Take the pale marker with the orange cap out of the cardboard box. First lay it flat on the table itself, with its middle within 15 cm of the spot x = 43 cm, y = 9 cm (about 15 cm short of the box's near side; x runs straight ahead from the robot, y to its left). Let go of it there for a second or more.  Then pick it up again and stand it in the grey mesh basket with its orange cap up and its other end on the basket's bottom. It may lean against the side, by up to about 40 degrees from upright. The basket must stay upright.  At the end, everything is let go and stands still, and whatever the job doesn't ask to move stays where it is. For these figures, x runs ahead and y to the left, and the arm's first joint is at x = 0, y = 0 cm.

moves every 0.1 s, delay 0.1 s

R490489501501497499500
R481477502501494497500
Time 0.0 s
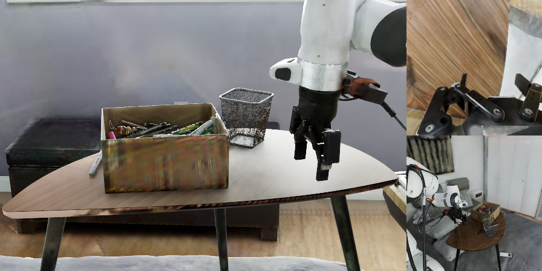C520 R550620531496600506531507405088e647501577

R467461504502490495494
R456449507503487493494
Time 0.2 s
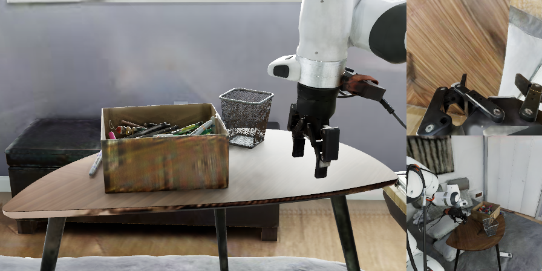C520 R548618530496600506533507406087e647501577

R447445509503485492492
R442447509504484491500
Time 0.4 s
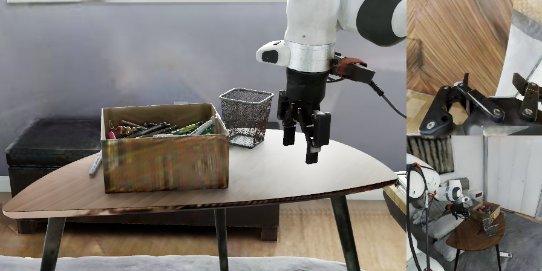C520 R543610531498600507539507408082e644502577

R443458509504484490492
R444469507504485491500
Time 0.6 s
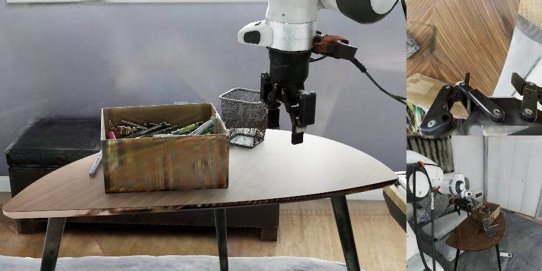C520 R535601532500600508546507411078e640502577

R447477506503486491500
R446485506503487491500
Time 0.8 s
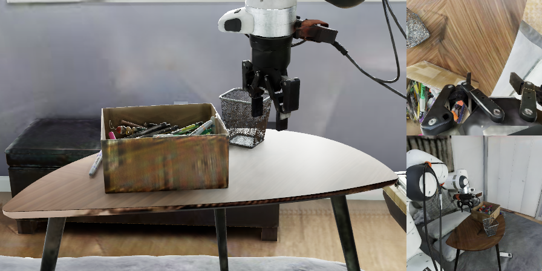C520 R528596533503600509552506415073e633503576

R445489507503487492500
R444491507503488492500
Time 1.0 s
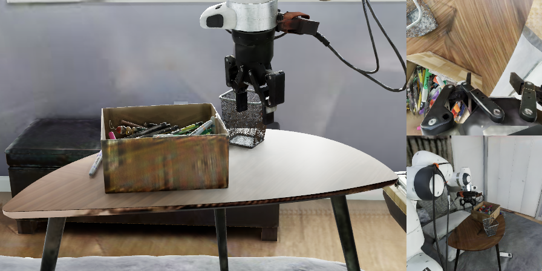C520 R522594534506599511557505418073e626506575

R443495508503488492492
R443497508503488493492
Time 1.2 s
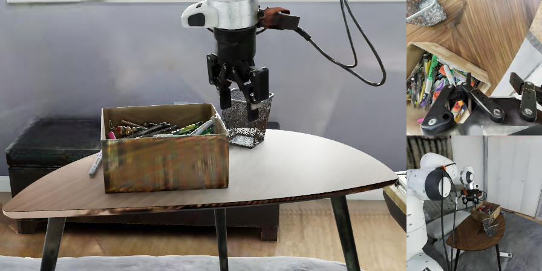C520 R515593535508599512562504422072e618509573

R445500507503489493495
R457500505502492495500
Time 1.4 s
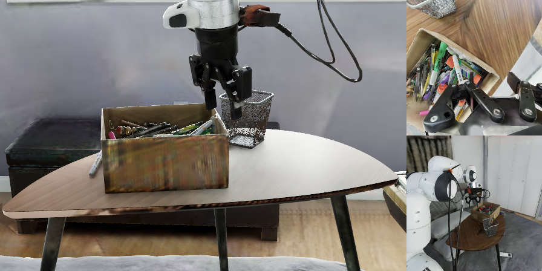C520 R508593536510599514566504425065e611513572

R462500505502493495500
R467499505502493496500
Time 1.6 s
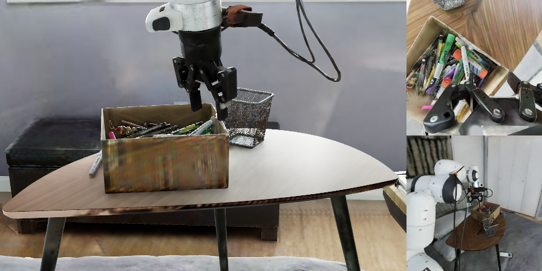C520 R502594536512598515569502428066e604517571

R470497505502493496500
R474497504502494497500
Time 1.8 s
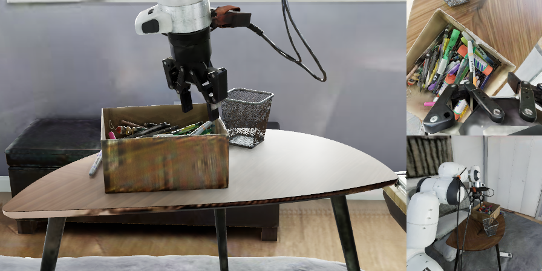C520 R498594537513598516571502430066e600520570

R477498503502495497500
R481498502502496498500
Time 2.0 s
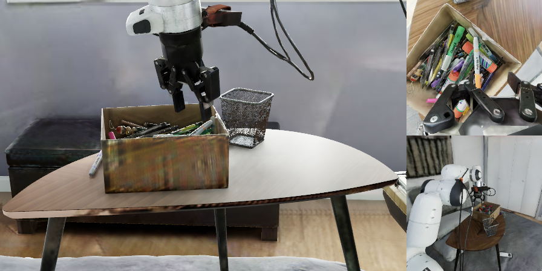C520 R495594538514598516573501431066e596524570

R483498502502496498500
R484498502502496498500
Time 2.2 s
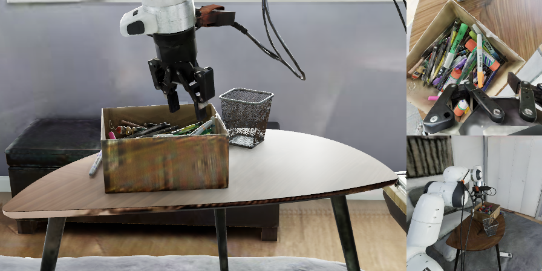C520 R493594538515598516573500432066e594526569

R485498503502496498500
R486498503502496498500
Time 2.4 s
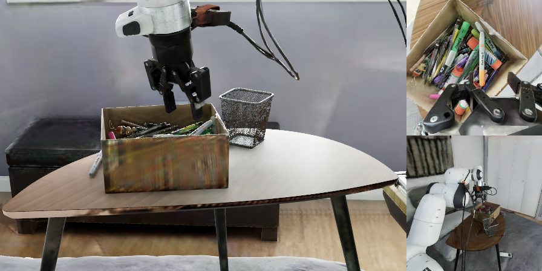C520 R491594538515597517574500433066e592529568

R489498503502497499500
R492498503502497499500
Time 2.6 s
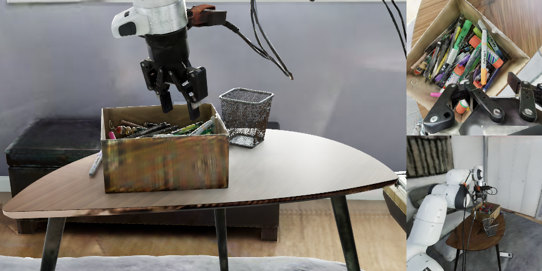C520 R490594538516597517575499434066e590531568

R494497503502498499500
R496497503
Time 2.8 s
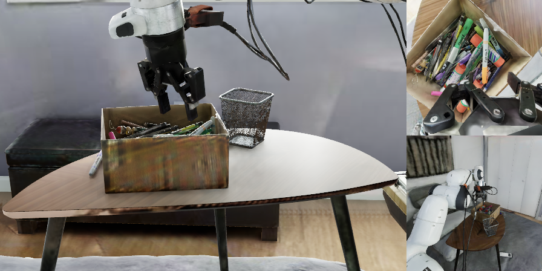C520 R489595537516597517575499434066e589532567

R497497504
R497497504
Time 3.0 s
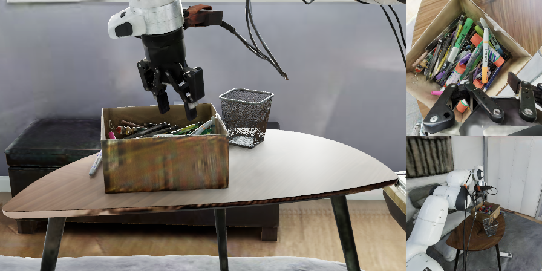C520 R488594537516597517575499434066e588533567

R497498503
R498499502
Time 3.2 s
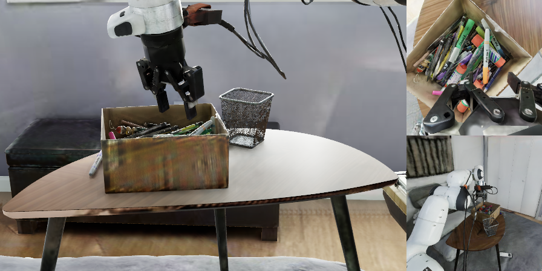C520 R488594538516597518576499435066e588534567

hold
hold
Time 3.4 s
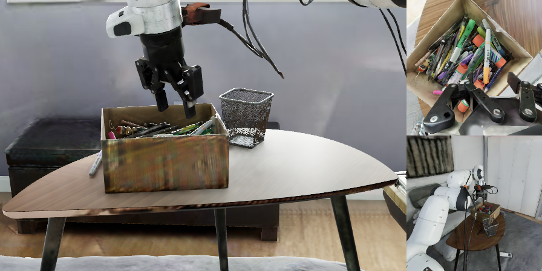C520 R488594538516597519576500435066e588534566

hold
hold
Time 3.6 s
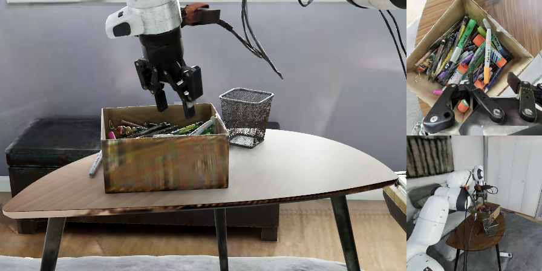C520 R488594538516597519576500435066e587535566

hold
R506509504501500499481
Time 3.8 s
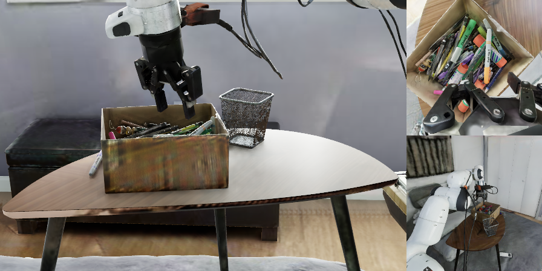C520 R488594538516597519576500435066e587535566

R510518507503501498481
R512526509503501498480
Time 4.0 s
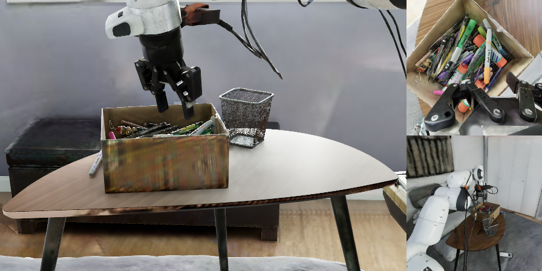C520 R488594539517597519576500435057e587535566

R513528509503501498490
R511525508
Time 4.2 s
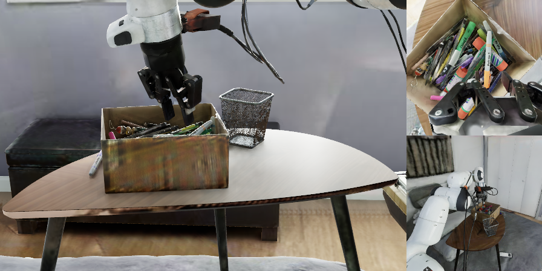C520 R489598540519596521576499435044e587535566

R509517507
R508512506
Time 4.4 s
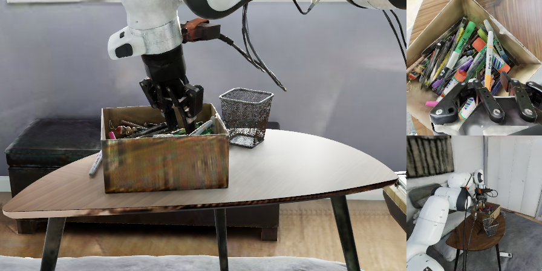C520 R490602540520595522577499436042e587535566

R508509506
R508508506500502502500
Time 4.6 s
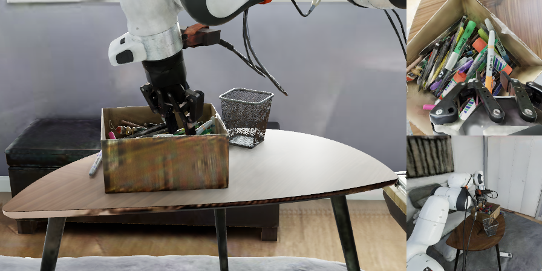C520 R490604541521595522577499436042e587534567

R508509505500502502500
R508510505500502502500
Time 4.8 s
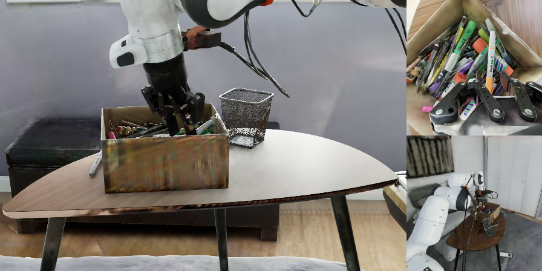C520 R491605541521595523577499436042e588534567

R508510505500502503500
R508509505499503503500
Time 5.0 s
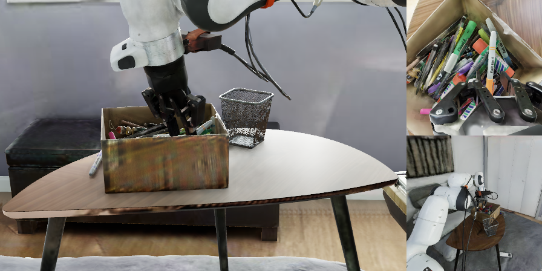C520 R491607542521595523577499436042e588533567

R507505504499503503500
R507502503499503502500
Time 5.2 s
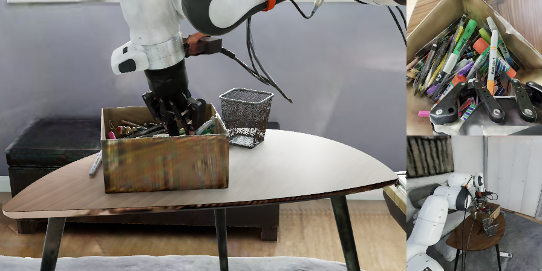C520 R491608542520595523577499436042e588533567

R507500502499503502500
R507500501499503502500
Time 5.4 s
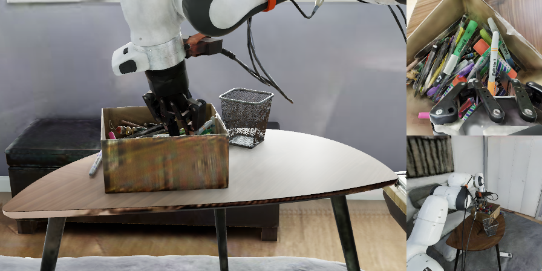C520 R491609542520595523577499436042e589533568

R507500501499503502500
R508502501
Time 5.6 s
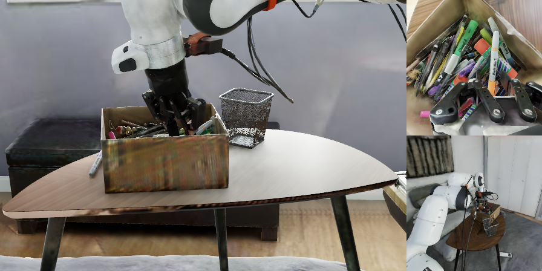C520 R490608543519596522577500436042e589532568

R510505500
R510509499
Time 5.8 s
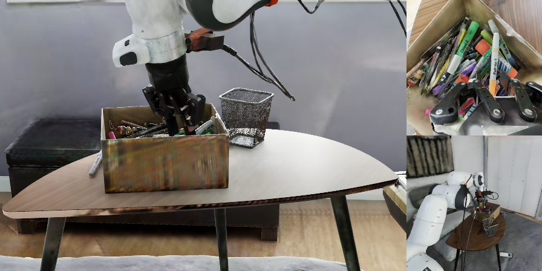C520 R490606543517596522576501435042e590530568

R508511498
R505510498
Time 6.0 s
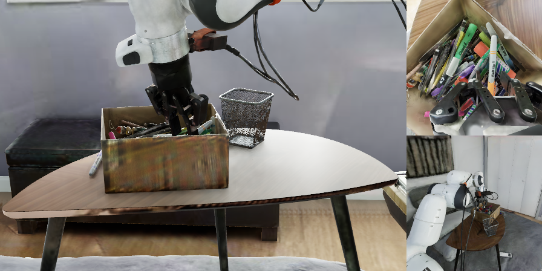C520 R492607543518596522575501434042e591529569

R502506498
R500501498
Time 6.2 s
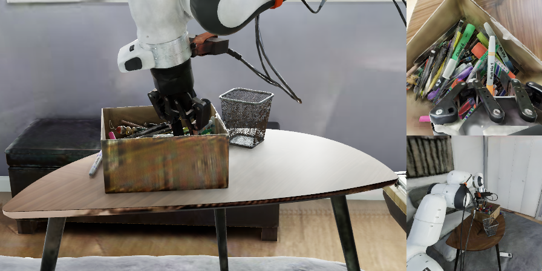C520 R493608543519596522575501434042e591529569

hold
hold
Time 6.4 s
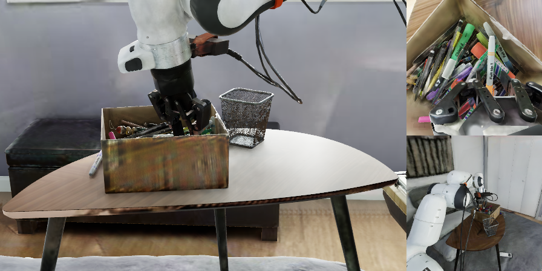C520 R493609543519596522575500434042e591529569

hold
hold
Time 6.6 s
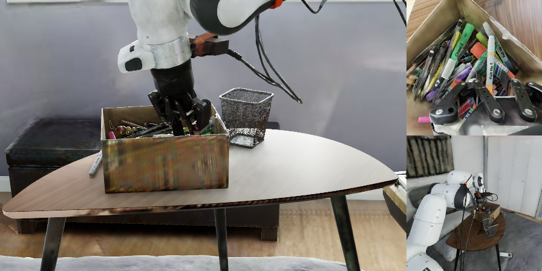C520 R493609543519596522575500434042e591529569

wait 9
R498500500500500500460
R499500500500500500460
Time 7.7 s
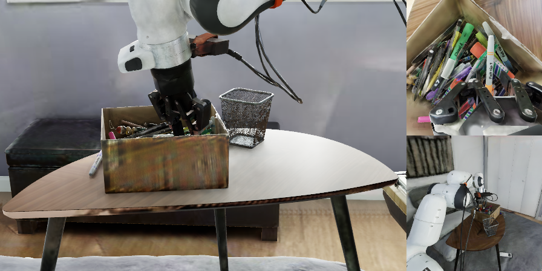C520 R493608543519596521575500434040e591529569

R499500500500500500462
R499501500501499500472
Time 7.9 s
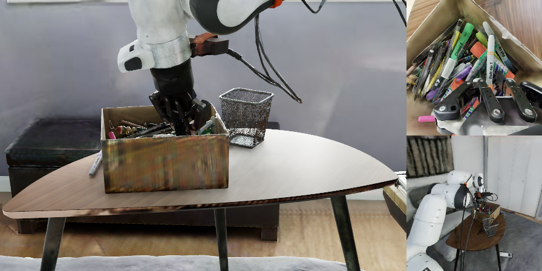C520 R493608543519596521575500434023e591529569

R499501500501499500483
R500500500501499500489
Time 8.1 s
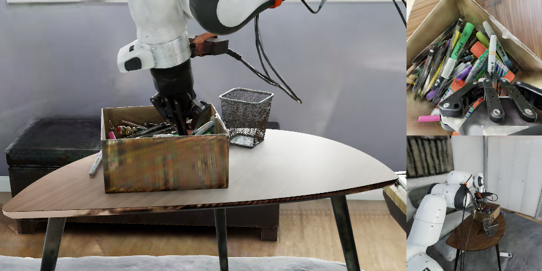C520 R493608543519596521575500434011e591529569

R500500501501500500489
R500500501501500500489
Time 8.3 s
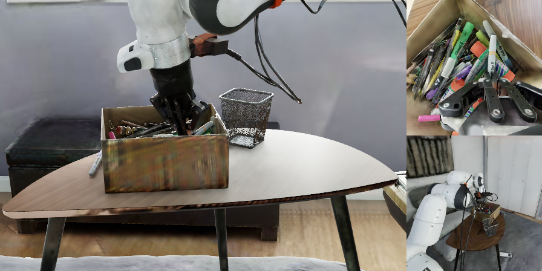C520 R493609542519596521575500434011e591529569

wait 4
R499490499
R497481497
R495471496499499502490
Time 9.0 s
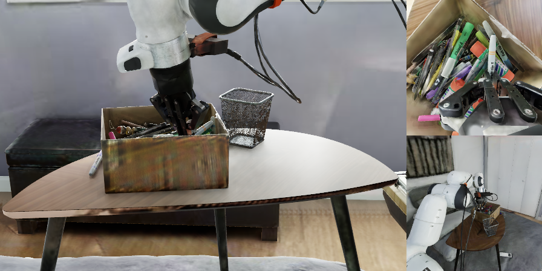C520 R493608542519596521575500434011e591529569

R494465496497499504490
R495459498492499507490
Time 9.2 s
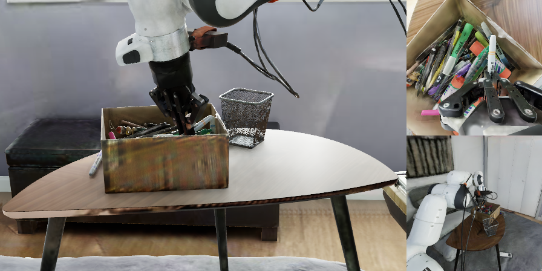C520 R492604541518596521575500434011e591530568

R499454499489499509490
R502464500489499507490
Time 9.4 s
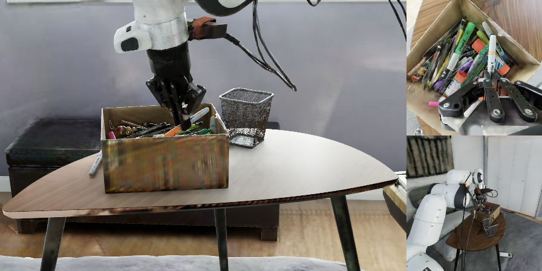C520 R490599541515597519575501434008e592529569

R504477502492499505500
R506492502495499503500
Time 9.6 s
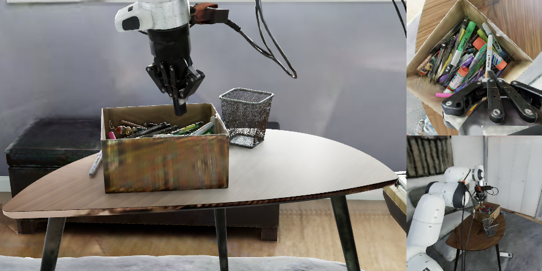C520 R489592541512598515575501434000e594526570

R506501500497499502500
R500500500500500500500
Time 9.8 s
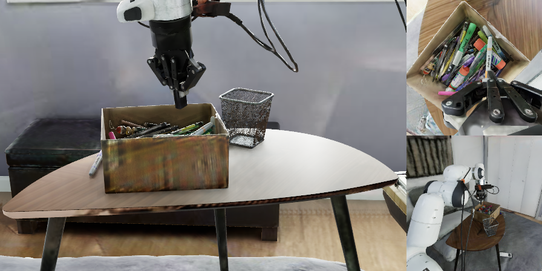C520 R490591541511598514575501434000e595525571

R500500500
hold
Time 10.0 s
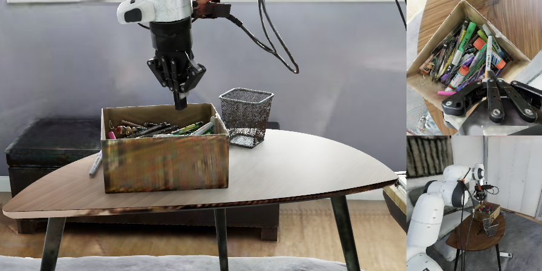C520 R489591541511599514575501434000e595525571

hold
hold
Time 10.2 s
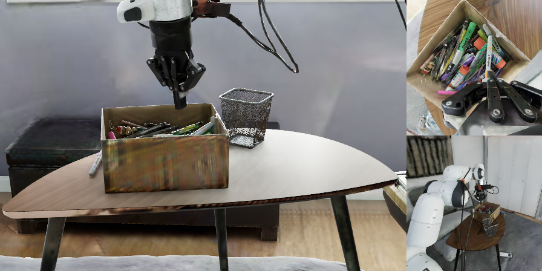C520 R489591541510599513575501434000e595525571

hold
R503513499503501496519
R504526498506501493519
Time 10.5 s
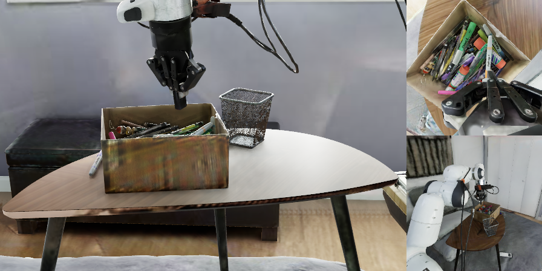C520 R490591541511599514575501434002e595525571

R503525498506501494515
R500530498506501495516
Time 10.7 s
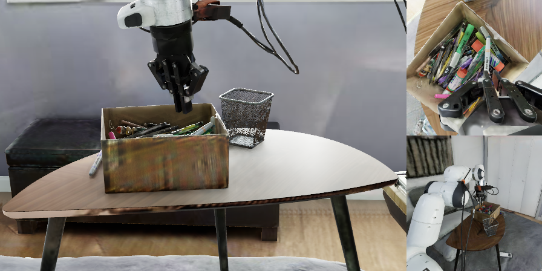C520 R491593541514598515575499434016e594526570

R499528499506502496511
R500525501506502497508
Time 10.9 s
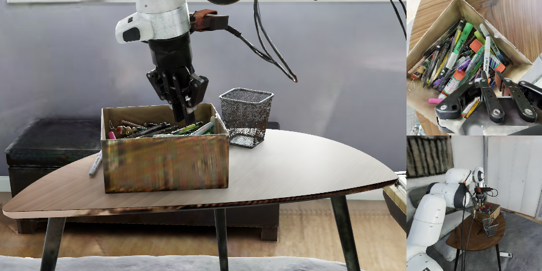C520 R492598540517597517576498435026e592528569

R500518502506502498500
R500515503505502499500
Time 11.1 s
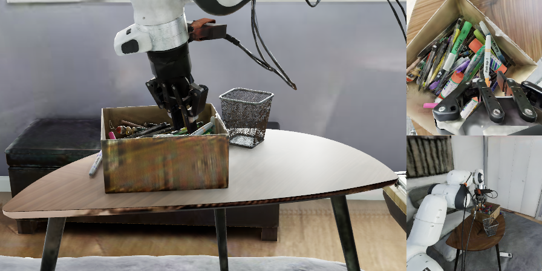C520 R492602540519596518575497434030e590530569

R500512504504502500500
R500510504504502501500
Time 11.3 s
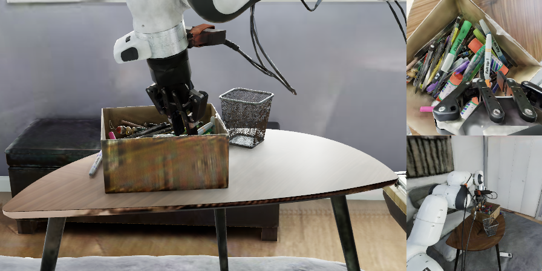C520 R492604540520596519575497434030e590531568

R501511505503502501500
R501512506503502501500
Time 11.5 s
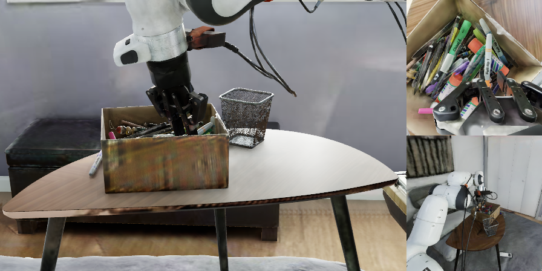C520 R492605540521596519575497434030e589531568

R501513506503502502500
R500514506503502502500
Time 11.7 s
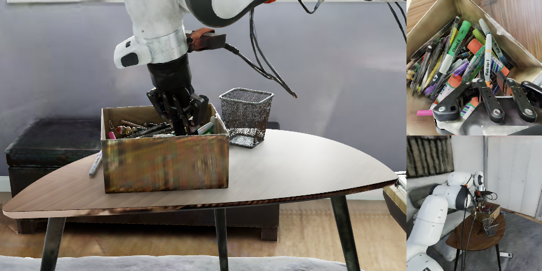C520 R493606540521596519575497434030e589531568

R500512506503501502500
R500509506503501502500
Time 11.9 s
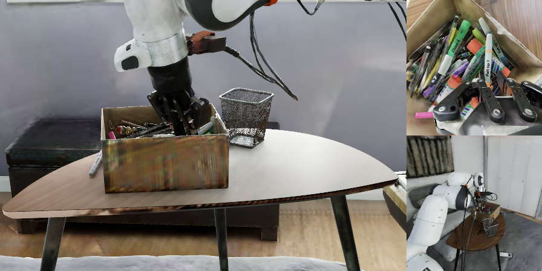C520 R493608540521596520575497434030e589531568

R499507505502501502500
R498505505502501503500
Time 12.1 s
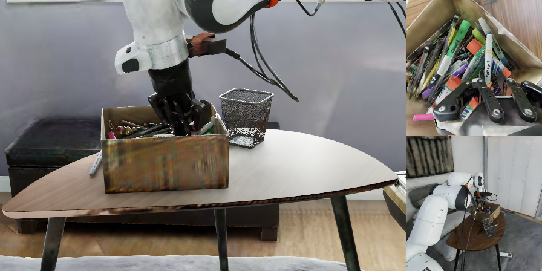C520 R493608540522596520575497434030e589531568

R498505505502501503500
R499504505502502503500
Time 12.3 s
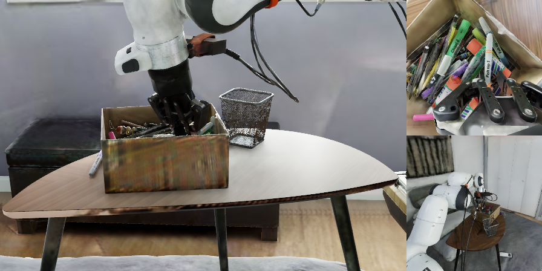C520 R493609540521596520575497434030e589531568

R500503505502501502500
R500502504
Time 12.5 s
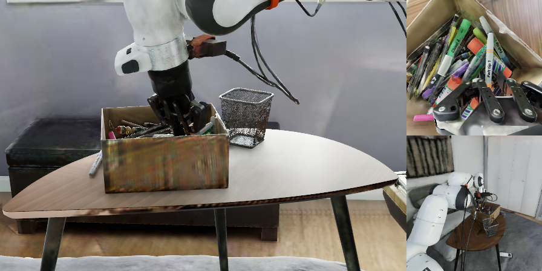C520 R493609541521596520575498433030e590531568

R500502504
R500502503
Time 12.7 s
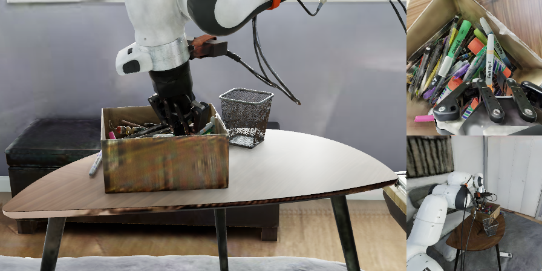C520 R493609541520596521574499433030e590530569

R500502501
hold
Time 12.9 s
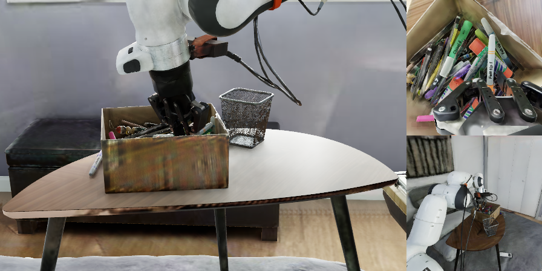C520 R492609542519596521574500433030e590530569

hold
hold
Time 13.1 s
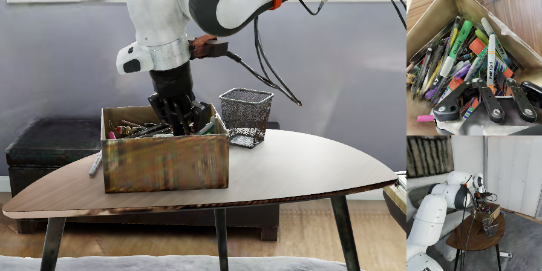C520 R492609542519596521574500433030e591530569

R501502500501500499470
R501502500501500499470
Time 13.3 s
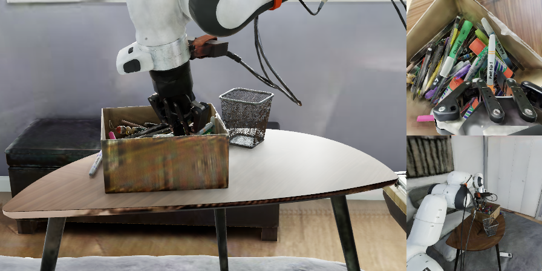C520 R492609542519596521574500433028e591530569

R502502499500501499474
R504502497500501498484
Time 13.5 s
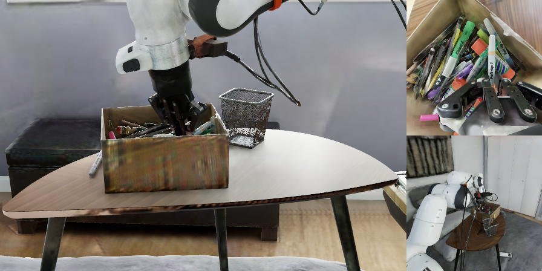C520 R492609542518596522574501433013e591530569

R504502497499501498489
R503501498499500498489
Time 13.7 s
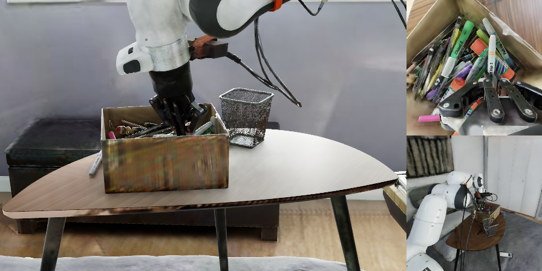C520 R492609542518596522574501433011e591530569

R503501498499500498489
R502501498
R502501498
R502501498
R502501498
R502501498
R502501498
R502500498
R502500498
R502500498
R502500498
R502500498
R502500498
R500491496
R498482494
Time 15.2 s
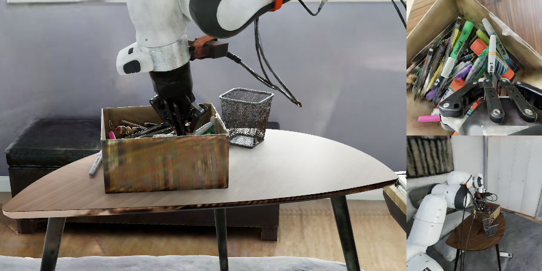C520 R492609542519596522574501433011e591530569

R496472493497500500490
R491463490495500503490
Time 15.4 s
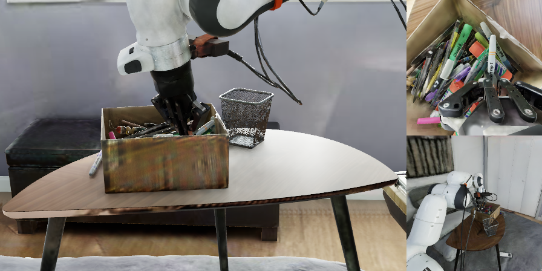C520 R493608542520595523574500433011e591530568

R490452491490500508490
R492442492487499511490
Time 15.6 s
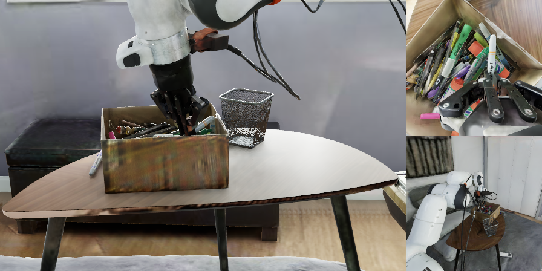C520 R493605541519596521574500432011e591530568

R494451496488499510490
R497464499492498507490
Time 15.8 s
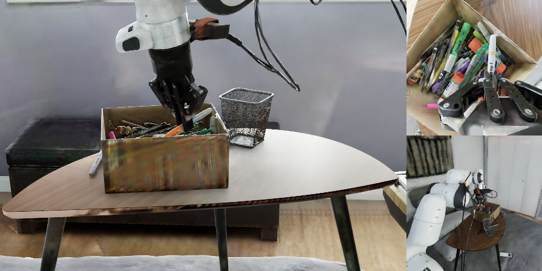C520 R491599540516597517573500431011e593528569

R499480500495497505490
R499491497496497503490
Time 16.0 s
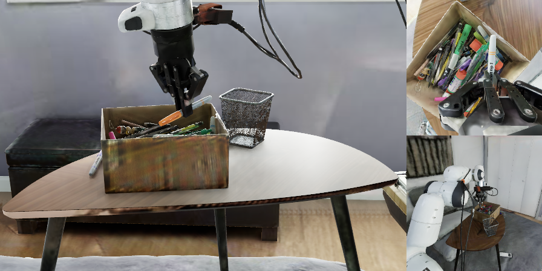C520 R491593541513598514572500431011e595525570

R497495496496496503490
R497494497496497503490
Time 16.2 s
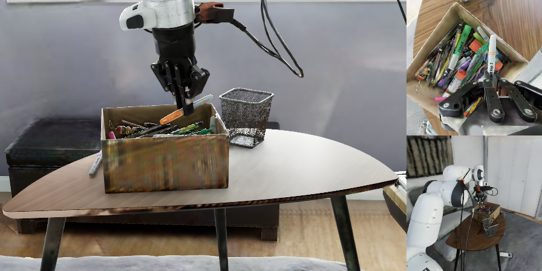C520 R492593540513598514572500431011e595524571

R498492499497497502490
R500491500498498502490
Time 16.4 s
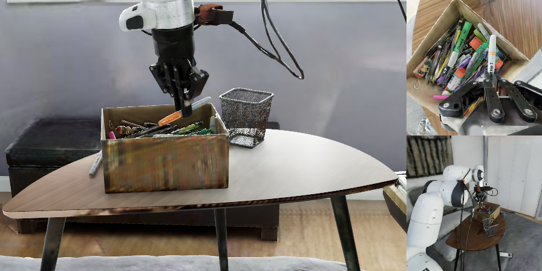C520 R491594540512599512573500432011e596524571

R500493500
R500497499
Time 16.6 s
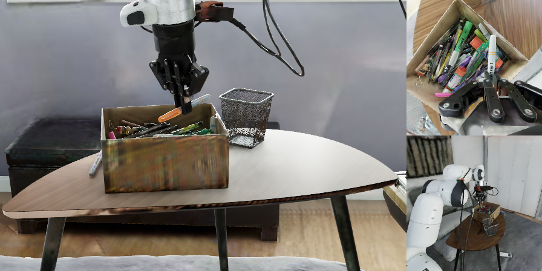C520 R491592540510599511574500433011e596523572

hold
R499503500
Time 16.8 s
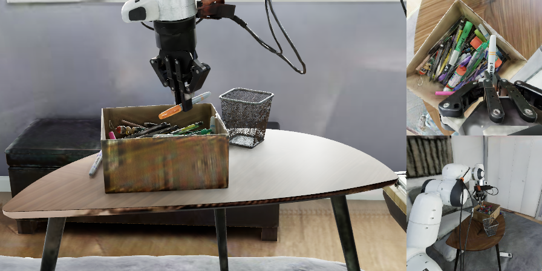C520 R491591540510599511574500433011e597522572

R499503500
R498502500
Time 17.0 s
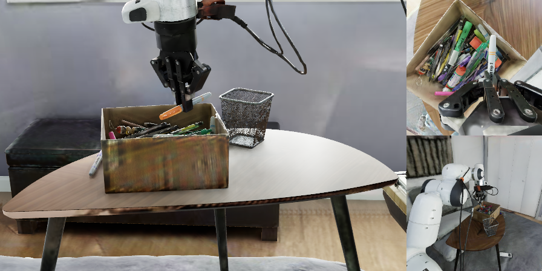C520 R491591540510599511574500433011e597522572

hold
R498500500
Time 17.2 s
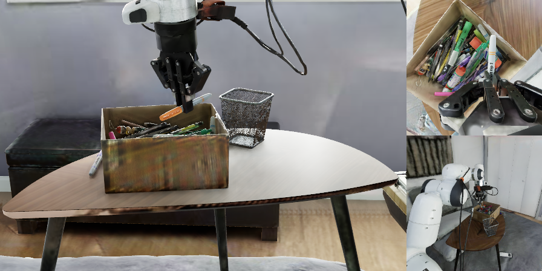C520 R491592540510599511574500433011e597522572

R498500500
R498500500
R498500500
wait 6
R513500503499497500490
R528500505499494501490
R531500506499494500490
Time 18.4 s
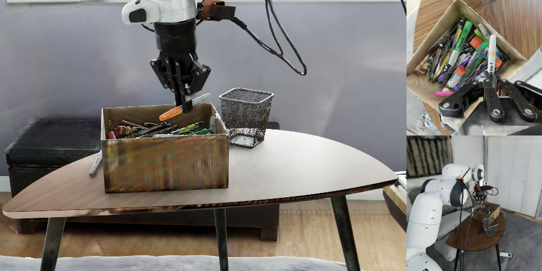C520 R491592540509599511575500434011e598522572

R544498509499493500490
R553497511498492501490
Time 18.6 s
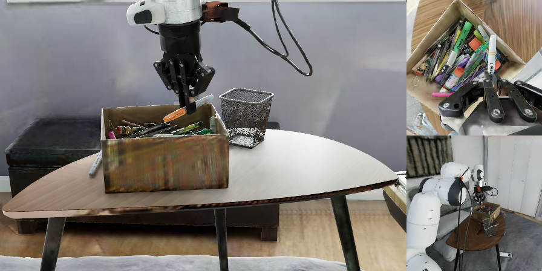C520 R494592540509599510577500436011e601519573

R561497512498490501490
R554498512499492501490
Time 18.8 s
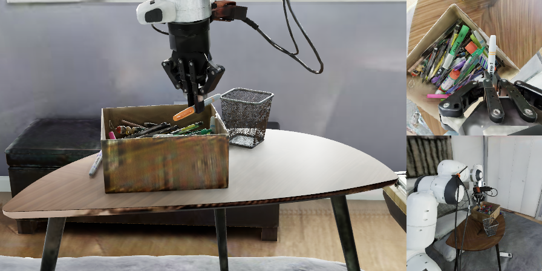C520 R498592541508599509579499439011e605516574

R556501513499492501490
R558505513499491502490
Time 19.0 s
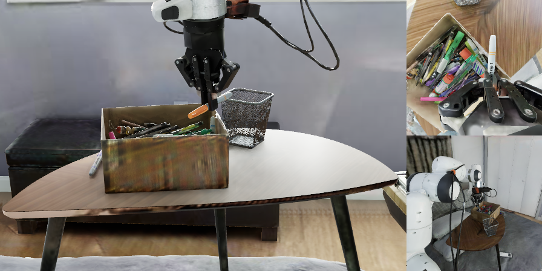C520 R504591542508599509582499442011e612511575

R562508513498489502490
R552507512499492501490
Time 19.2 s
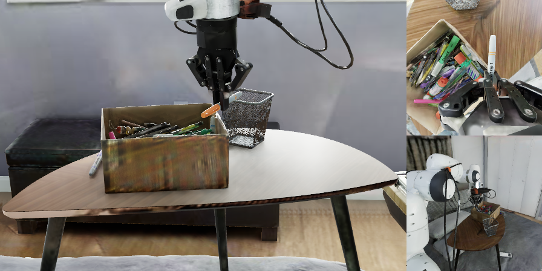C520 R510592543507599508584499446011e618508576

R552512513499492502490
R551518512499492502490
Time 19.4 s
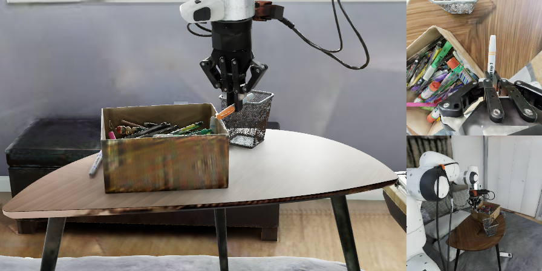C520 R516593544506600507586498450011e624506577

R554524513498491502490
R544520511499493501490
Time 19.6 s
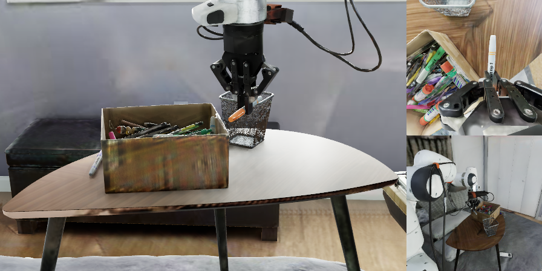C520 R521595544505600507588499453011e630504577

R540525512499494502490
R537530511499494502490
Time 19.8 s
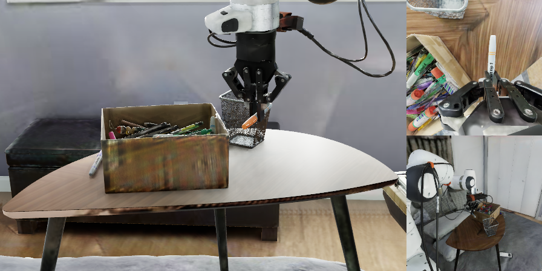C520 R526598545505600506590498456011e634503577

R537538511499494502490
R531530510499496501490
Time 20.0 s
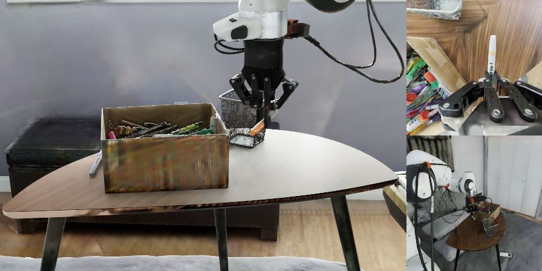C520 R530603546504600506591499459011e637502578

R530532509499496501490
R529533508499495502490
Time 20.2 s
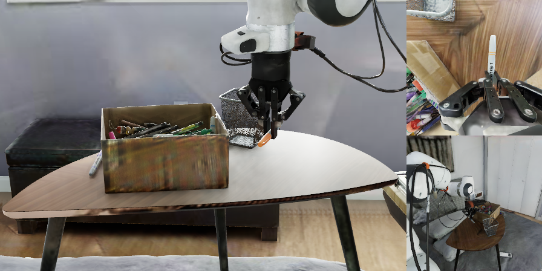C520 R533608547504600506592499460011e639502578

R528533507499495502490
R527533506499495501490
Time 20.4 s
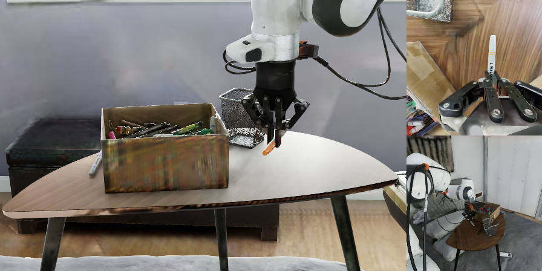C520 R535613548503600505592499462011e639502578

R525531505499496501490
R520525503499497501490
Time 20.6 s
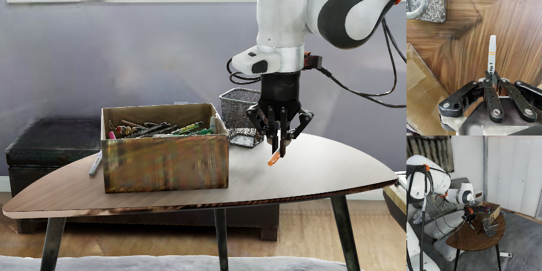C520 R538618549503600505593499464011e640502578

R516521502
R512516501
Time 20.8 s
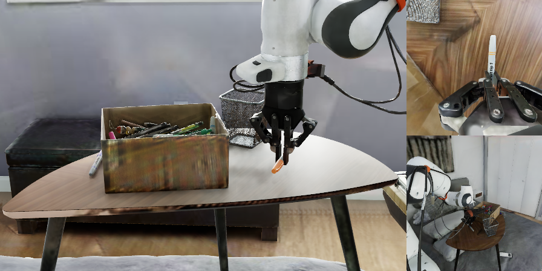C520 R539622549502600504593499464011e640502578

R510513500
R509510499
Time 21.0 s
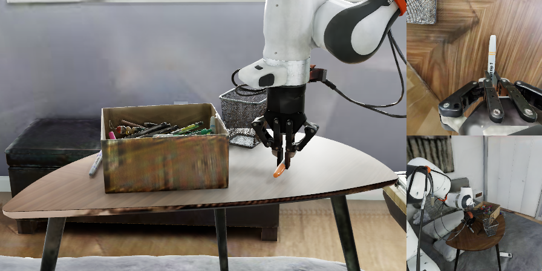C520 R540624549502600504593500464011e640502578

R508507499
R508505499500498500525
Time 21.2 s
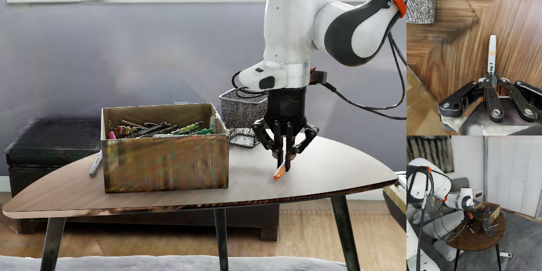C520 R540625549502600504593500464011e639502578

R508504499500498500525
R508503500500498500524
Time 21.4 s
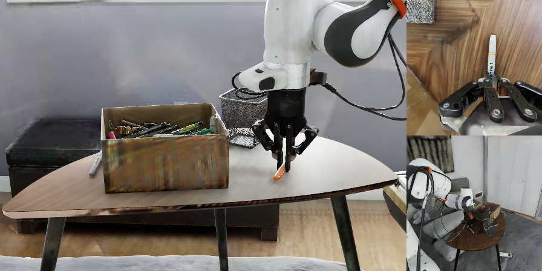C520 R540626549502600504593500464016e639502578

R508503500500498500515
R508497499505499498505
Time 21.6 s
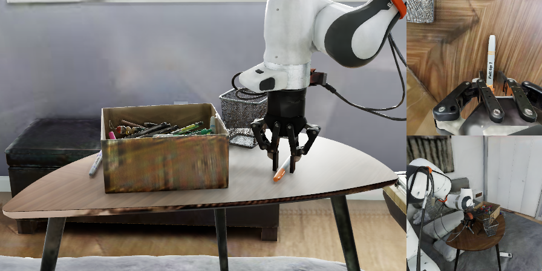C520 R540626549502600504594500465033e639502578

R506490498510499496500
R505487498517500494500
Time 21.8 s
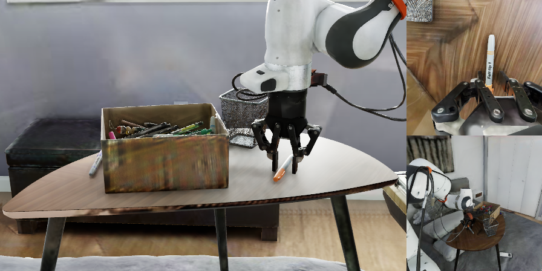C520 R541626549502600505594499466036e639502578

R501483497522501493500
R496484497525502492500
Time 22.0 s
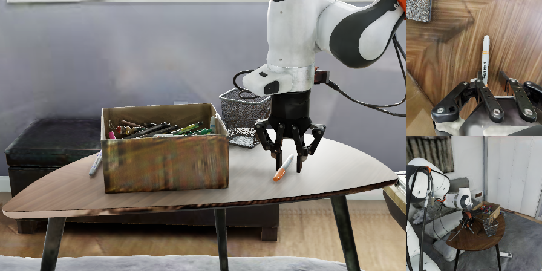C520 R543625549505599512595499468036e639502577

R492487496526503492500
R489491497527503491500
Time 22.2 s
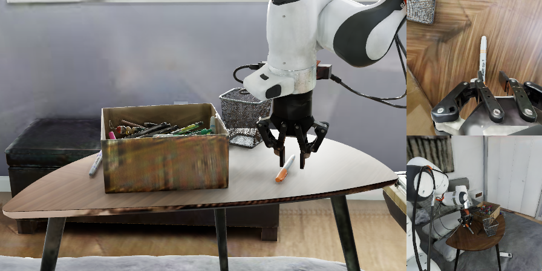C520 R544622548508597523595499469036e636503576

R487493497527504491500
R485493497527504492506
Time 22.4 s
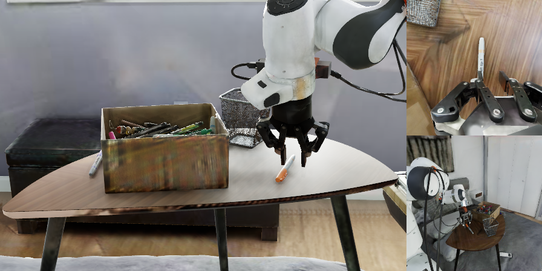C520 R545621547513593535595498469036e631504574

R484492496527504493506
R484491496528503493506
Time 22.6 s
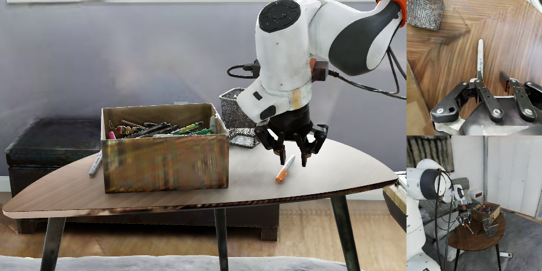C520 R544620546517587545595497469040e624507572

R485490495528503493500
R485492496521503496500
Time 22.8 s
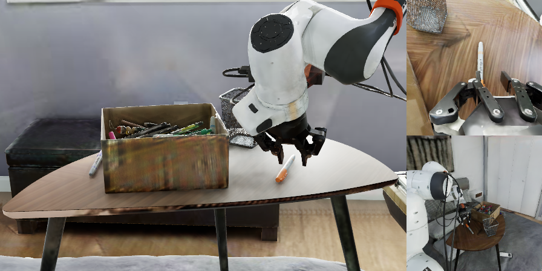C520 R544619546521580556595497469043e617510569

R485494498514504499500
R487494501509504501500
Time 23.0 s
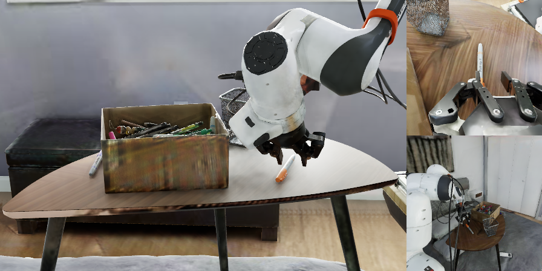C520 R544619544524574563595496469044e611514566

R489491505507504503500
R490490505506503503500
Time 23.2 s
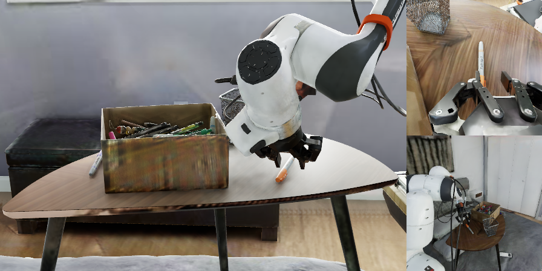C520 R543620543525573564595495468044e609515565

R492490505506503503500
R494493503504502503500
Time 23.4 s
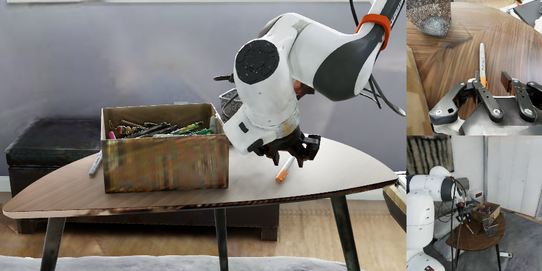C520 R542619544525572565594497467044e608516565

R496497501503501502500
hold
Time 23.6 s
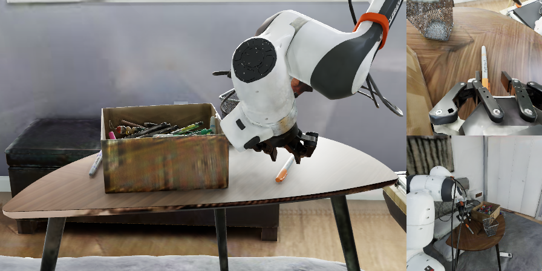C520 R541617545525571566594499466044e608516565

hold
hold
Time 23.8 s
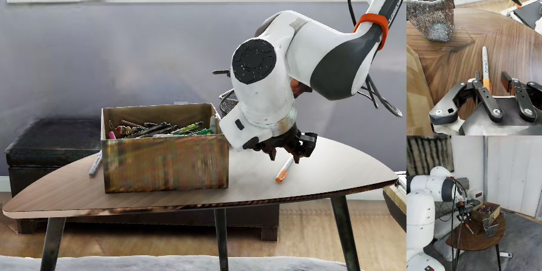C520 R540617545524570567594500466044e607516564

hold
hold
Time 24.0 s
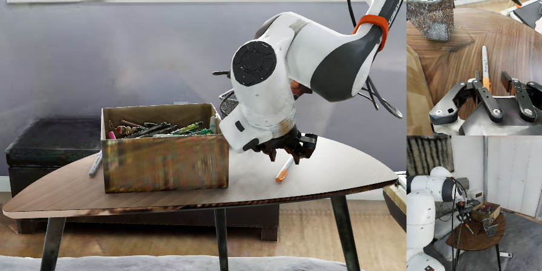C520 R540618545524570567594500466044e607517564

hold
hold
R501506505499500500490
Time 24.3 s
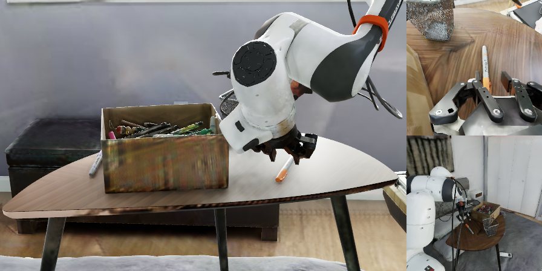C520 R540618545524570567594500466044e607517564

R501511507499501500490
R502514510499501500493
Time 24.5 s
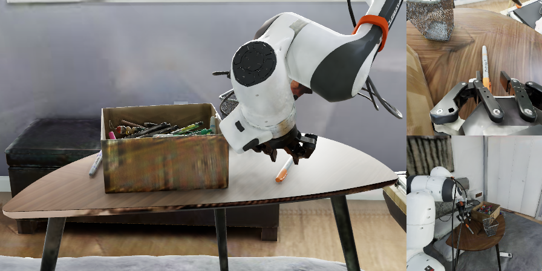C520 R540618545524570567594500466037e607517564

R502516511
R502516511
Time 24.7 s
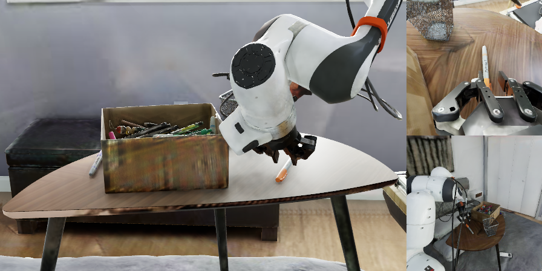C520 R541619545525570567594500465034e607517564

R501516510
R501515509
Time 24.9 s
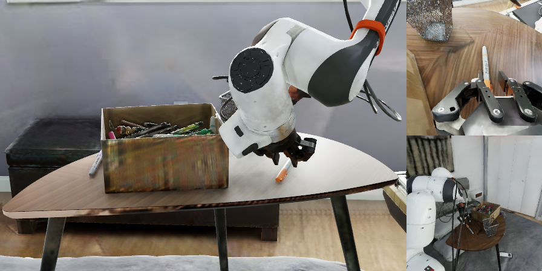C520 R541620546526569567594499465034e606517565

R501514508
R501514508
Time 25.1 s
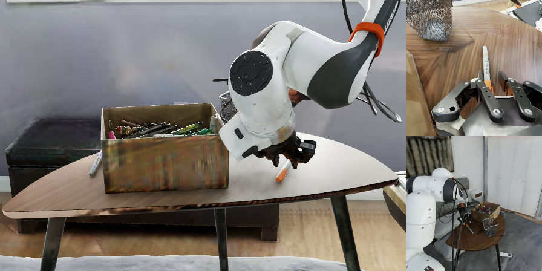C520 R541621547526569567594499465034e606517565

R501514508
R501512507
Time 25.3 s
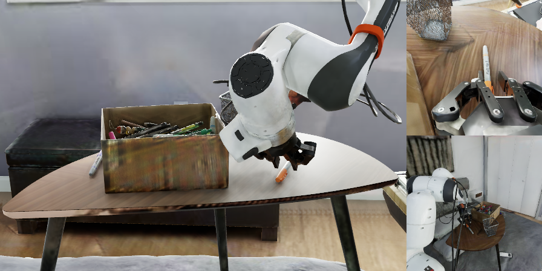C520 R541622548526569567594499465034e606517565

R501510506
R500508505
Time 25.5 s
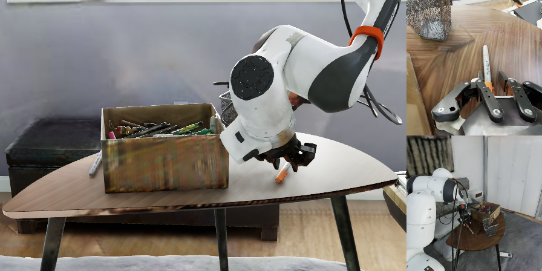C520 R542623548526569567594499465034e606517565

R500507505
R500505505499500501466
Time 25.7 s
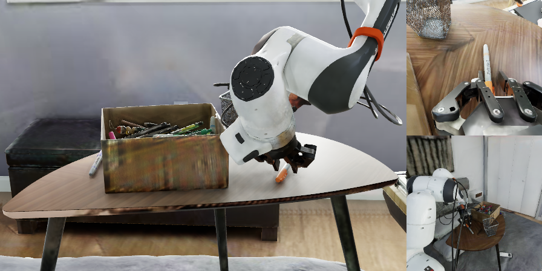C520 R541624548526570567594499465034e606517565

R501502504499500501466
R502502503499500500470
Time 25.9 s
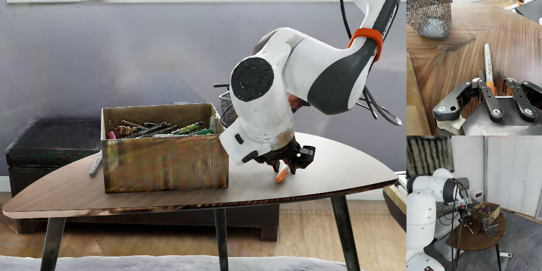C520 R541625549525570567594500465025e606517565

R503502502499500500481
R503502501499500500488
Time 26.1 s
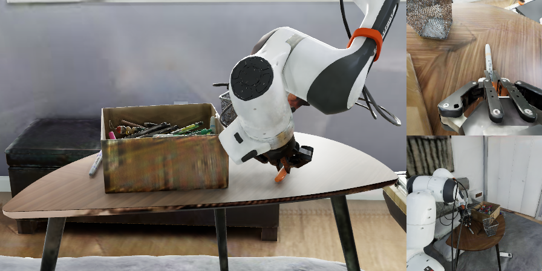C520 R541625549525570567594500465012e606517565

R503502501499500500488
R503502501499500500488
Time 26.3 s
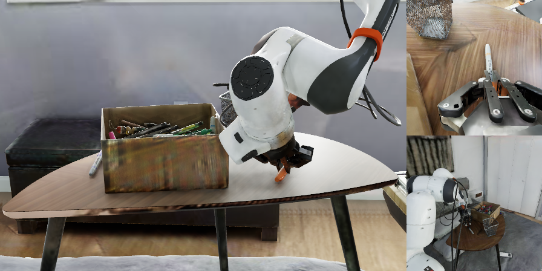C520 R541625549525570567594500465012e606517565

R503502501
R503502500
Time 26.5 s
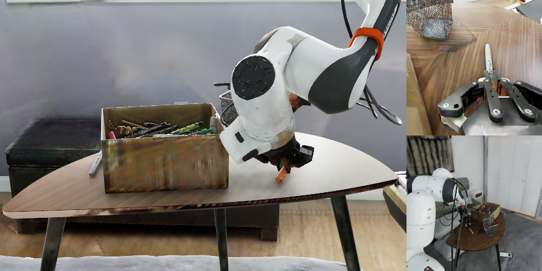C520 R541625549525570567594500465012e607517566

R502502500
R502502499
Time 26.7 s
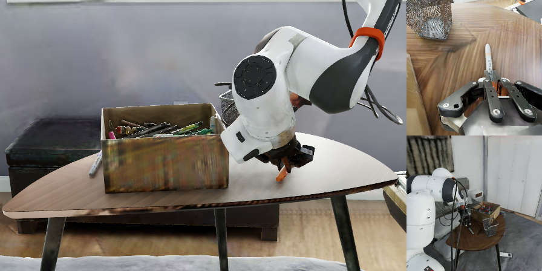C520 R541625550524570567594501465012e607516566

R501502499
R501502499
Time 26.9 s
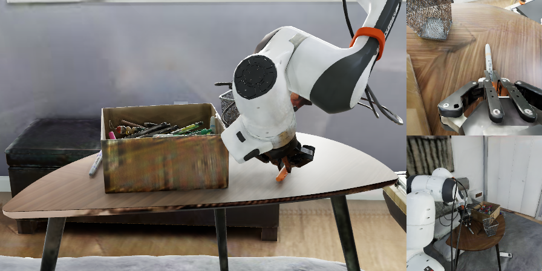C520 R541625550524571567594501465012e607516566

R501502499
R501502499
R501502499
R501502499
R501502499
R501502499
R501488499497501500490
R500473500494501501490
R498459503487501504490
R497447505481500506490
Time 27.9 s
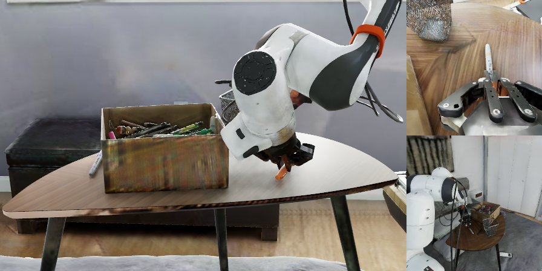C520 R541623550524572565593501464012e609515567

R497439508477499507490
R499436511475498508490
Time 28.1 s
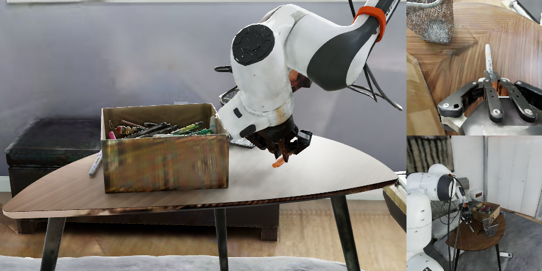C520 R539617550522579557593501463012e614511570

R501438512475497509490
R501441511475497509490
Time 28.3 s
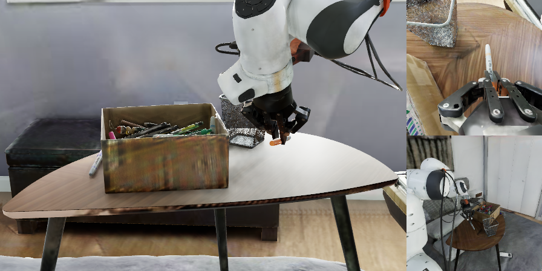C520 R538608552519586547593500462012e623507573

R501445511475497509490
R500449511475497509490
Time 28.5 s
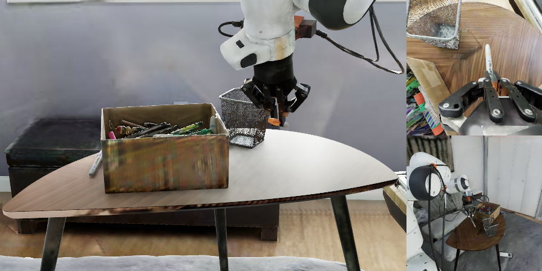C520 R537600554514593535593501462012e633503576

R498454513475497509490
R496458514475496509490
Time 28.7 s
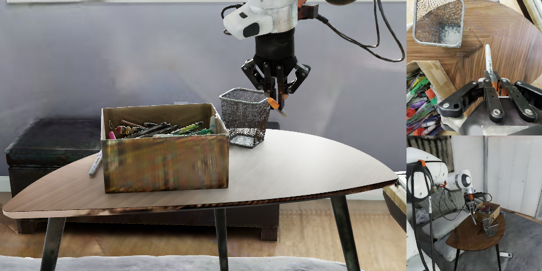C520 R536593556509597523592500462012e641502578

R493461519475496509490
R490463523476496509490
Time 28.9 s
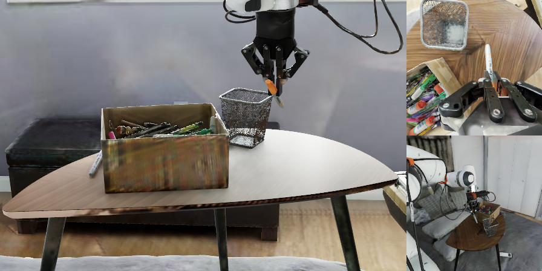C520 R535588559504599511592500461012e647501579

R486468528476496509490
R484473530477496509490
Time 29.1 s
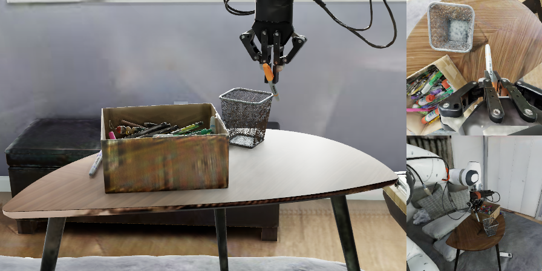C520 R533583564499600498592500461012e652501581

R487480521482495507490
R486485521483495506490
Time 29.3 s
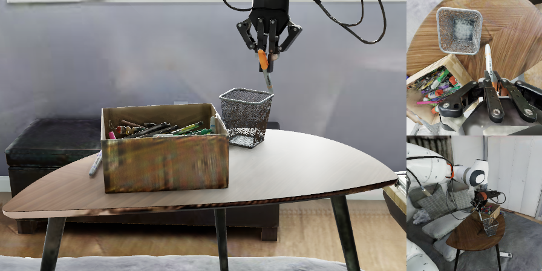C520 R531579570495599487592500460012e654501583

R485488519484495506490
R484489519485495506490
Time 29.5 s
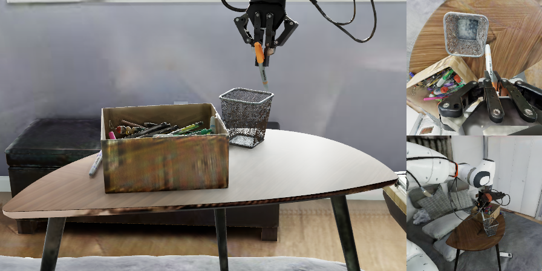C520 R529578575492597479592499460012e654501584

R487491512489495505490
R487492509491495504490
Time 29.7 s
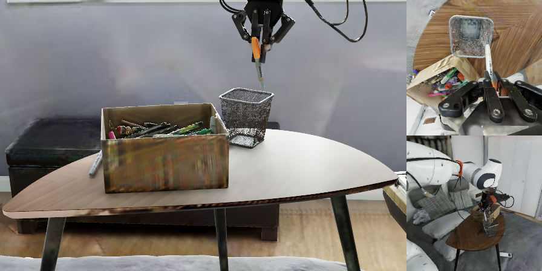C520 R528577579489595472592499460012e654501586

R487493505492495504490
R486493505492495504490
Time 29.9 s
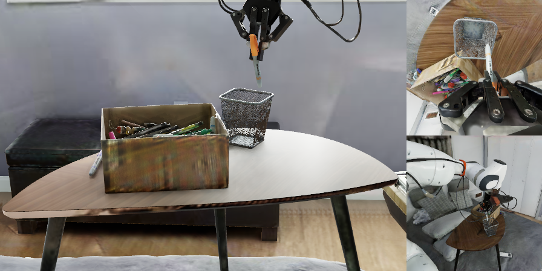C520 R527577581487594468592499460012e654501586

R487493506493495503490
R487493505493495503490
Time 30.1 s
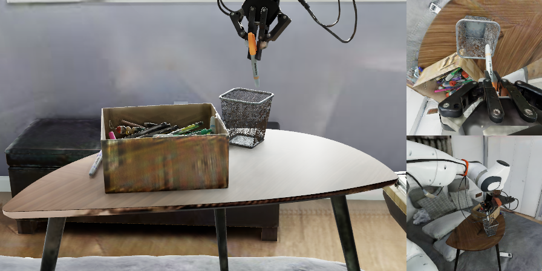C520 R526577583486593465592499460012e654501587

R487492503494495503490
R487491502495495503490
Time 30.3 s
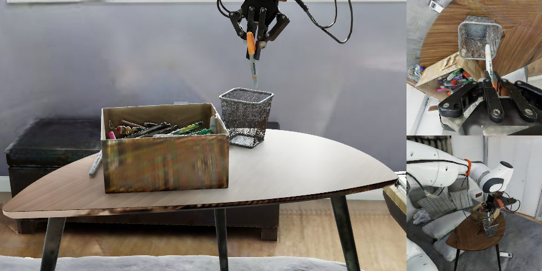C520 R525577585484591462592499460012e653501587

R487490502495495503490
R486489502495495503490
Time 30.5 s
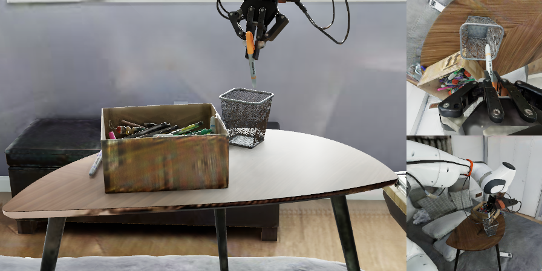C520 R525577586484590460592499460012e653501588

R487490500496495502490
R488490498498494501490
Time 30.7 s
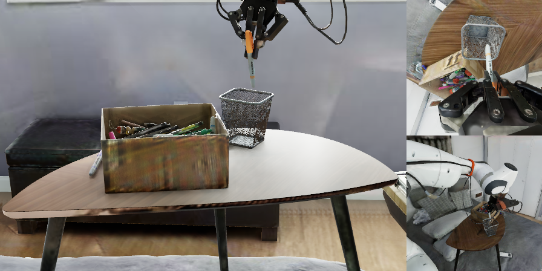C520 R525577587483589459592499460012e652501588

R489490495499494501490
R490490494499494501490
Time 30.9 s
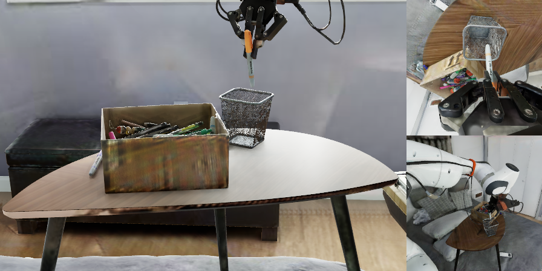C520 R524577588482589458591499460012e652501588

R491490493499494501490
R491490493499494501490
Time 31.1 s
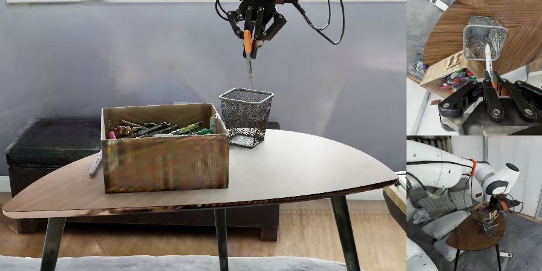C520 R524577588482589458592500460012e652501588

R492491494499495500490
R494492495499497500490
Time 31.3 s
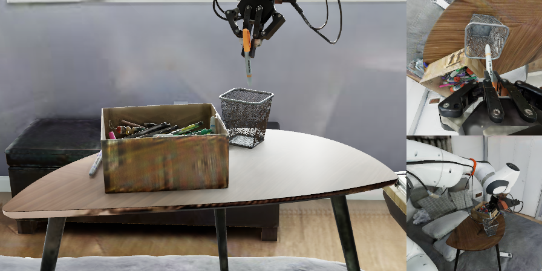C520 R523576587482589457593500462012e651501588

R496495497
R499497498
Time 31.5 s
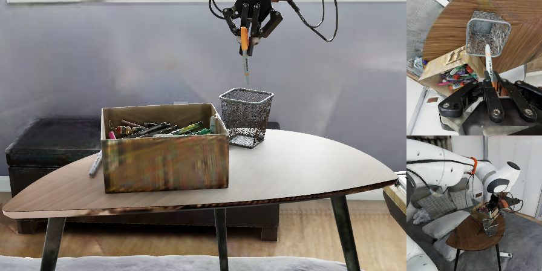C520 R522575587483589457593500464012e649501588

R501499499
R502499500
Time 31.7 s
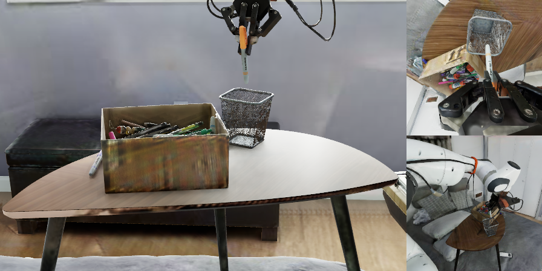C520 R521575586483588456593500464012e648501588

R502500500
R502500500
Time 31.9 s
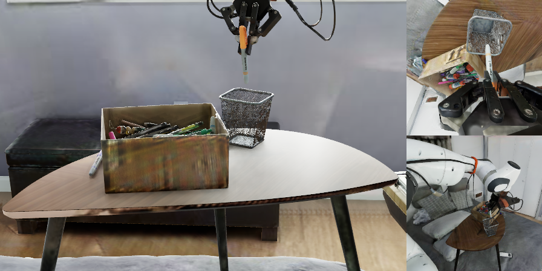C520 R521574586483588456593500464012e648501588

R502500500
R502500500
R502500500
R502500500
R502500500
R502500500
R502500500
R502500500
R502500500
R502501500
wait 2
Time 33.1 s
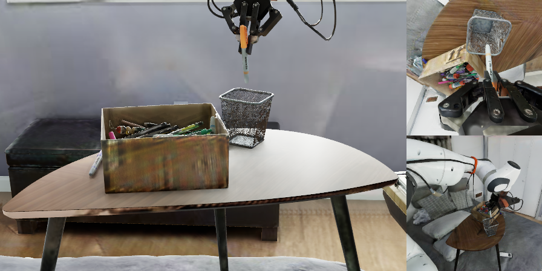C520 R522574586483588456593500464012e649501588

hold
hold
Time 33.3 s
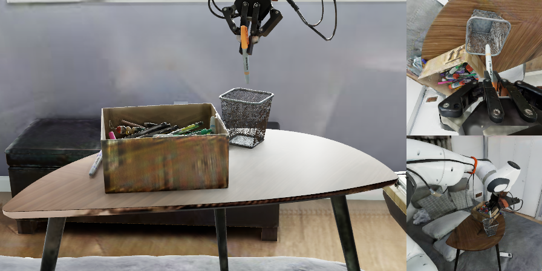C520 R522575586483588456593500464012e649501588

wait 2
R499515499
R499530499
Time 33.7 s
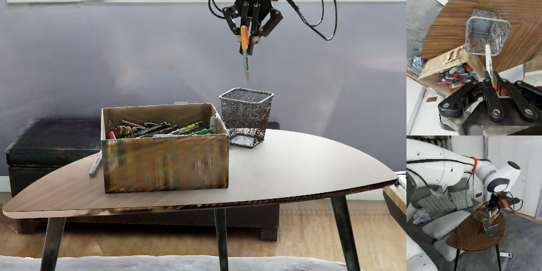C520 R522575586484588456593500464012e649501588

R498529499
R497537499
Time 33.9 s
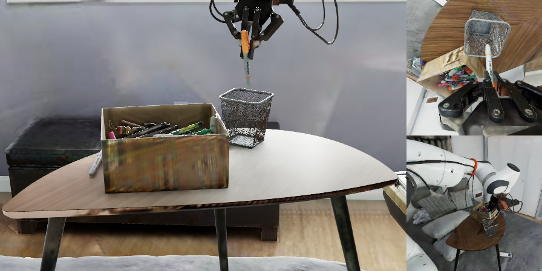C520 R523578586484588456593499463012e649501588

R495541499
R494537499
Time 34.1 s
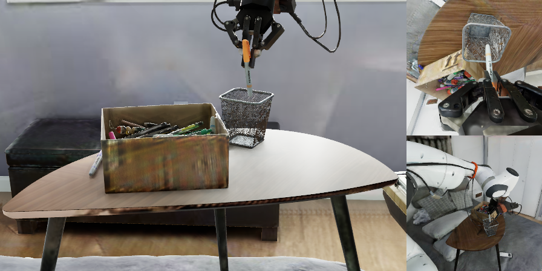C520 R523583586484588456593498462012e649501588

R494541499
R494543499
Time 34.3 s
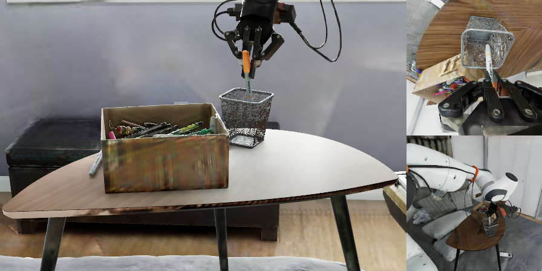C520 R523589586484588456593498462012e648501588

R494542499501497501490
R494540499501497501490
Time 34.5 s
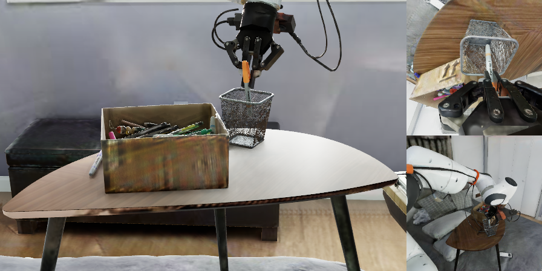C520 R523594586484588456593498462012e646501588

R493532499501497501490
R493525499501498502490
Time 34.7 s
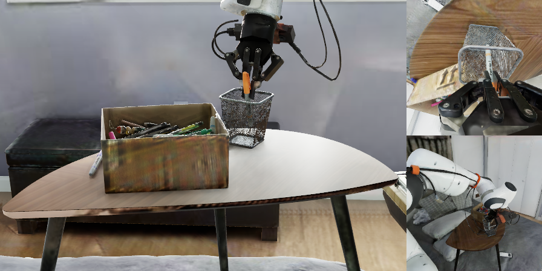C520 R524600586485588456593497463012e644501588

R493518499501498502490
R493514499501498502490
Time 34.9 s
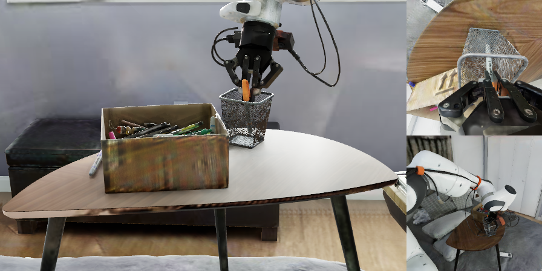C520 R524604586485588456593497463012e642501588

R493509499501498502490
R493507499501498502490
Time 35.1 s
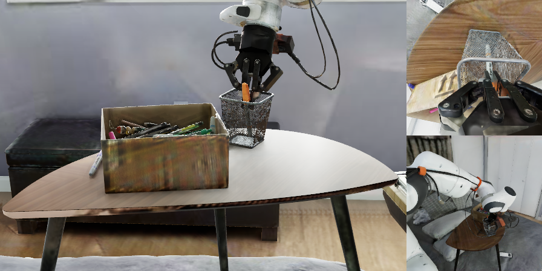C520 R524605586485588456593497462012e641502588

R493505498501498502514
R494504498501497502509
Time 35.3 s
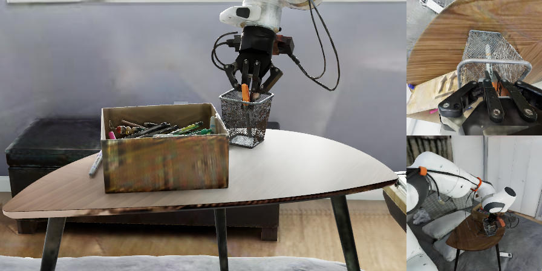C520 R523606586484588456593497462012e641502588

R494504498501497502509
R494504499501498502500
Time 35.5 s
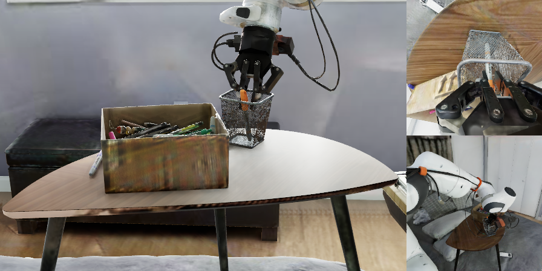C520 R523606586484588456593498463021e641502588

R495493502
R498482505
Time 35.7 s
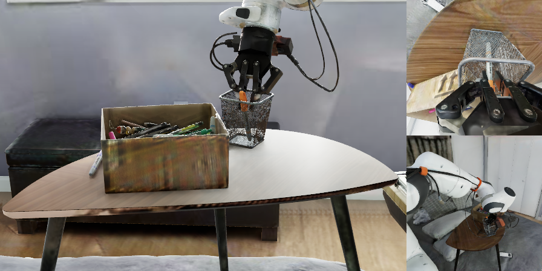C520 R523606585484588456593499463021e641502588

R499469508
R502459510
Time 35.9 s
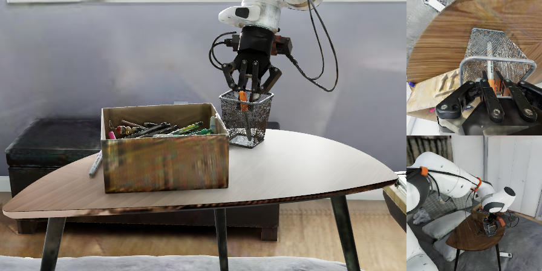C520 R522605586483588456593500463021e641502588

R506451510
R509447512
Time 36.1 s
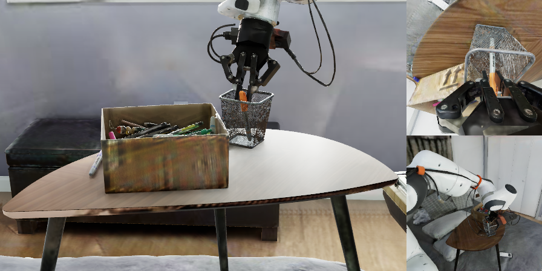C520 R521600586481588455593501464021e642501588

R511444513502500497540
R511443514502500496540
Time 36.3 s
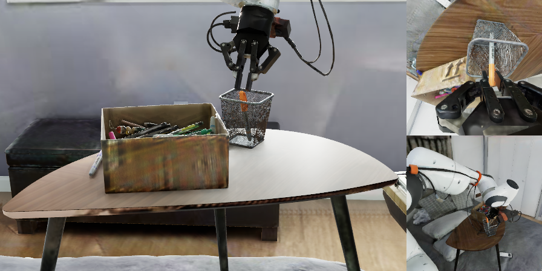C520 R521593587481587455594502465023e645501588

R510459512502501496540
R509475511502501495540
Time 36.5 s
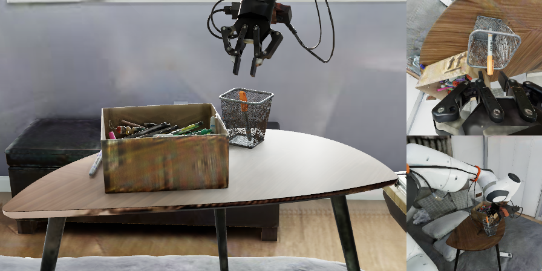C520 R521585588481587454594503466039e648501588

R509490509502502495540
R508497508502502495534
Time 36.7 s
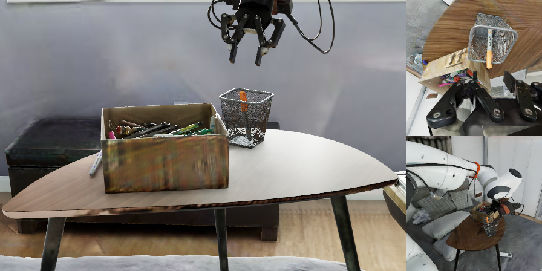C520 R522581589480587454594503466058e649501589

R508498508502502495525
R508498508502501495515
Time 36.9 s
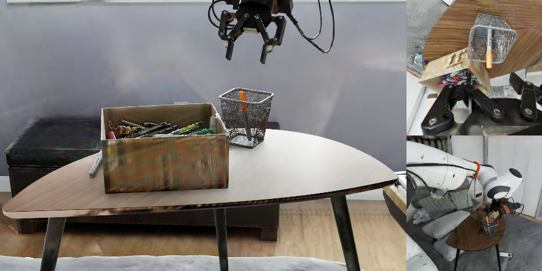C520 R522581589481587454594503465077e649501589

R506497507502501496506
R503496504501501497500
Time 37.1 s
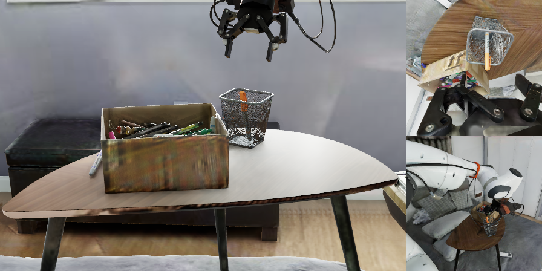C520 R523581590482588455594501465088e649501589

R501497502
hold
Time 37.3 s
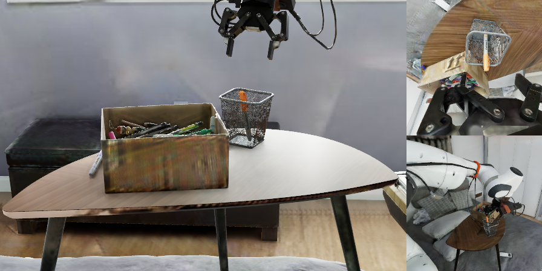C520 R524580591484588456593500464088e649501589

hold
hold
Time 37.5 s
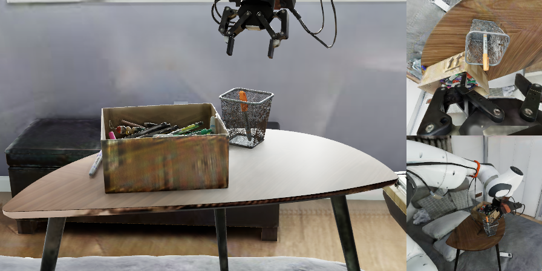C520 R524580591484588456593499464088e649501589

R499502500
R499502500
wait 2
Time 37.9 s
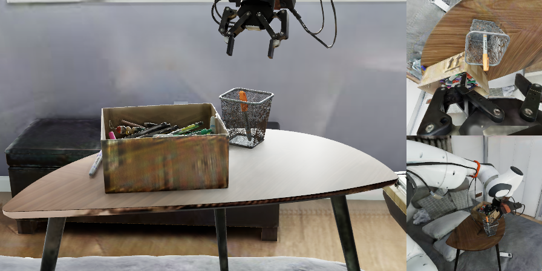C520 R524580591484588456593499464088e649501589

hold
hold
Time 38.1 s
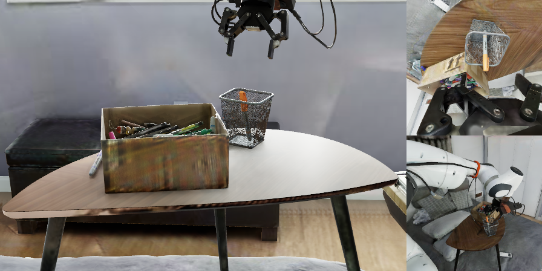C520 R524580591484588456593499464088e649501589

hold
hold
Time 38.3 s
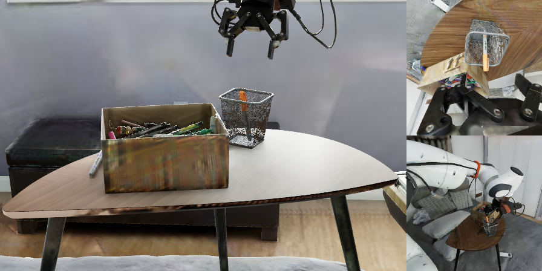C520 R524581591484588456593499464088e649501589

hold
hold
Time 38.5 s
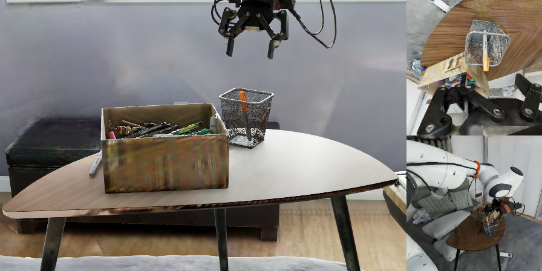C520 R524580591484588456593499464088e649501589

hold
hold
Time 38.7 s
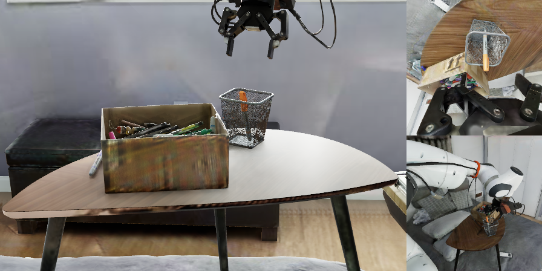C520 R524580591484588456593499464088e649501589

hold
hold
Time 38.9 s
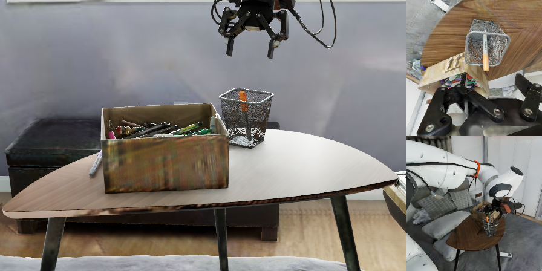C520 R524580591484588456593499464088e649501589

hold
hold
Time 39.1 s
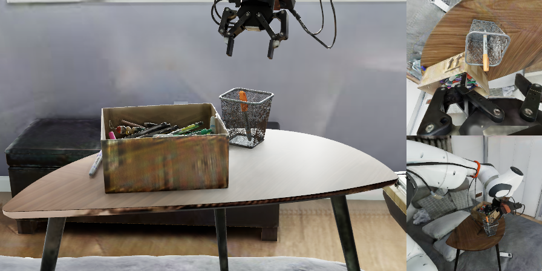C520 R524580591484588456593499464088e649501589

hold
hold
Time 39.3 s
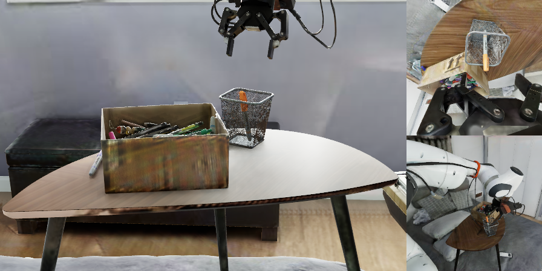C520 R524580591484588456593499464088e649501589

done
